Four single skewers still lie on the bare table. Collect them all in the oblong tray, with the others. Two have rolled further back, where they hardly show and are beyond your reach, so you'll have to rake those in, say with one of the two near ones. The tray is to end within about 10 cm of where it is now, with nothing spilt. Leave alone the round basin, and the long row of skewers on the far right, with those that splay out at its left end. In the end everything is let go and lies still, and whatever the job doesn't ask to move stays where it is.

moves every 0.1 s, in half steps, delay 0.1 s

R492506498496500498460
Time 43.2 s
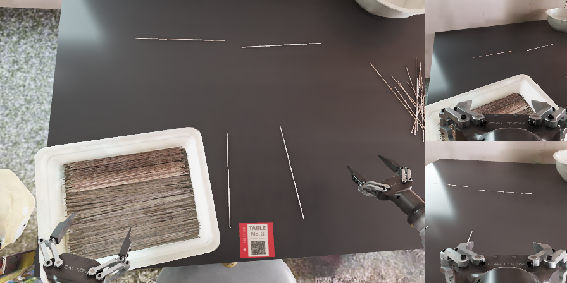C574 R624677287472558577594502533101e637621141 L471642250522558578596499474101e450567107

R484514497490502496460
R462526496480504493460
R444538493472504491460
R415550490459504490462
R405564489451506486474e755382714
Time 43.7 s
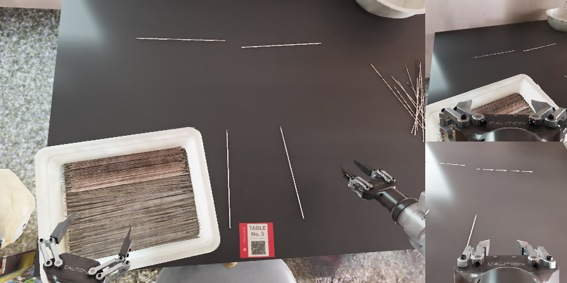C574 R616684285477571567596503529040e639622148 L471642250522558578596499474101e450567107

R406602460431504475489e724376792
R411640430412506466500e642388840
R452648420410508458500e574406823
R492644420414508452500e520420791
R531614438432506453500e497432722
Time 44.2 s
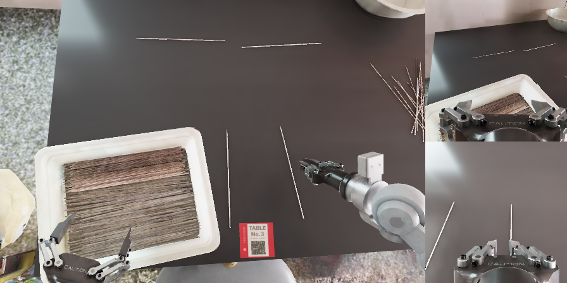C574 R588696285478589540596513524022e665612188 L471642250522558578596499474101e450567107

R547574468456502462500e485448655
R534526504485500481500e489472573
R508504510
R500500502
hold
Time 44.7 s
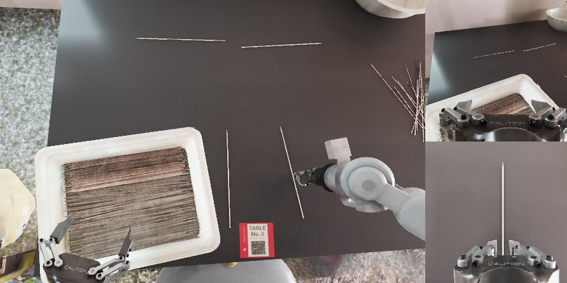C574 R592708279496599516598501521022e663604215 L471642250522558578596499474101e450567107

hold
R500512502
R502524504
R504530500e497488522
R504532498e499482528
R508520504
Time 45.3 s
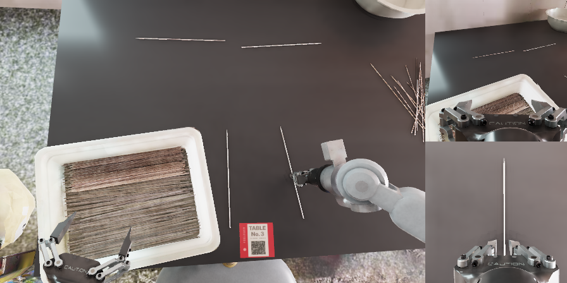C574 R592712279495599516598501521022e663604217 L471642250522558578596499474101e450567107

R506512504
R498506502
R498506500e501476528
R500506500e502470536
R508502506
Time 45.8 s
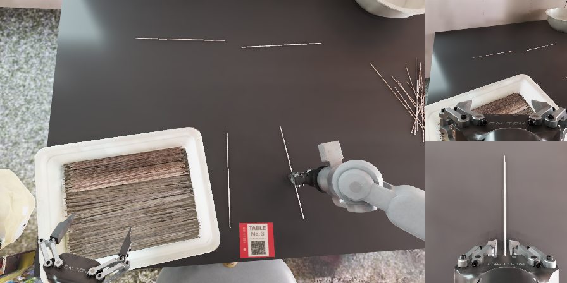C574 R592715279495599516598501521022e662601221 L471642250522558578596499474101e450567107

R506504504
R504504500
R502506500e499480522
R502508500e497476528
R506508498
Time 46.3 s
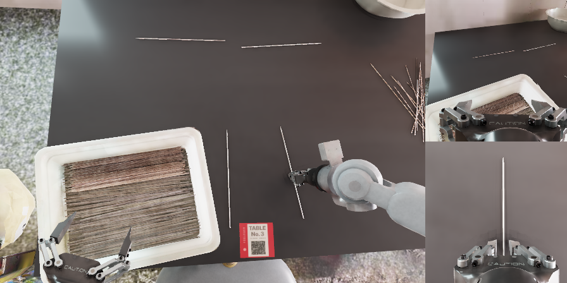C574 R592715280496599517598501521022e663597225 L471642250522558578596499474101e450567107

R506510496
R506510496
R506510496e496494508
R506510496e496494508
R506510496
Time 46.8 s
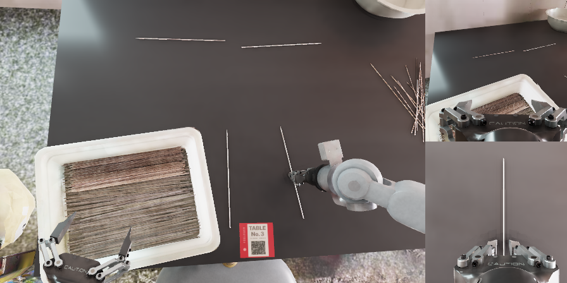C574 R592715280495598517598501521022e662595227 L471642250522558578596499474101e450567107

R506510494
R508510494
R508510494
R508510494
R508510494
R508510494
R508510494
R508510494
R508510494
R508508494500500498478 L510504504500502500460
R508506494500500498478 L518506507502502500460
R504506492498500500487 L543514518504504498460
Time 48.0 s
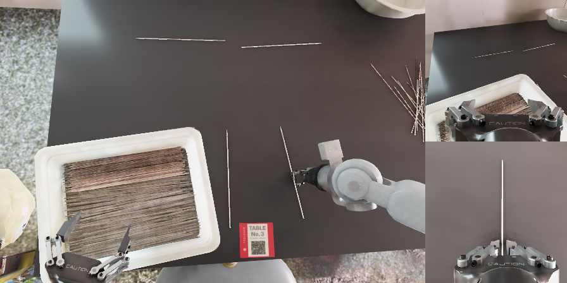C574 R592716280496598517598500521007e662595228 L472642250522558578596500473081e448568108

R502504494e497486516 L563522525504508498460
R502504494e497482518 L590532532504512498470
R502504496 L604538537506512498484
R502498496 L614542541508514496495
R500492498498502498499 L614546541506514496500
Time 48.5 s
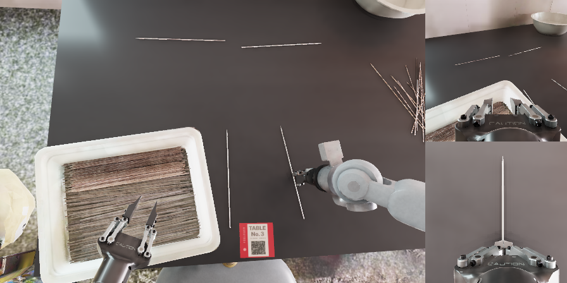C574 R593716280496598517598500521001e662593230 L492649259529554579594500466031e442580119

R491472512500512500499 L612548539506512496500
R481452531502518502499e493480524 L614546539506514496500
R465430556502528502499e482480537 L614550539504512496500
R459416572502538500499 L612548541506512496500
R450408586504546502499 L614548541506512496500
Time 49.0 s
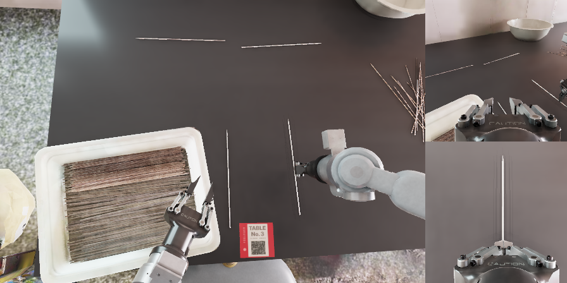C574 R588704287501599515600500499001e658591235 L525661271541546578589500454031e447607138

R452408592504550502499 L612550541506512498500
R450408592502550500499 L606548539504512498500
R452410590502550500499 L598546539504512496500
R460422580504542500499 L580542542504508498500
R471436565504534500499 L566542541502506500500
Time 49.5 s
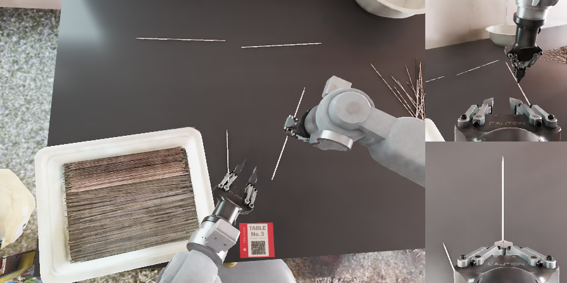C574 R577684306507599514592500460001e646591245 L548670281550541577584500445031e460624151

R480458543502524500499 L550534540
R487470531502514500499 L536532540
R497484516502508500499e493466522 L526526533
R498490510e501462520 L521520527
R506494510 L515514517
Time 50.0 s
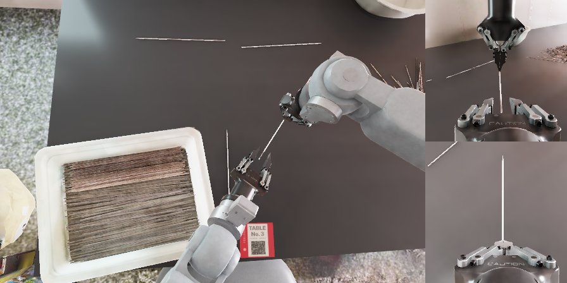C574 R572677313508599513584501446001e640588251 L559677291551540576583501444031e470632161

R504496506 L510508510
R504494506 L506506504
R502494506 L504500502
R502496504
hold
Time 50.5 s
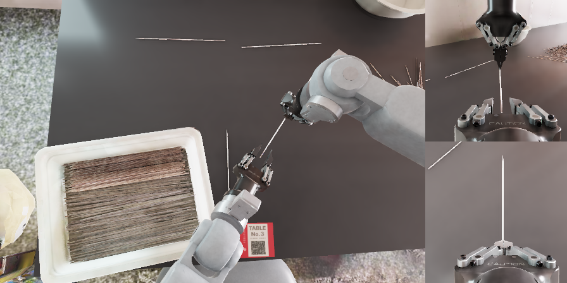C574 R573677314509599514584500446001e640585252 L560678293551541576583501444031e472633163

hold
hold
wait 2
L500500500500500498470
L500500500500500498470
L498502500500500500482
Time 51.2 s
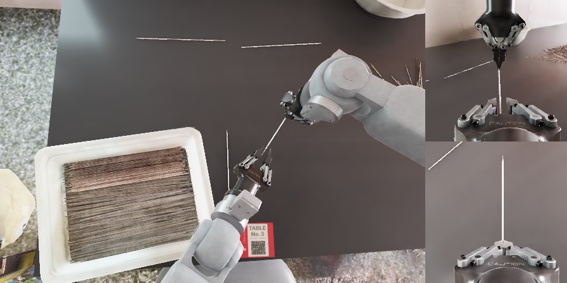C574 R573676314509599514584500446001e640585252 L561678293552540576583500444010e472633164

hold
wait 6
R500492502500498500530 L502500508498500502499
R502486500500498500530 L503500518494500502500
R516480491502496500522 L506494544490498504500
R529480481504492498506 L505490566488498509499
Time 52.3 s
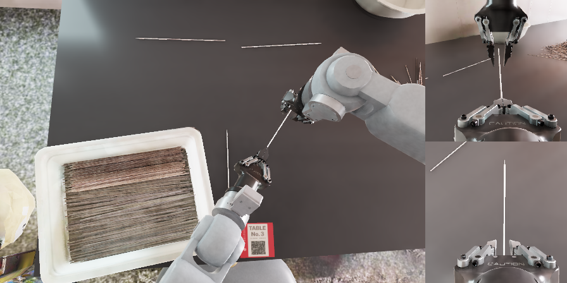C574 R574674314509598515584501446026e642584251 L561679295551544574582500443001e473634168

R553480469508484496500e565468475 L508484594484498511499
R568482457510478496500e582460460 L509488608481498513499
R591492446512472493500 L512482618481498513499e531490649
R595502437514468495500 L510488616477496515499e466438704
R601510429514470495500 L508490618477498517499
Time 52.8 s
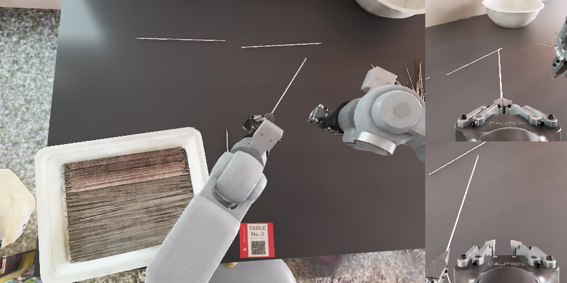C574 R592670307509596528592503462029e661576240 L565676319545561565583498444002e481632197

R601512425512470493500 L496504622475500523499e463348734
R597512427512470493500 L488502629477498525499e512338704
R597510429512470495500 L490500623479496523499
R583512436508476496500 L499504594481496517499
R570512447506482496500e536472412 L494500582485496513499
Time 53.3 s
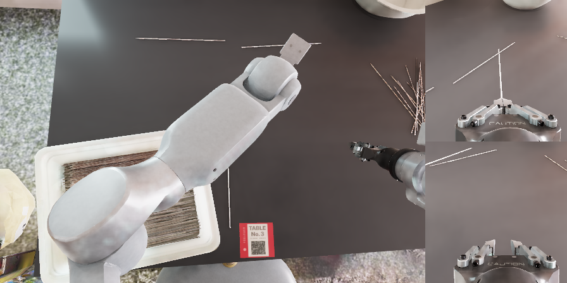C574 R618671293504590544599501489029e683566214 L569673348535579549583498444002e481599246

R540510462502488498500e521484441 L489504555490498510499
R529510471500494498500 L488500539496498508499
R507504486 L493502516
R505506488 L498496508
R500506492 L502498502
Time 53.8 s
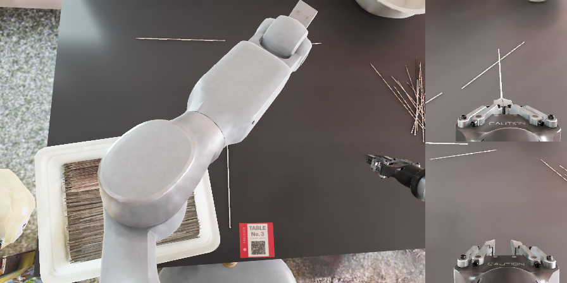C574 R627671287502588547600500497029e687562202 L568674358530585544584500445002e493585256

R500506492 L506498500
R500506492 L506496500
R500506492 L504496500
R500504494 L502496502
R500502496 L502498502
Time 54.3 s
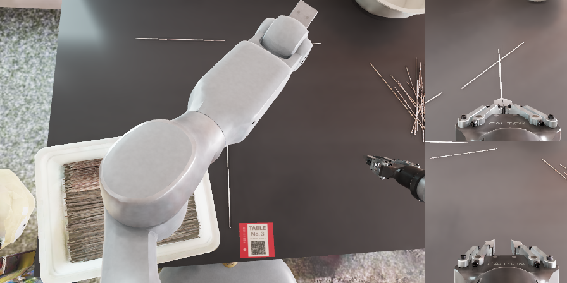C574 R627672287502588547600500497029e687562202 L568674358530585544584499445002e494585256

hold
hold
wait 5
L500510496
L500520494
L498536490
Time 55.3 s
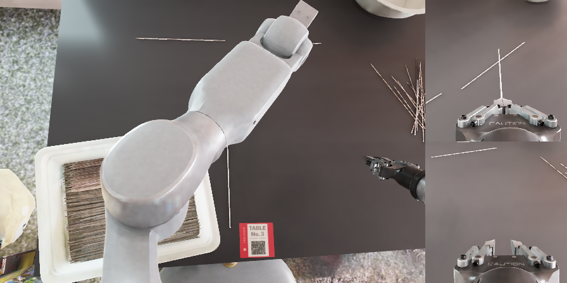C574 R627672286502588547600500497029e687562201 L569674358530584545584499445002e494585256

L497546488502500500499e502504498
L499540470e482504497
L498528456
L503516438
L508512424
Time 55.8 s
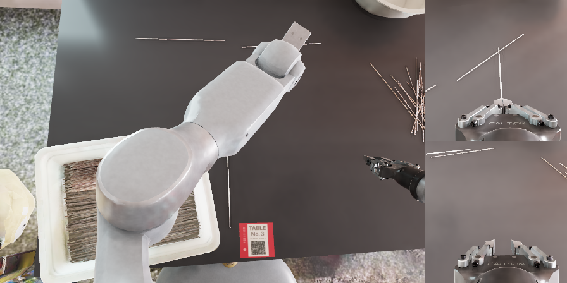C574 R627672286502588547600500497029e687562201 L568682351529584546584500446002e490588255

L506506422
L504504420e445494491
L494504422e444484493
L484504425
L478506425
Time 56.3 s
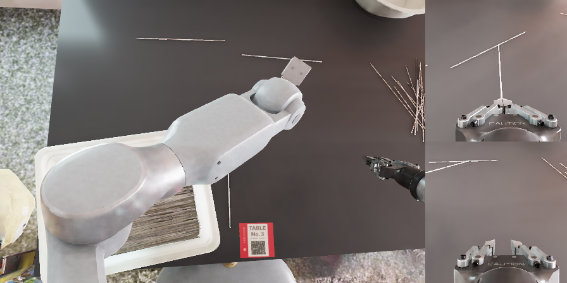C574 R627672286502588547600500497029e687562201 L567684331530584546584500446002e475589250

L474508425
L468508427
L463508430e445482483
L457508436e445476483
L451506440
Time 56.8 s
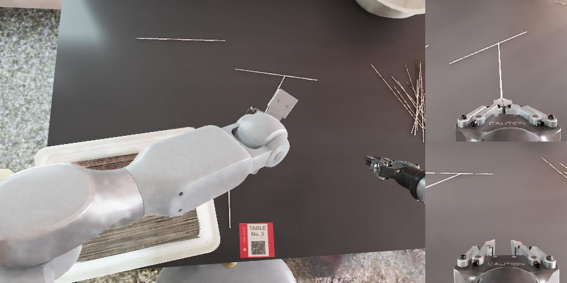C574 R627672286502588547600500497029e687562201 L560685316530584546584499445002e462588245

L447504444
L447502448
L464476468
L481450481
L498442494
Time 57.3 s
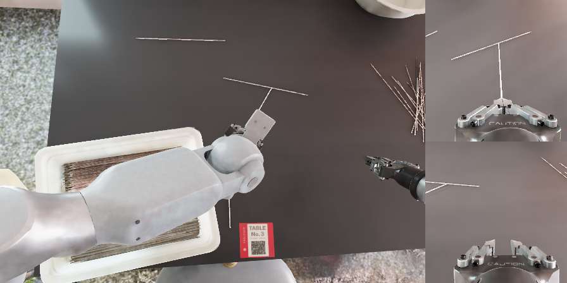C574 R627672286502588547600500497029e687562201 L548683305530584545584500445002e450585239

L498456498e488464507
L498478498e494472508
L494494498
L494504494
L496502498
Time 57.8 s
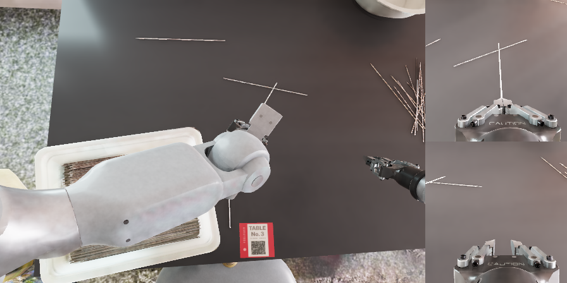C574 R627672286502588547600500497029e687562201 L549675305530584545583500445002e448579240

L496502498
L496502498
L496502498
hold
hold
hold
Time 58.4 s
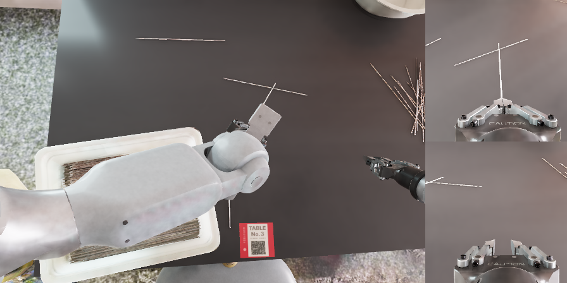C574 R627672286502588547600500497029e687562201 L548675305530584545584500445002e449579240

hold
L508498504
L518496509496500500499
L541490520494500504499
L554484533492500506499e565480553
L564482537492500504499e573470557
L556486541492500506499
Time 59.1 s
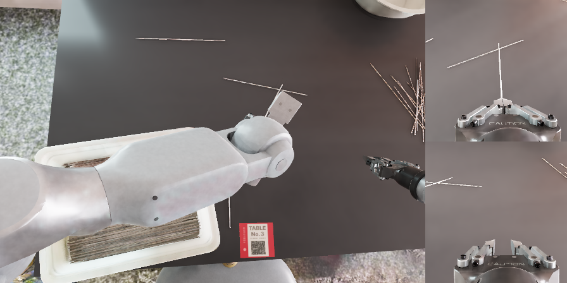C574 R627672286502588547600500497029e687562201 L557673308528587540584498445002e457577247

L539492526494500506499
L527490523
L511496512e523472517
L506498506e515472513
L500500504
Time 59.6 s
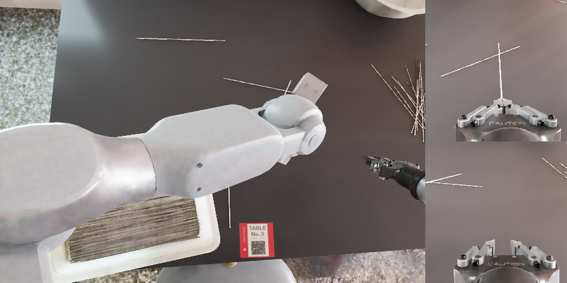C574 R627672286502588547600500497029e687562201 L564672313525589538584499446002e467573254

hold
L504498500
L504498500
hold
hold
hold
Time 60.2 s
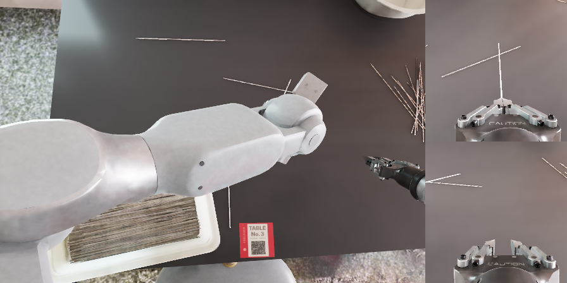C574 R627672286502588547600500497029e687562201 L564672313525589538584499445002e468572254

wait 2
L502510498
L502518496
L500534490e512496505
L497544488498500500499e514496507
L493536472
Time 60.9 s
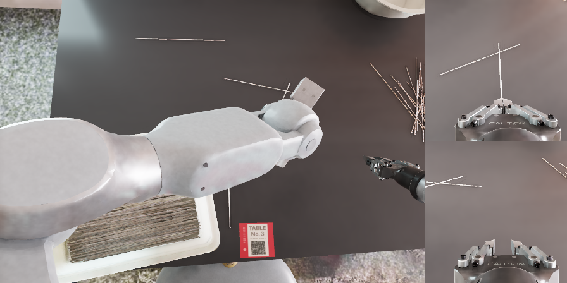C574 R627672286502588547600500497029e687562201 L565676312526589537584499445002e469572254

L490524458
L487514439
L483510431
L480508427
L478508427
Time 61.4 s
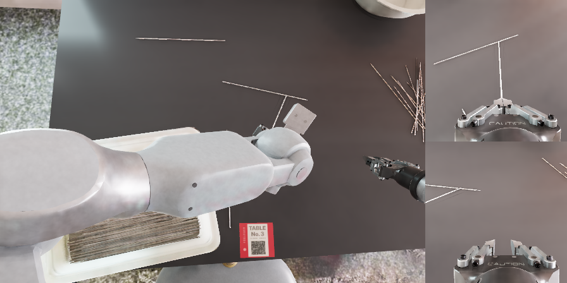C574 R627672286502588547600500497029e687562201 L562680300525589537584499446002e465573252

L472508427
L471508429
L467504436
L467498440
L476472461e463500476
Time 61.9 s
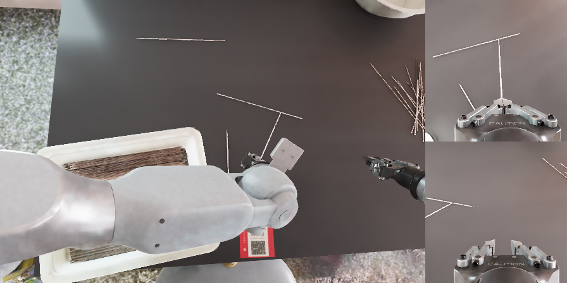C574 R627672286502588547600500497029e687562201 L555681284525589537584499446002e457574248

L491448478e471492481
L500444494
L500456498
L498478498
L498492500
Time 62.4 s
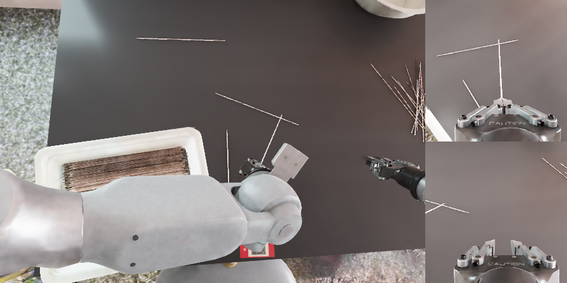C574 R627672286502588547600500497029e687562201 L553672280525590537584499445002e451571245

hold
L496500500
hold
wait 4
L490500506
L483500513
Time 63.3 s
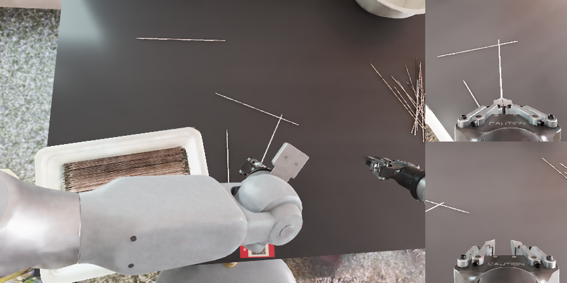C574 R627672286502588547600500497029e687562201 L552671280525590536584499445002e449570244

L461498532498496502499
L444498547498494502499
L421494568498492502499
L406494577498492502499
L394494587498490502499
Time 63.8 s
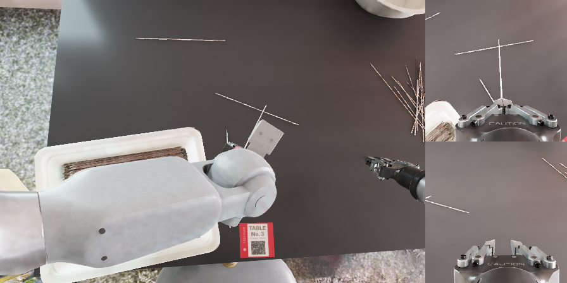C574 R627672286502588547600500497029e687562201 L537670292523591535586498449002e443565240

L392496587496490504499
L390494589498490504499
L390494589498490502499
L388496585496488504499e496460500
L388496587496488504499e504460510
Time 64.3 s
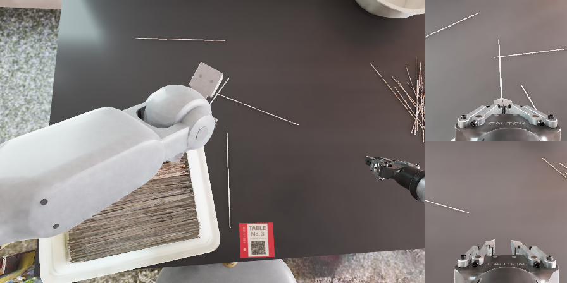C574 R627672286502588547600500497029e687562201 L513669311519592533589498455002e437560235

L390496587496490504499
L388496587498490504499
L390492589498490504499
L390494587496490504499e534474534
L390494587498490504499e548470544
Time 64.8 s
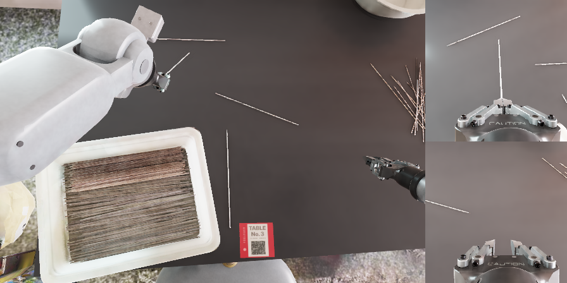C574 R627672286502588547600500497029e687562201 L485668333515594530593497462002e442554240

L386492588498490506499
L401494573498490506499
L419492562500492504499
L446496539
L459496528e535498522
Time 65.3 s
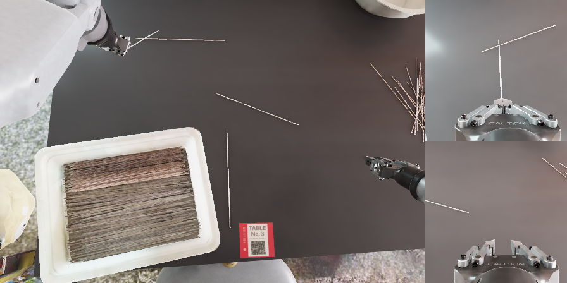C574 R627672286502588547600500497029e687562201 L464666349511595529595498468002e452551248

L483498515e525494517
L492496508
L500498504
hold
hold
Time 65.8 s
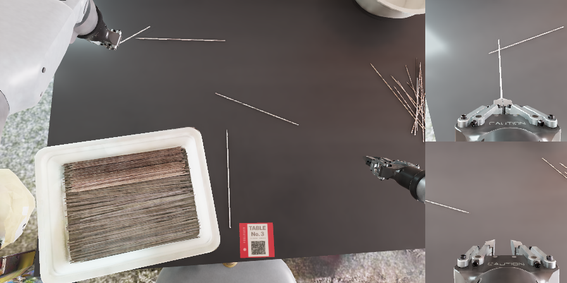C574 R627672286502588547600500497029e687562201 L462666350511595529595499469002e456551250

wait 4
L500508496498498502499
L500518494
L505532486494498502499
L507538480494498502499e521508511
L520524465494492500499e500480500
L525510445494486502499
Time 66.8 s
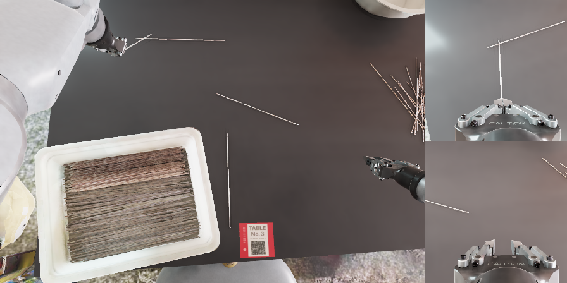C574 R627672286502588547600500497029e687562201 L464672347508596526596500472002e457551251

L539504432494484500499
L549504428494484498499
L555502431494484498499e487458489
L555500433494484498499e498458494
L551502435494486502499
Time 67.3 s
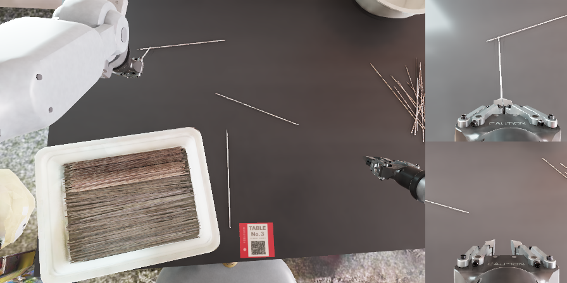C574 R627672286502588547600500497029e687562201 L473672333504597524599499488002e452543248

L553504435494486500499
L555502439496484498499
L559500443496484498499
L561498445494484498499
L562498449494484498499
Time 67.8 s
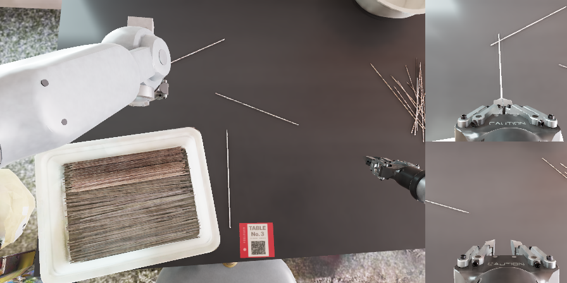C574 R627672286502588547600500497029e687562201 L486672320500598521600499504001e451539247

L566498453496484498499
L568498455496484500499e490534498
L570498457496486500499e484548497
L572498458496484496499
L570496465496484496499
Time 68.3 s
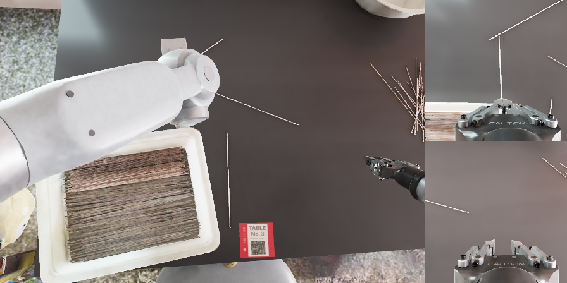C574 R627672286502588547600500497029e687562201 L502671309496598518598500521001e451544247

L573498468496484498499e506550508
L571498471494484498499e502568504
L573498472496484496499
L575496478498484496499
L577498476496484496499e524564509
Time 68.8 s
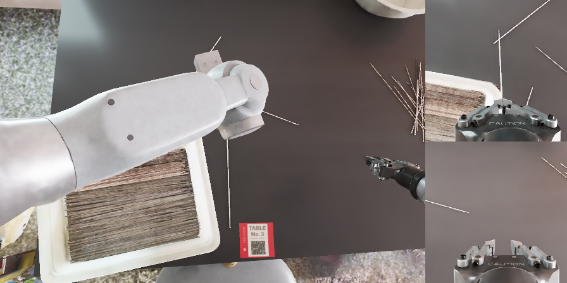C574 R627672286502588547600500497029e687562201 L519670302495599514593500536001e455555250

L575496482496484496499e531566511
L576496488496484498499
L572494493496484498499
L570492493496484498499e540558508
L544468496498490498499e518548497
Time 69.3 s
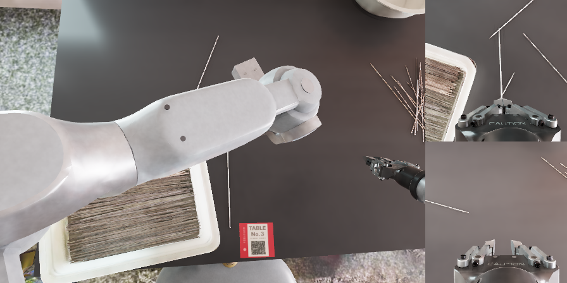C574 R627672286502588547600500497029e687562201 L538669298495599510587500550002e464566254

L526444497500496498499
L508442504
L502456500e492504494
L496478498e492514492
L500494498
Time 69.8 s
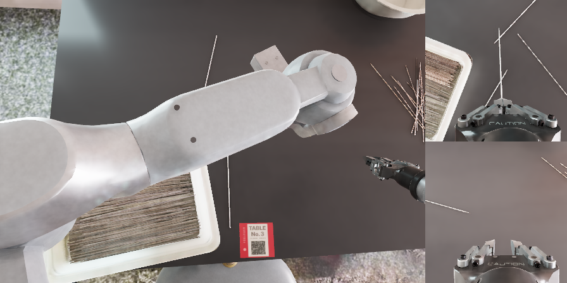C574 R627672286502588547600500497029e687562201 L543658298495599509585499553002e466571253

hold
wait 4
L490500496500504498499
L482498495502508498499
L463498488506520498499
L451498480508532496499
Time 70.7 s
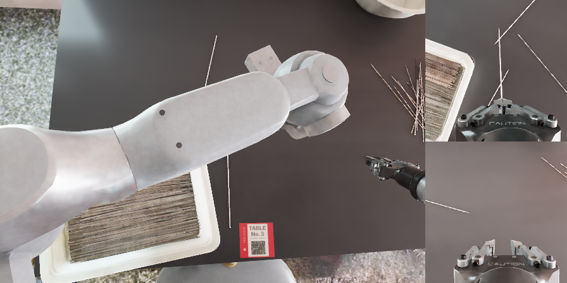C574 R627672286502588547600500497029e687562201 L540658297497599511588498548002e461571250

L426498469510542496499e403496437
L416498464514550495499e390492417
L412498456514552493499
L412498454512554493499
L408498454512554493499
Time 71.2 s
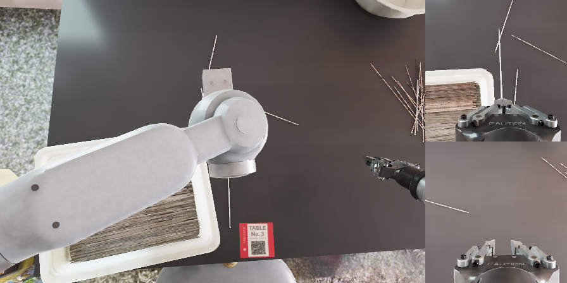C574 R627672286502588547600500497029e687562201 L519658290508597521599490506002e436567232

L406498454514554493499
L404500453512554493499
L406500452512552493499
L398500453512554495499
L391506443510556496499e471454389
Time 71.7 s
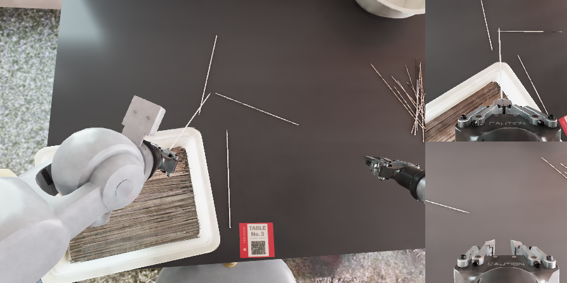C574 R627672286502588547600500497029e687562201 L496656281526593527589488456002e418552203

L387506447512558495499e476494381
L383504450512558493499e483512389
L381504450514560493499e489518404
L378504452514558495499e496518426
L388510461510546496499
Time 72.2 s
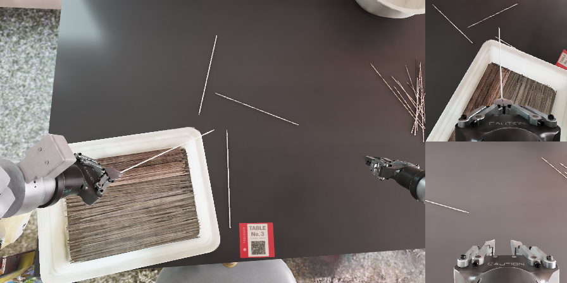C574 R627672286502588547600500497029e687562201 L467656267545587517547493412002e414549180

L403512475512544495499
L419540478510534498499
L437564481506524500499
L463582488502514500499
L476594495500506500499
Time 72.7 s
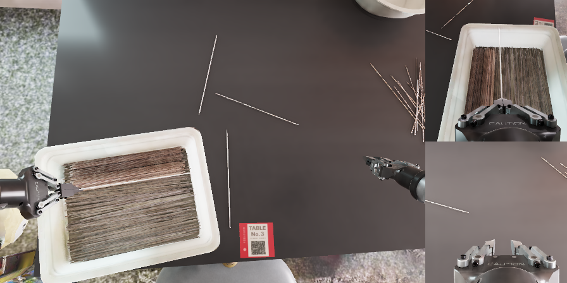C574 R627672286502588547600500497029e687562201 L451665262553584511520500402002e414550180

L486590495
L488580497498500504499e508526548
L488566499498500508499e506528532
L488552503498500508499
L488548505498500510499
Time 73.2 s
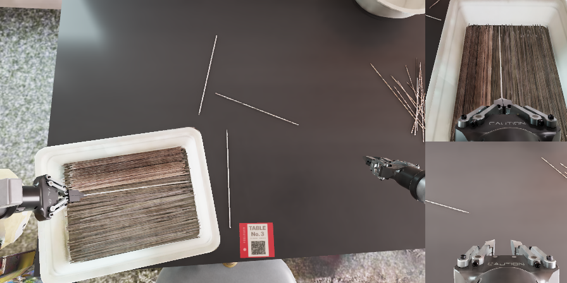C574 R627672286502588547600500497029e687562201 L448686261550586509518499402002e416554194

L484550499497500512499
L486550495497500512499
L488550497497500512499
L490544496496502510499
L492536498498502508499e507518514
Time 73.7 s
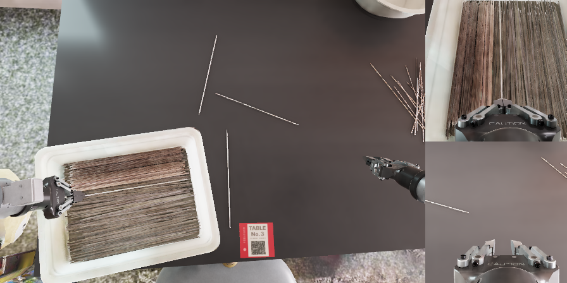C574 R627672286502588547600500497029e687562201 L446698261542591507519499402002e418558201

L492524498498500506499e502514504
L496514500
L498506504
hold
hold
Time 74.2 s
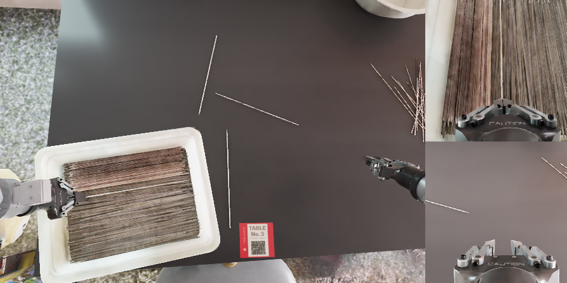C574 R627672286502588547600500497029e687562201 L444702260539592506518499402002e418560203

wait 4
L502492502500500502516
L502484502500500502516
L515470513500494500513
L525460523500488500500
L550448548500482498500
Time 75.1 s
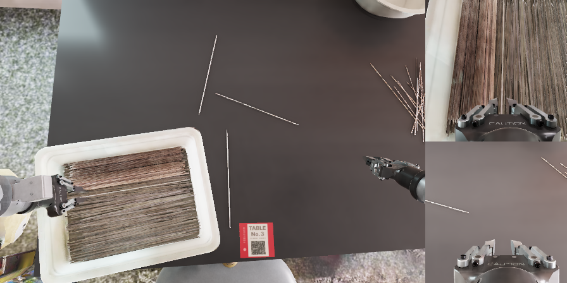C574 R627672286502588547600500497029e687562201 L445699263537593507522499402016e418558202

L565442559500476498500
L582440574500472498500
L590444582500468498500
L596454589500468500500e512516531
L596460589500468500500e516524539
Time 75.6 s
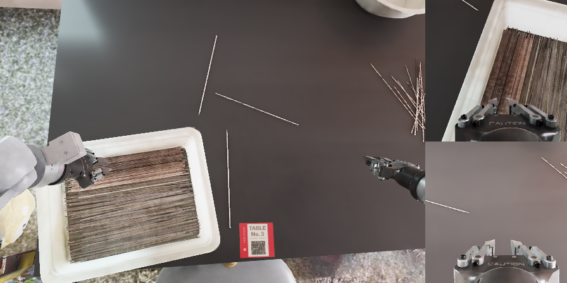C574 R627672286502588547600500497029e687562201 L462685281533593516548498412017e419556205

L598470589502468498500
L596478591502468500500
L594496588498468500500
L592506592500468500500
L582526590500466502500
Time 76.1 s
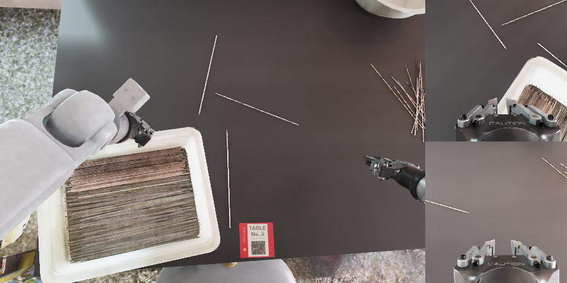C574 R627672286502588547600500497029e687562201 L487681305526593526573498432017e428564221

L580538586498466500500e578542586
L576552584498464500500e590544586
L566564585500464504500
L566572577500466502500
L566570579500466502500
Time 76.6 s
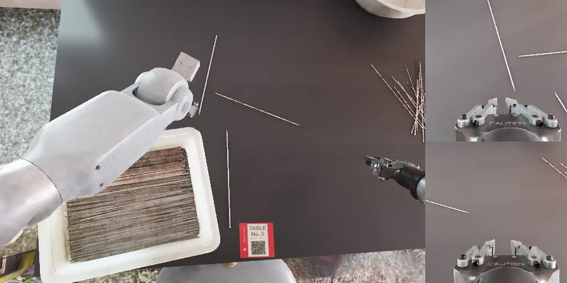C574 R627672286502588547600500497029e687562201 L509694326516594531591498459017e450578241

L549558570500470502500e614540549
L539548556500474500500e604526539
L510532542500482504500
L505520526500490504500
L499508512
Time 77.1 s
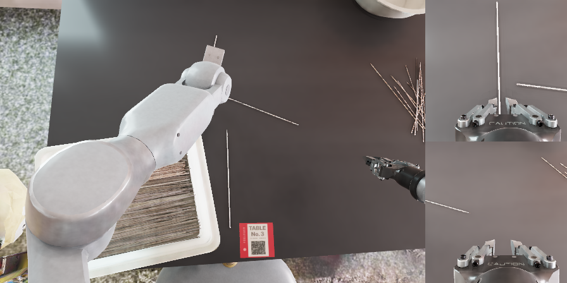C574 R627672286502588547600500497029e687562201 L521706340508594534598499479017e474588250

L498502504
hold
hold
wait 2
L500512498
L500524498
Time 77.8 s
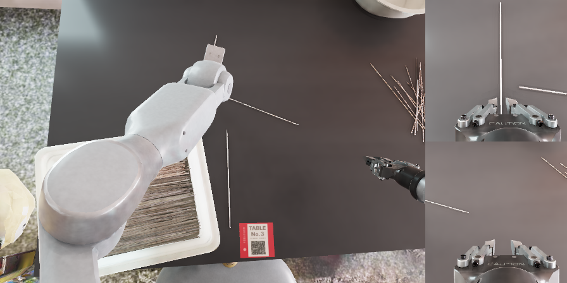C574 R627672286502588547600500497029e687562201 L521708341507594534598499480017e477589251

L500532498
L498532500
L496522502
L494512502
L496506504e510492508
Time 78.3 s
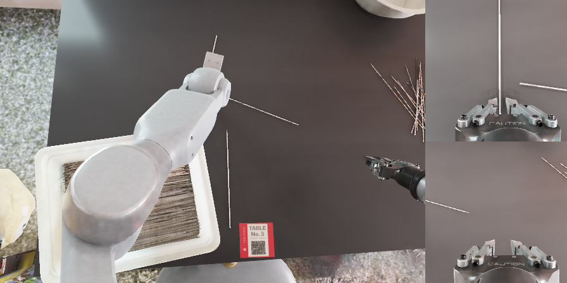C574 R627672286502588547600500497029e687562201 L521714341507594533598499480017e481592250

L500506500e508490508
L498502504
L498504502
L498504502
L500506500
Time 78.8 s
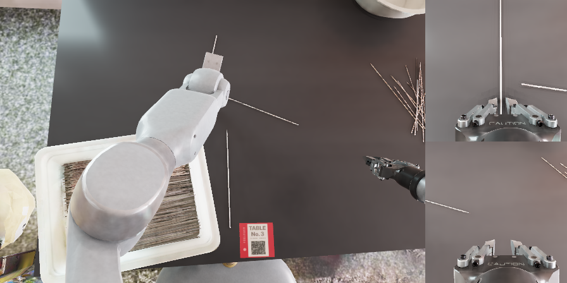C574 R627672286502588547600500497029e687562201 L521715341507594534598499480017e483592251

L500508498
L498510496
L498510494
L498510492
L498508492
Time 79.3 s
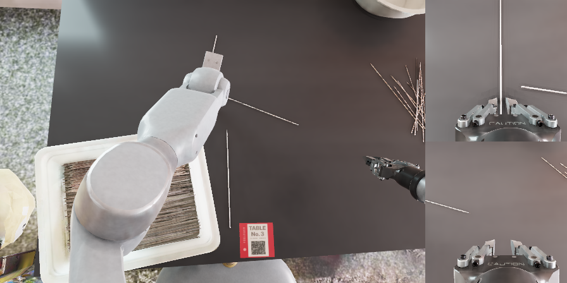C574 R627672286502588547600500497029e687562201 L522715342508594534598499481017e484592251

L498508492e502496504
L498510492
L498510492
L498508490
L498510490
L498510490
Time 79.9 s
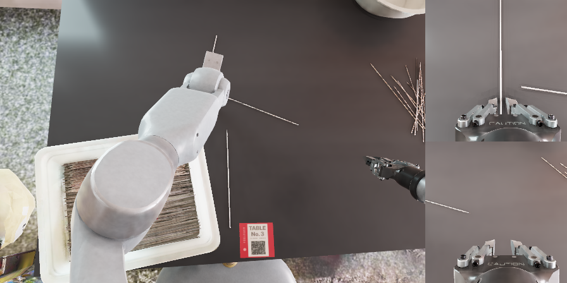C574 R627672286502588547600500497029e687562201 L522715342507594535598500481017e484591252

L498510490
L498510490
L498510490
L498508490
L498508490498500500483
L498506490498500500483
L496506492498500500491
L494504496
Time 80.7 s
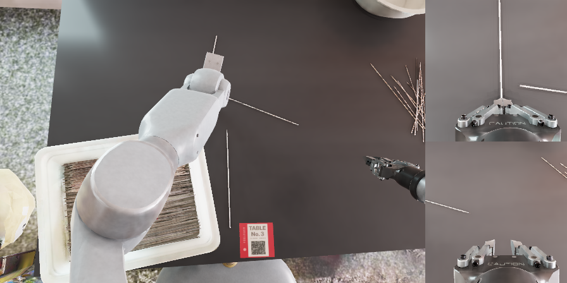C574 R627672286502588547600500497029e687562201 L522715341508594534598499480001e484591252

L494504496
L494504496
L492496494
L492488492500502502500
L485462485500506500500
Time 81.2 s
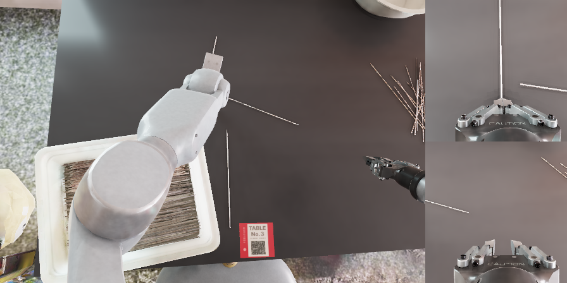C574 R627672286502588547600500497029e687562201 L521715340507594533598499480001e479588251

L481440479500510500500
L468420463500516500500
L469412445500522498500
L461406438500524498500e395406477
L461406434500524498500e406402470
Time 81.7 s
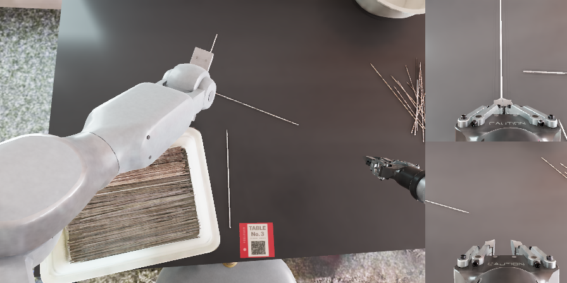C574 R627672286502588547600500497029e687562201 L512698332511594533595500468001e461576249

L467416442500522498500
L469428445500520500500
L482448461500514500500
L491466476500508498500e486452491
L499484488e500466504
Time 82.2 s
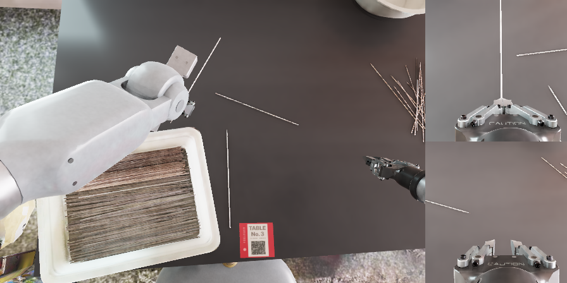C574 R627672286502588547600500497029e687562201 L504680320517594530589499454001e444559241

L498494498
L506500498
L506496502
L504496500
L504498500
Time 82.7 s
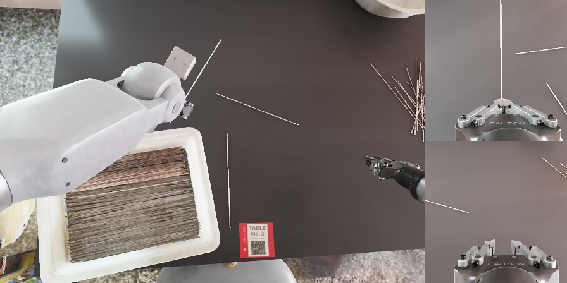C574 R627672286502588547600500497029e687562201 L503679319517594530588499453001e444555242

L502498502
hold
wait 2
L494496492500504500500
L489494484
L470490463500510502500e481466483
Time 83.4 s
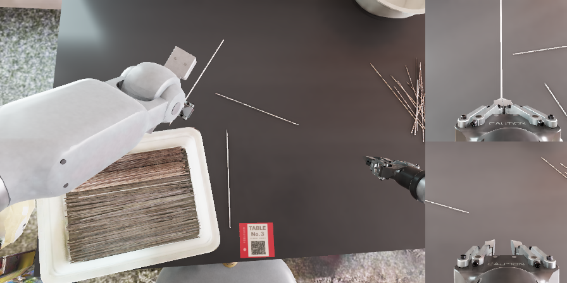C574 R627672286502588547600500497029e687562201 L503678318518594530587499451001e441552239

L461486446500516502500e471454471
L446482424498522500500
L439480407498526500500
L433480401498526500500
L439484397498526498500
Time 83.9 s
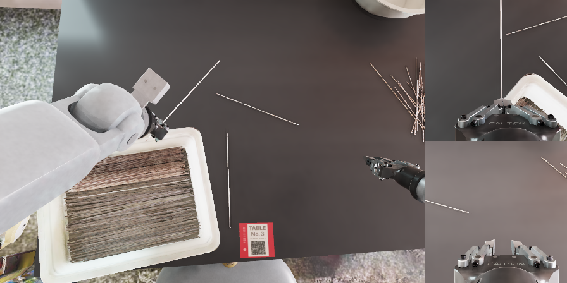C574 R627672286502588547600500497029e687562201 L490673302522594527577500436001e432544228

L435490397500526498500
L433496395500528500500
L435500395498528500500e459488404
L435500397498526498500
L435510403498526500500
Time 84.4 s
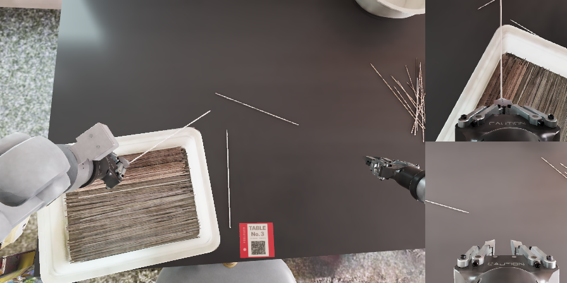C574 R627672286502588547600500497029e687562201 L470671274529594519555500416001e419540202

L439520407498526500500
L448538420500526498500
L453558428500524498500e492530460
L455580440498524502500e501522512
L462594454500524502500
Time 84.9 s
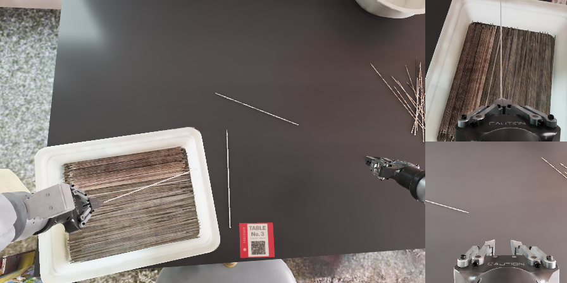C574 R627672286502588547600500497029e687562201 L458683253534594510532499405001e415545190

L467588472500522502500
L469580473498516502500
L477560487500510502500e510528540
L484544493e505526522
L492524504
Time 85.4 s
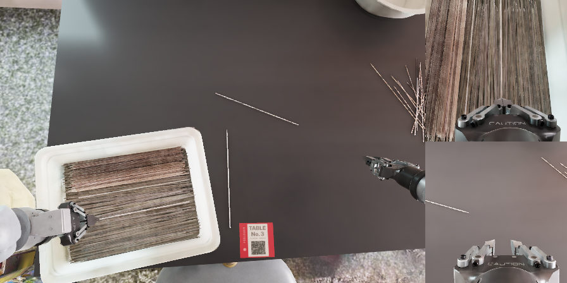C574 R627672286502588547600500497029e687562201 L453700246534594505519498402001e418549202

L496512504
L498504504
hold
hold
hold
hold
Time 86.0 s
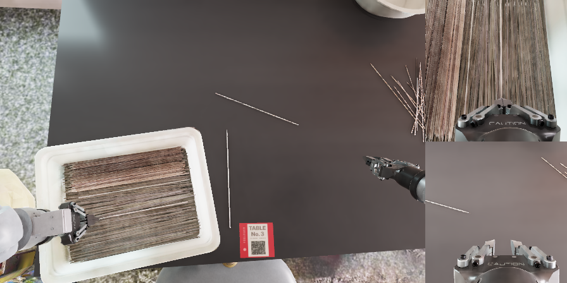C574 R627672286502588547600500497029e687562202 L452702247534594505519499402001e418551204

hold
hold
R494504506500496500488 L500492500500502500530
R490510510498492500488 L500484500500500500530
R475522523498480500491 L494468500502492498522
R466528536500470500500 L486454499502484496506
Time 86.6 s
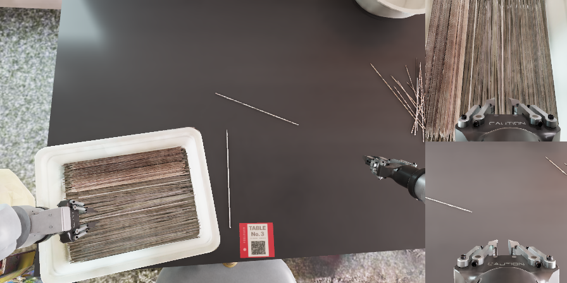C574 R625674288499589546600500503019e687563204 L452700248534594507520500402027e418550200

R456540548500462498500 L468440508504472494500
R449548559498454498500 L457430516506464492500
R443554563498450498500 L439432523508454490500
R449554567498452496500 L428434534511448487500
R447556567498452496500 L416436538511446487500
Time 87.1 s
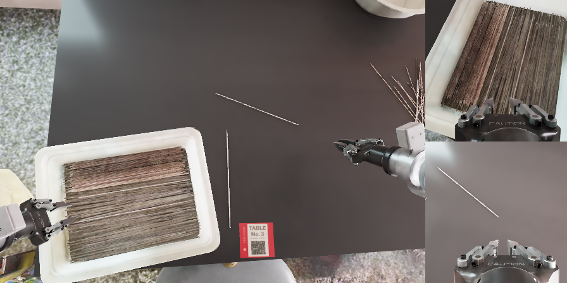C574 R611685300481589541590500543017e680569217 L440684252536591522549502413029e414550174

R447554571500450498500 L412436538509444488500
R451556568498450498500 L412436540509446488500e511512439
R453554570498452496500 L414438538512448489500e510500455
R453554570500452496500 L423448532510456494500
R455554568500452496500 L441458521506464494500
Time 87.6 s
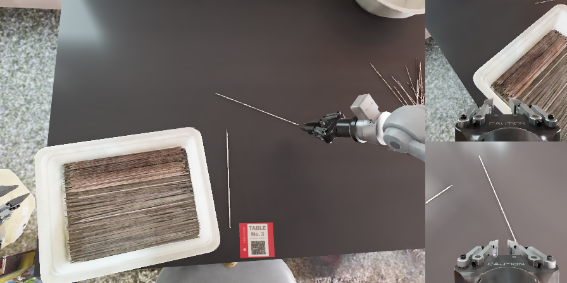C574 R592700317464590523555501583017e660577240 L417666263527583548586501450029e417557154

R469548560500462496500 L461472514504478494500
R479538555502470496500 L475482511504486496500
R490528537502480496500 L488494501502492498500
R495520520500488498500 L496498498
R502512508
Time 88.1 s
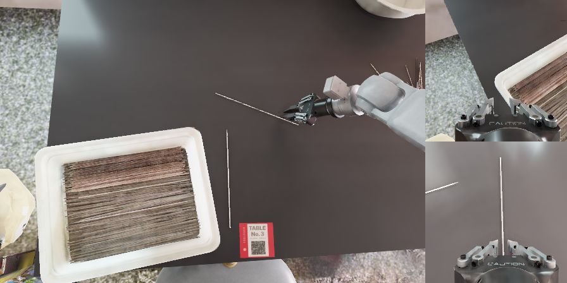C574 R585708326460591514532500595017e641583252 L411662266523582553592499461029e418559150

R504506504
R502504498
R498502498
R498502498
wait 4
R500510498
R500520496
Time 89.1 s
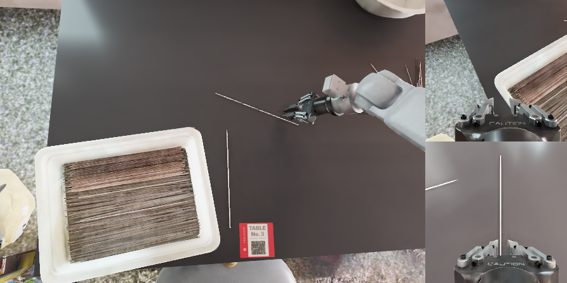C574 R586709327460591513531500595017e638584253 L411662265523581553592499461029e418559150

R500526494
R500524496
R500518498
R502512500
R502506500
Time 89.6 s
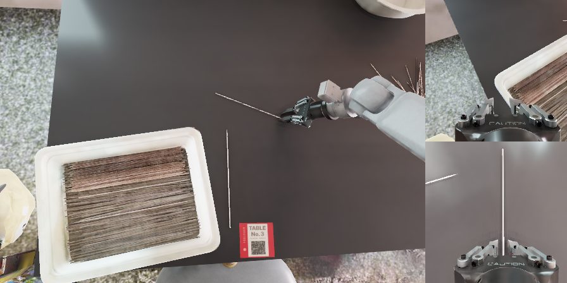C574 R585715326460591513531500595017e636588253 L411662265523581553592499461029e418559150

R502504500
R500504500
R500504500
R498504500
R500506500
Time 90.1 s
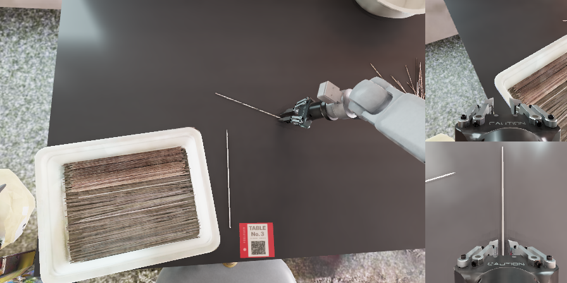C574 R586716326460591513531500595017e635589252 L411662265523581553592499461029e418559150

R500506500
R500506498
R500506496
R500506494
R500506494
R500506494
R502506494
R502506494
R502506494
R502506494
R502506494
R502506494
R502506494
R502506494500502498483
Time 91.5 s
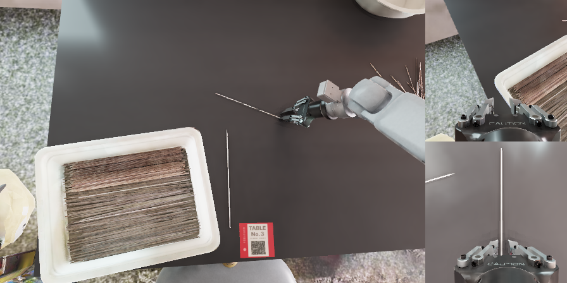C574 R585716327460591513531500595017e634589253 L411662265523581553592499461029e418559150

R502506494500502498483
R504504496498500498491
R506502498
R504502500
R504502500
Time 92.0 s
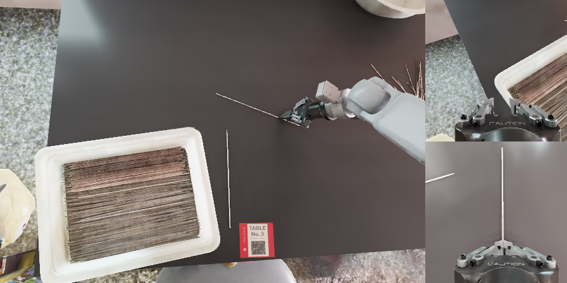C574 R585716326460591513531500595001e634589253 L411662265523581553592499461029e418559150

R502494498
R498486496
R479460485500496500499
R459434480502492502499
R428408467502488504499
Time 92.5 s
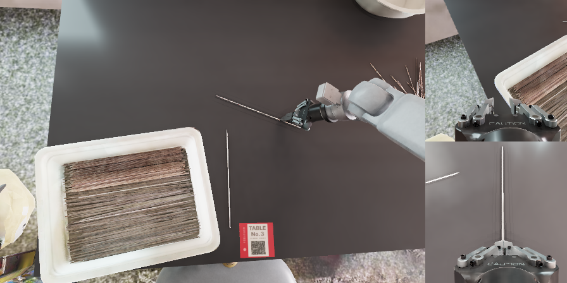C574 R584713323462592512531500595001e638585252 L411662265523581553592499461029e418559150

R412400452500486504499
R399394445500484504499
R401394443500484504499e528460497
R409402448500486504499e520468497
R418410458500488504499
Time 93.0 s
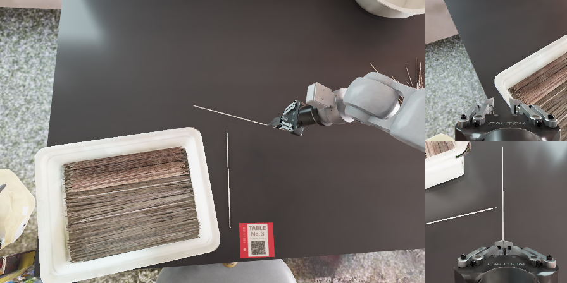C574 R563688309460592507519501598001e648572253 L411662265523581553592499461029e418559150

R443434475502490504499
R461454488502494504499
R484478495
R490484504
R496488506
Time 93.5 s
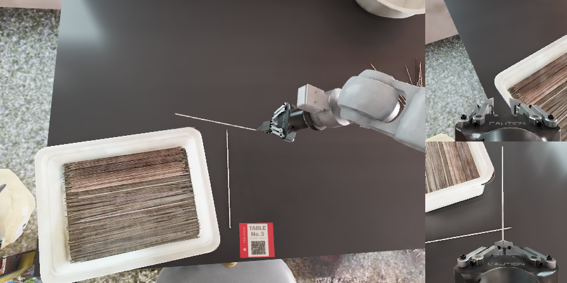C574 R555680304459591506514500599001e648568253 L411662265523581553592499461029e418559150

R496488506
R496490508
R494490508
R496492506
R496494502
R496498500
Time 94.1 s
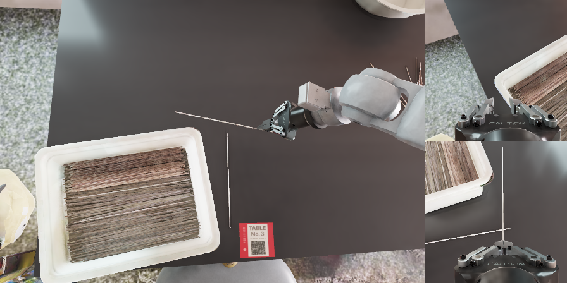C574 R555679305459591506515500599001e648568253 L411662265523581553592499461029e418559150

hold
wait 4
R492500494
R483500489500498500499
R461502472500494500499
R446504461500492498499
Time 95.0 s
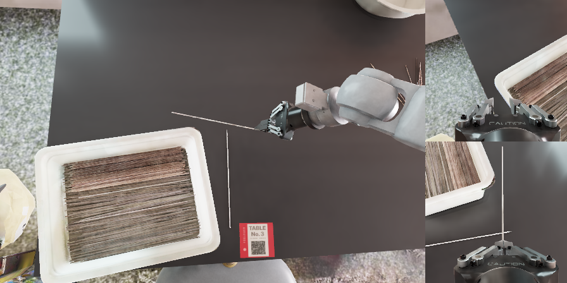C574 R551679303459591506513499599001e646568255 L411662265523581553592499461029e418559150

R421504444498490500499e459498524
R407502436500488500499e449498526
R403502431500484498499
R400502429500486500499
R398504429500486500499
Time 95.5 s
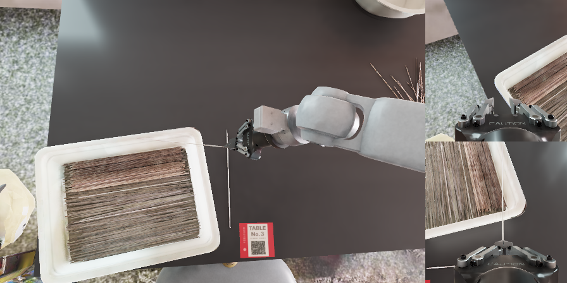C574 R531679290459591502504499600001e635569259 L411662265523581553592499461029e418559150

R398504427498486500499e423504524
R399502431500486500499e417500522
R405504436502486498499
R413516442500488500499
R419526444500488500499
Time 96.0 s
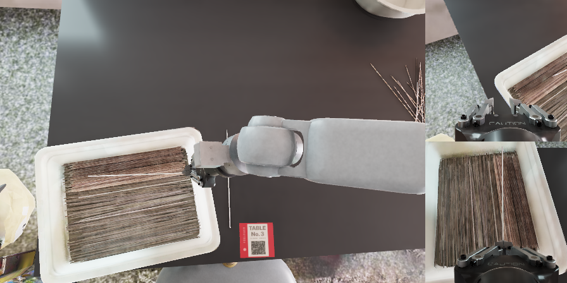C574 R504680272458591497491500600001e616572264 L411662265523581553592499461029e418559150

R442550461500488498499e424516500
R457568470500488500499e430520495
R488582491500492498499
R500586496500494498499
R506570504500496498499
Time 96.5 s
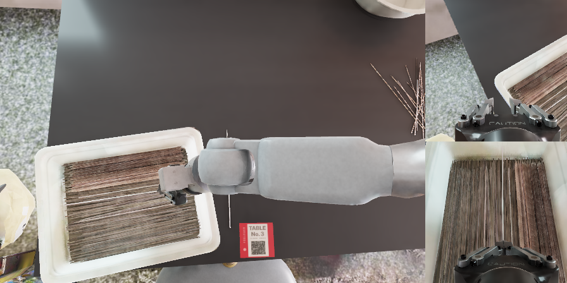C574 R491694264458590492481500598001e600579263 L411662265523581553592499461029e418559150

R506552500
R502528502
R502516498
R500506500
R500504498
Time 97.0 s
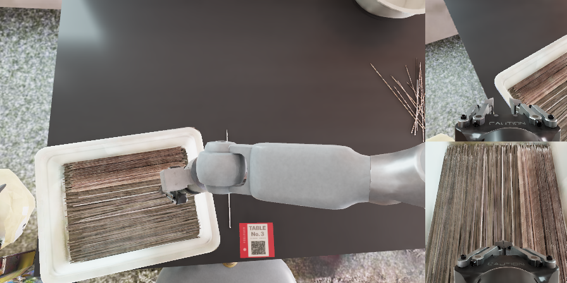C574 R492703265459591492480500598001e598586260 L411662265523581553592499461029e418559150

hold
R504504498
R502502498
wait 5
R502492500500500500529 L510502504498500500488
R504486500500500500529 L520502505498500500488
R516466507502506500522 L549504512498498502491
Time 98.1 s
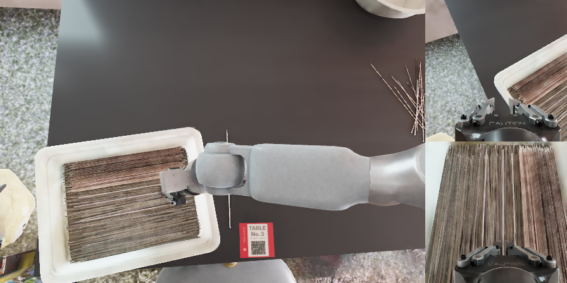C574 R492702264459591491479500598015e600586260 L412663265523582553592499461023e418559150

R529452513502514500507 L569508517498496502500
R549432512500522502500 L603510521496494498500
R565422509500530502500 L619512524494492500500e488476541
R585426512502536502500 L635510528496496500500e483466563
R592434508502540504500 L637514525494496500500
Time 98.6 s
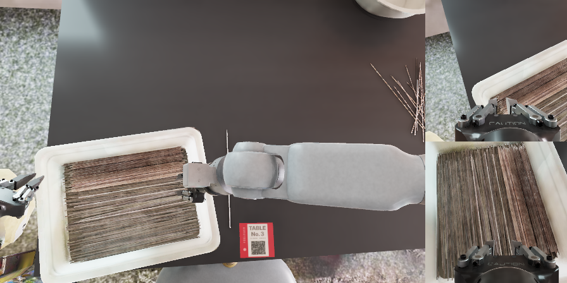C574 R505689267459591501501499600029e617583260 L433665271517584551595499469018e416556156

R609450511500542502500e613466479 L635514524494494500500
R613462513500542502500e610474465 L637516521494496500500
R619476516502542502500 L635516522492496500500
R621484512502542502500 L631518520492494500500
R621490510500544502500 L631516522494494500500e520512633
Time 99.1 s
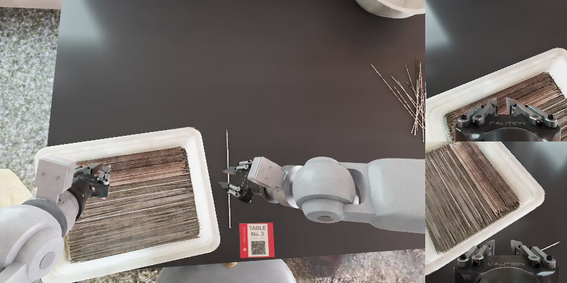C574 R538679273462590520544498590029e649577249 L469669278512587548598498478018e416550188

R621490512500544502500e587472442 L631516522494494500500e530530627
R623488514500544502500e579462442 L634510530496494500500
R625486518502544502500 L631512528494494500500
R625488518502544502500 L627516526494494500500
R625492514500544500500 L621518528494492502500e571562603
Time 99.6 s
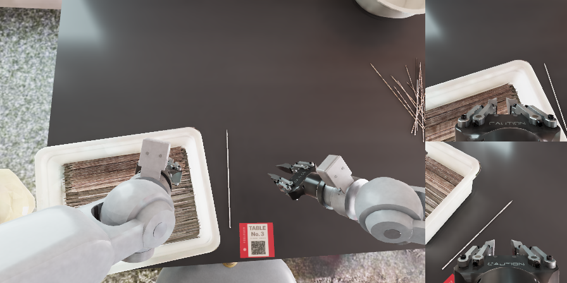C574 R566676277471589534573498568029e669572234 L499673284509590543599498485018e425556218

R625490518500544500500 L615530527494492502500e576576586
R625490520500544502500 L609542527496492500500
R627490520502546502500 L591564526496490500500
R627490520502546500500 L581580522494490500500
R623492516500544500500 L565594519494490502500
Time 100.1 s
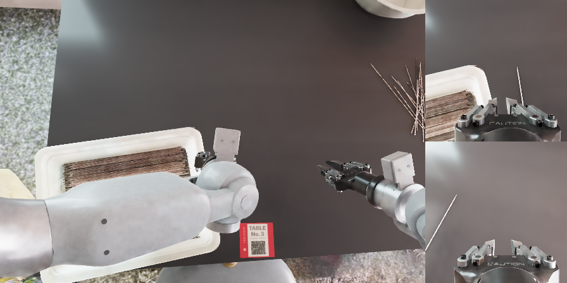C574 R598674282486589543594499533029e682566216 L527685289505592539600498493018e446572240

R623490520502544500500e525486437 L559600521494488502500e583594518
R609492519502536500500e519490447 L547590516494490502500e568586503
R589496514500530500500 L537572516498492502500
R559496509500520500500 L525544517
R538496506502514498500 L516530507498496500500
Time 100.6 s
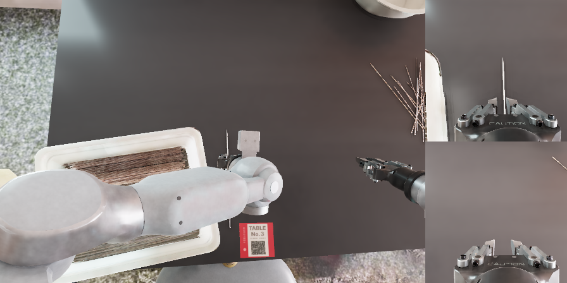C574 R624672286500589546600500500029e687562203 L541707292501594535600499500018e464590245

R520498503500508500500 L506514506
R508500502 L504504502
R506500502
R504500502
R504498502
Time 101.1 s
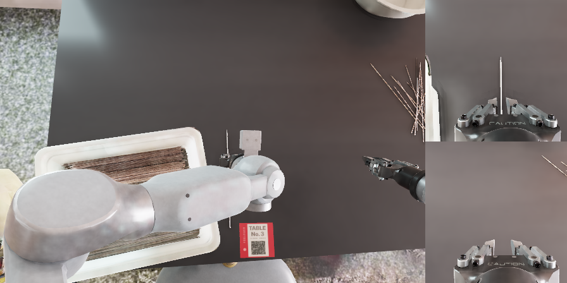C574 R626672286501589546600500497029e687561202 L541709293500594534600499501018e467592245

R504498502
hold
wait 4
L500510500
L500520500
L500524500
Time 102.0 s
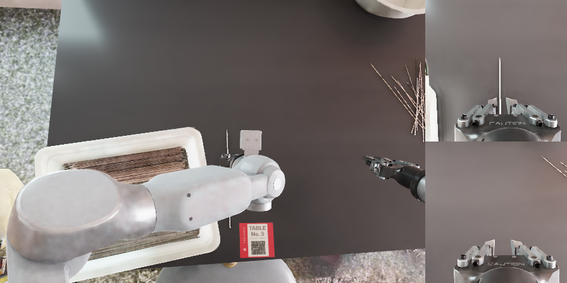C574 R627672286502589546600500497029e687561202 L542710293501594534600499501018e468593245

L498524500
L498518500
L496514500
L498508502
L498506500
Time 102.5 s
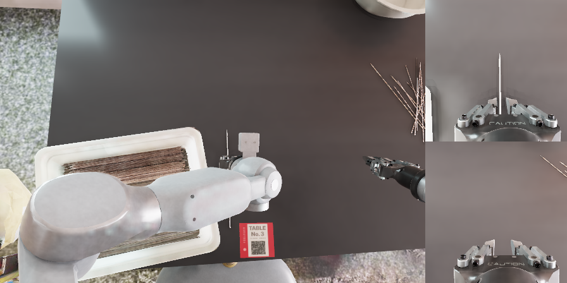C574 R627672286502589546600500497029e687561202 L542714293501594534600499501018e469595245

L498506500
L498506500e500512492
L498506500e500512492
L496506500
L492506500
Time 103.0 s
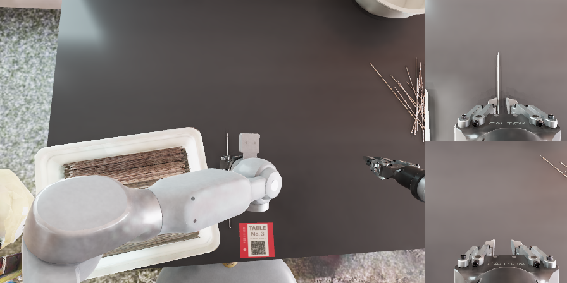C574 R627672286502589546600500497029e687561202 L543715293501594534600498501018e470596244

L492506498
L492506498
L492506498
L494506498
L492506498
L492506498
L492506496
L492504496
L492506496
L492506496
L492504496
L492506496
L492506496500500502483
L492506496500500502483
L492504498500498502491
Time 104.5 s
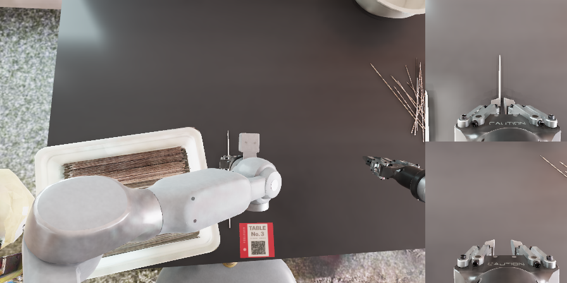C574 R627672286502589546600500497029e687561202 L543715293501594535600498501005e470597244

L494502500
L496502498
L496502498
L498494498
L498484498
L502450500500506500500
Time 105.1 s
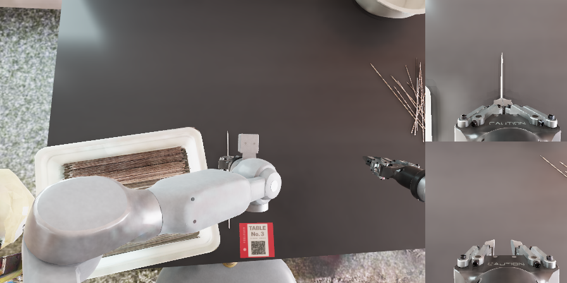C574 R627672286502589546600500497029e687561202 L541715293500594535600500502001e469596244

L504422504500510498500
L508392504502514498500e454460498
L510376500502516498500e450460494
L516378501502516496500
L514390501502514496500
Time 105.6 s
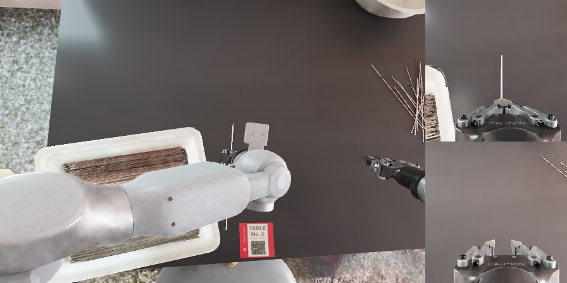C574 R627672286502589546600500497029e687561202 L540693293502594534600500492001e460588244

L510424500500510498500
L508450502500508498500e486490495
L506476500e492502492
L504488502
L504494502
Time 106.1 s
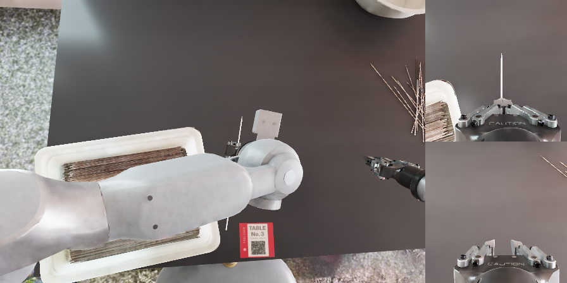C574 R627672286502589546600500497029e687561202 L541679292506594533599499485001e455581244

L504494502
L504494502
L504494502
L502496504
L500498502
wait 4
L496496498500504500500
L492492494500508500500
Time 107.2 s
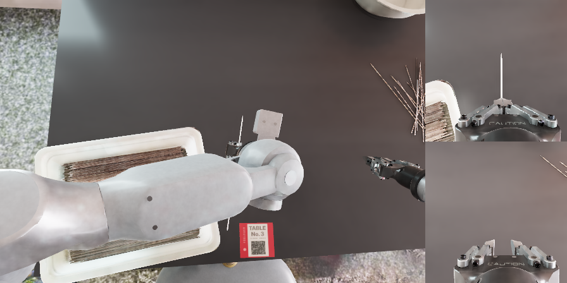C574 R627672286502589546600500497029e687561202 L542678293507594534599499484001e452580242

L471492481500518500500
L454492468500528500500
L428494451500538502500
L417494440500548500500
L405500430498550500500
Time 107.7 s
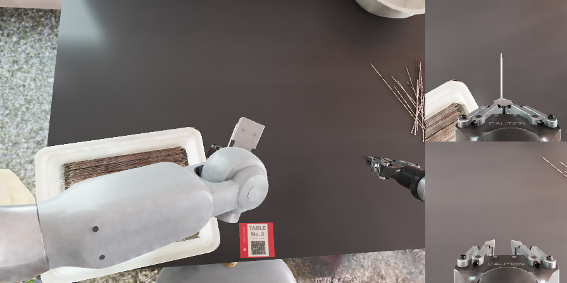C574 R627672286502589546600500497029e687561202 L530676286515593533591499459001e440573234

L401502431498548502500
L400506429496548502500
L401508431496550500500e446434414
L407526438498548500500e465446436
L415544444498548502500
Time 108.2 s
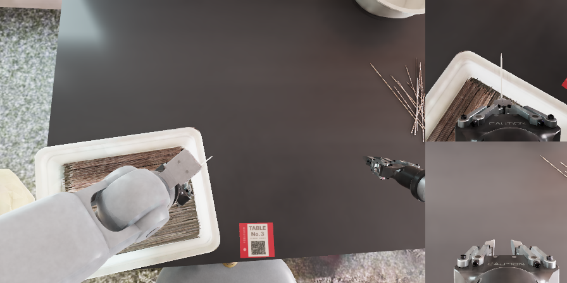C574 R627672286502589546600500497029e687561202 L503677269530593521558500418001e422559212

L428568453498546502500
L436582467498544502500
L451588474498538504500
L463584484498530504500
L477564487498518502500
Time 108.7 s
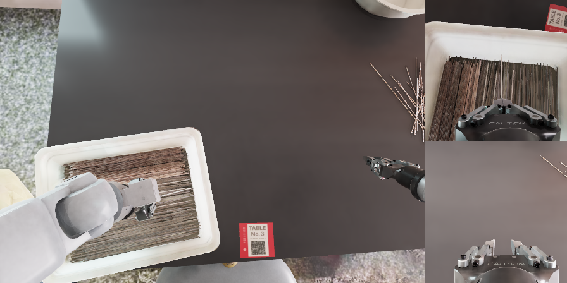C574 R627672286502589546600500497029e687561202 L491694260534593509525500403001e421557211

L482546495498510502500e509526514
L492528498e504520504
L498514502
L500506502
L500504502
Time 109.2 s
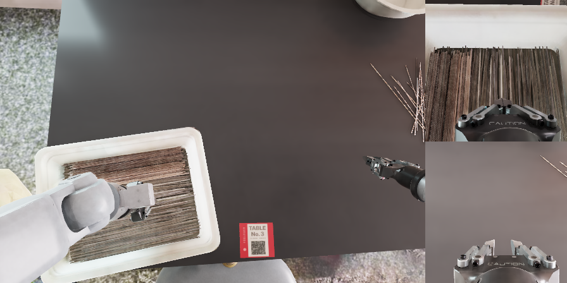C574 R627672286502589546600500497029e687561202 L488702259534594505518499402001e423562214

hold
hold
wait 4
L498494500500500500535
L498486500500500500535
L484470497500496500526
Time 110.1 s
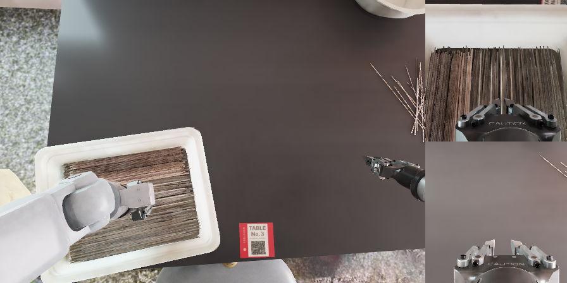C574 R627672286502589546600500497029e687561202 L488702260534594506518499402018e423561213

L472460493500494498508
L448450493502492496500
L433442489502490496500
L411442488502484496500
L405444489502482494500
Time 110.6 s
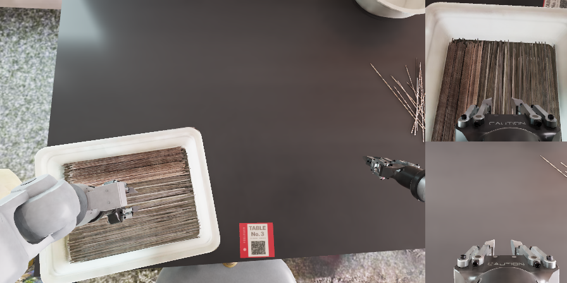C574 R627672286502589546600500497029e687561202 L476690259536593509525500403034e417555199

L395446489502482494500e483490389
L394446493502482494500e491496396
L392444497504480494500
L392444497504482496500
L394444493502482496500
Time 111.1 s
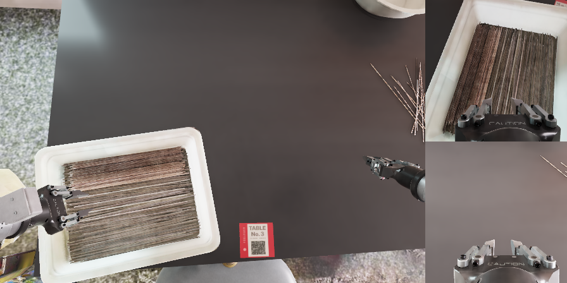C574 R627672286502589546600500497029e687561202 L450675256539590517540500408034e414552174

L396444495504482494500
L410456496504484496500
L424464496502486498500
L454474498502490498500
L468484498500494498500
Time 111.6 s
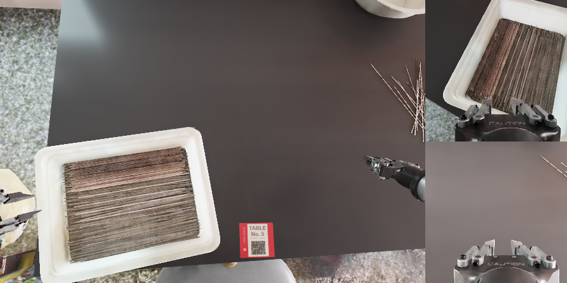C574 R627672286502589546600500497029e687561202 L427663255540588524552500415034e415551162

L488492497
L494496500
hold
hold
hold
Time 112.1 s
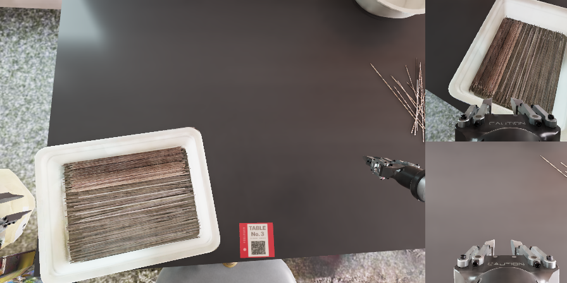C574 R627672286502589546600500497029e687561202 L426662255540588524552499415034e415551161

hold
hold
hold
hold
hold
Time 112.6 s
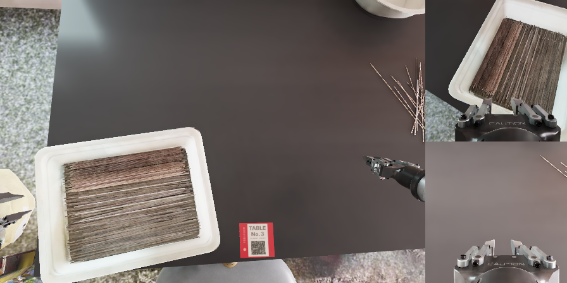C574 R627672286502589546600500497029e687561202 L426662255541588524552499415034e415551161

hold
hold
hold
hold
hold
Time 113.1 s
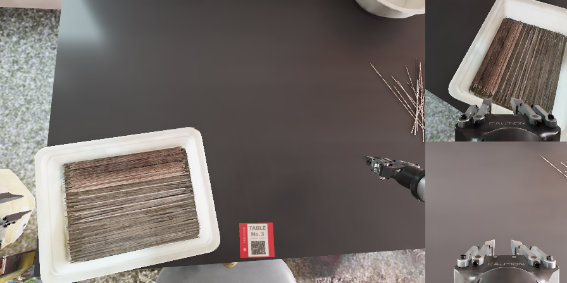C574 R627672286502589546600500497029e687561202 L426662255541588524552499415034e415551161

done
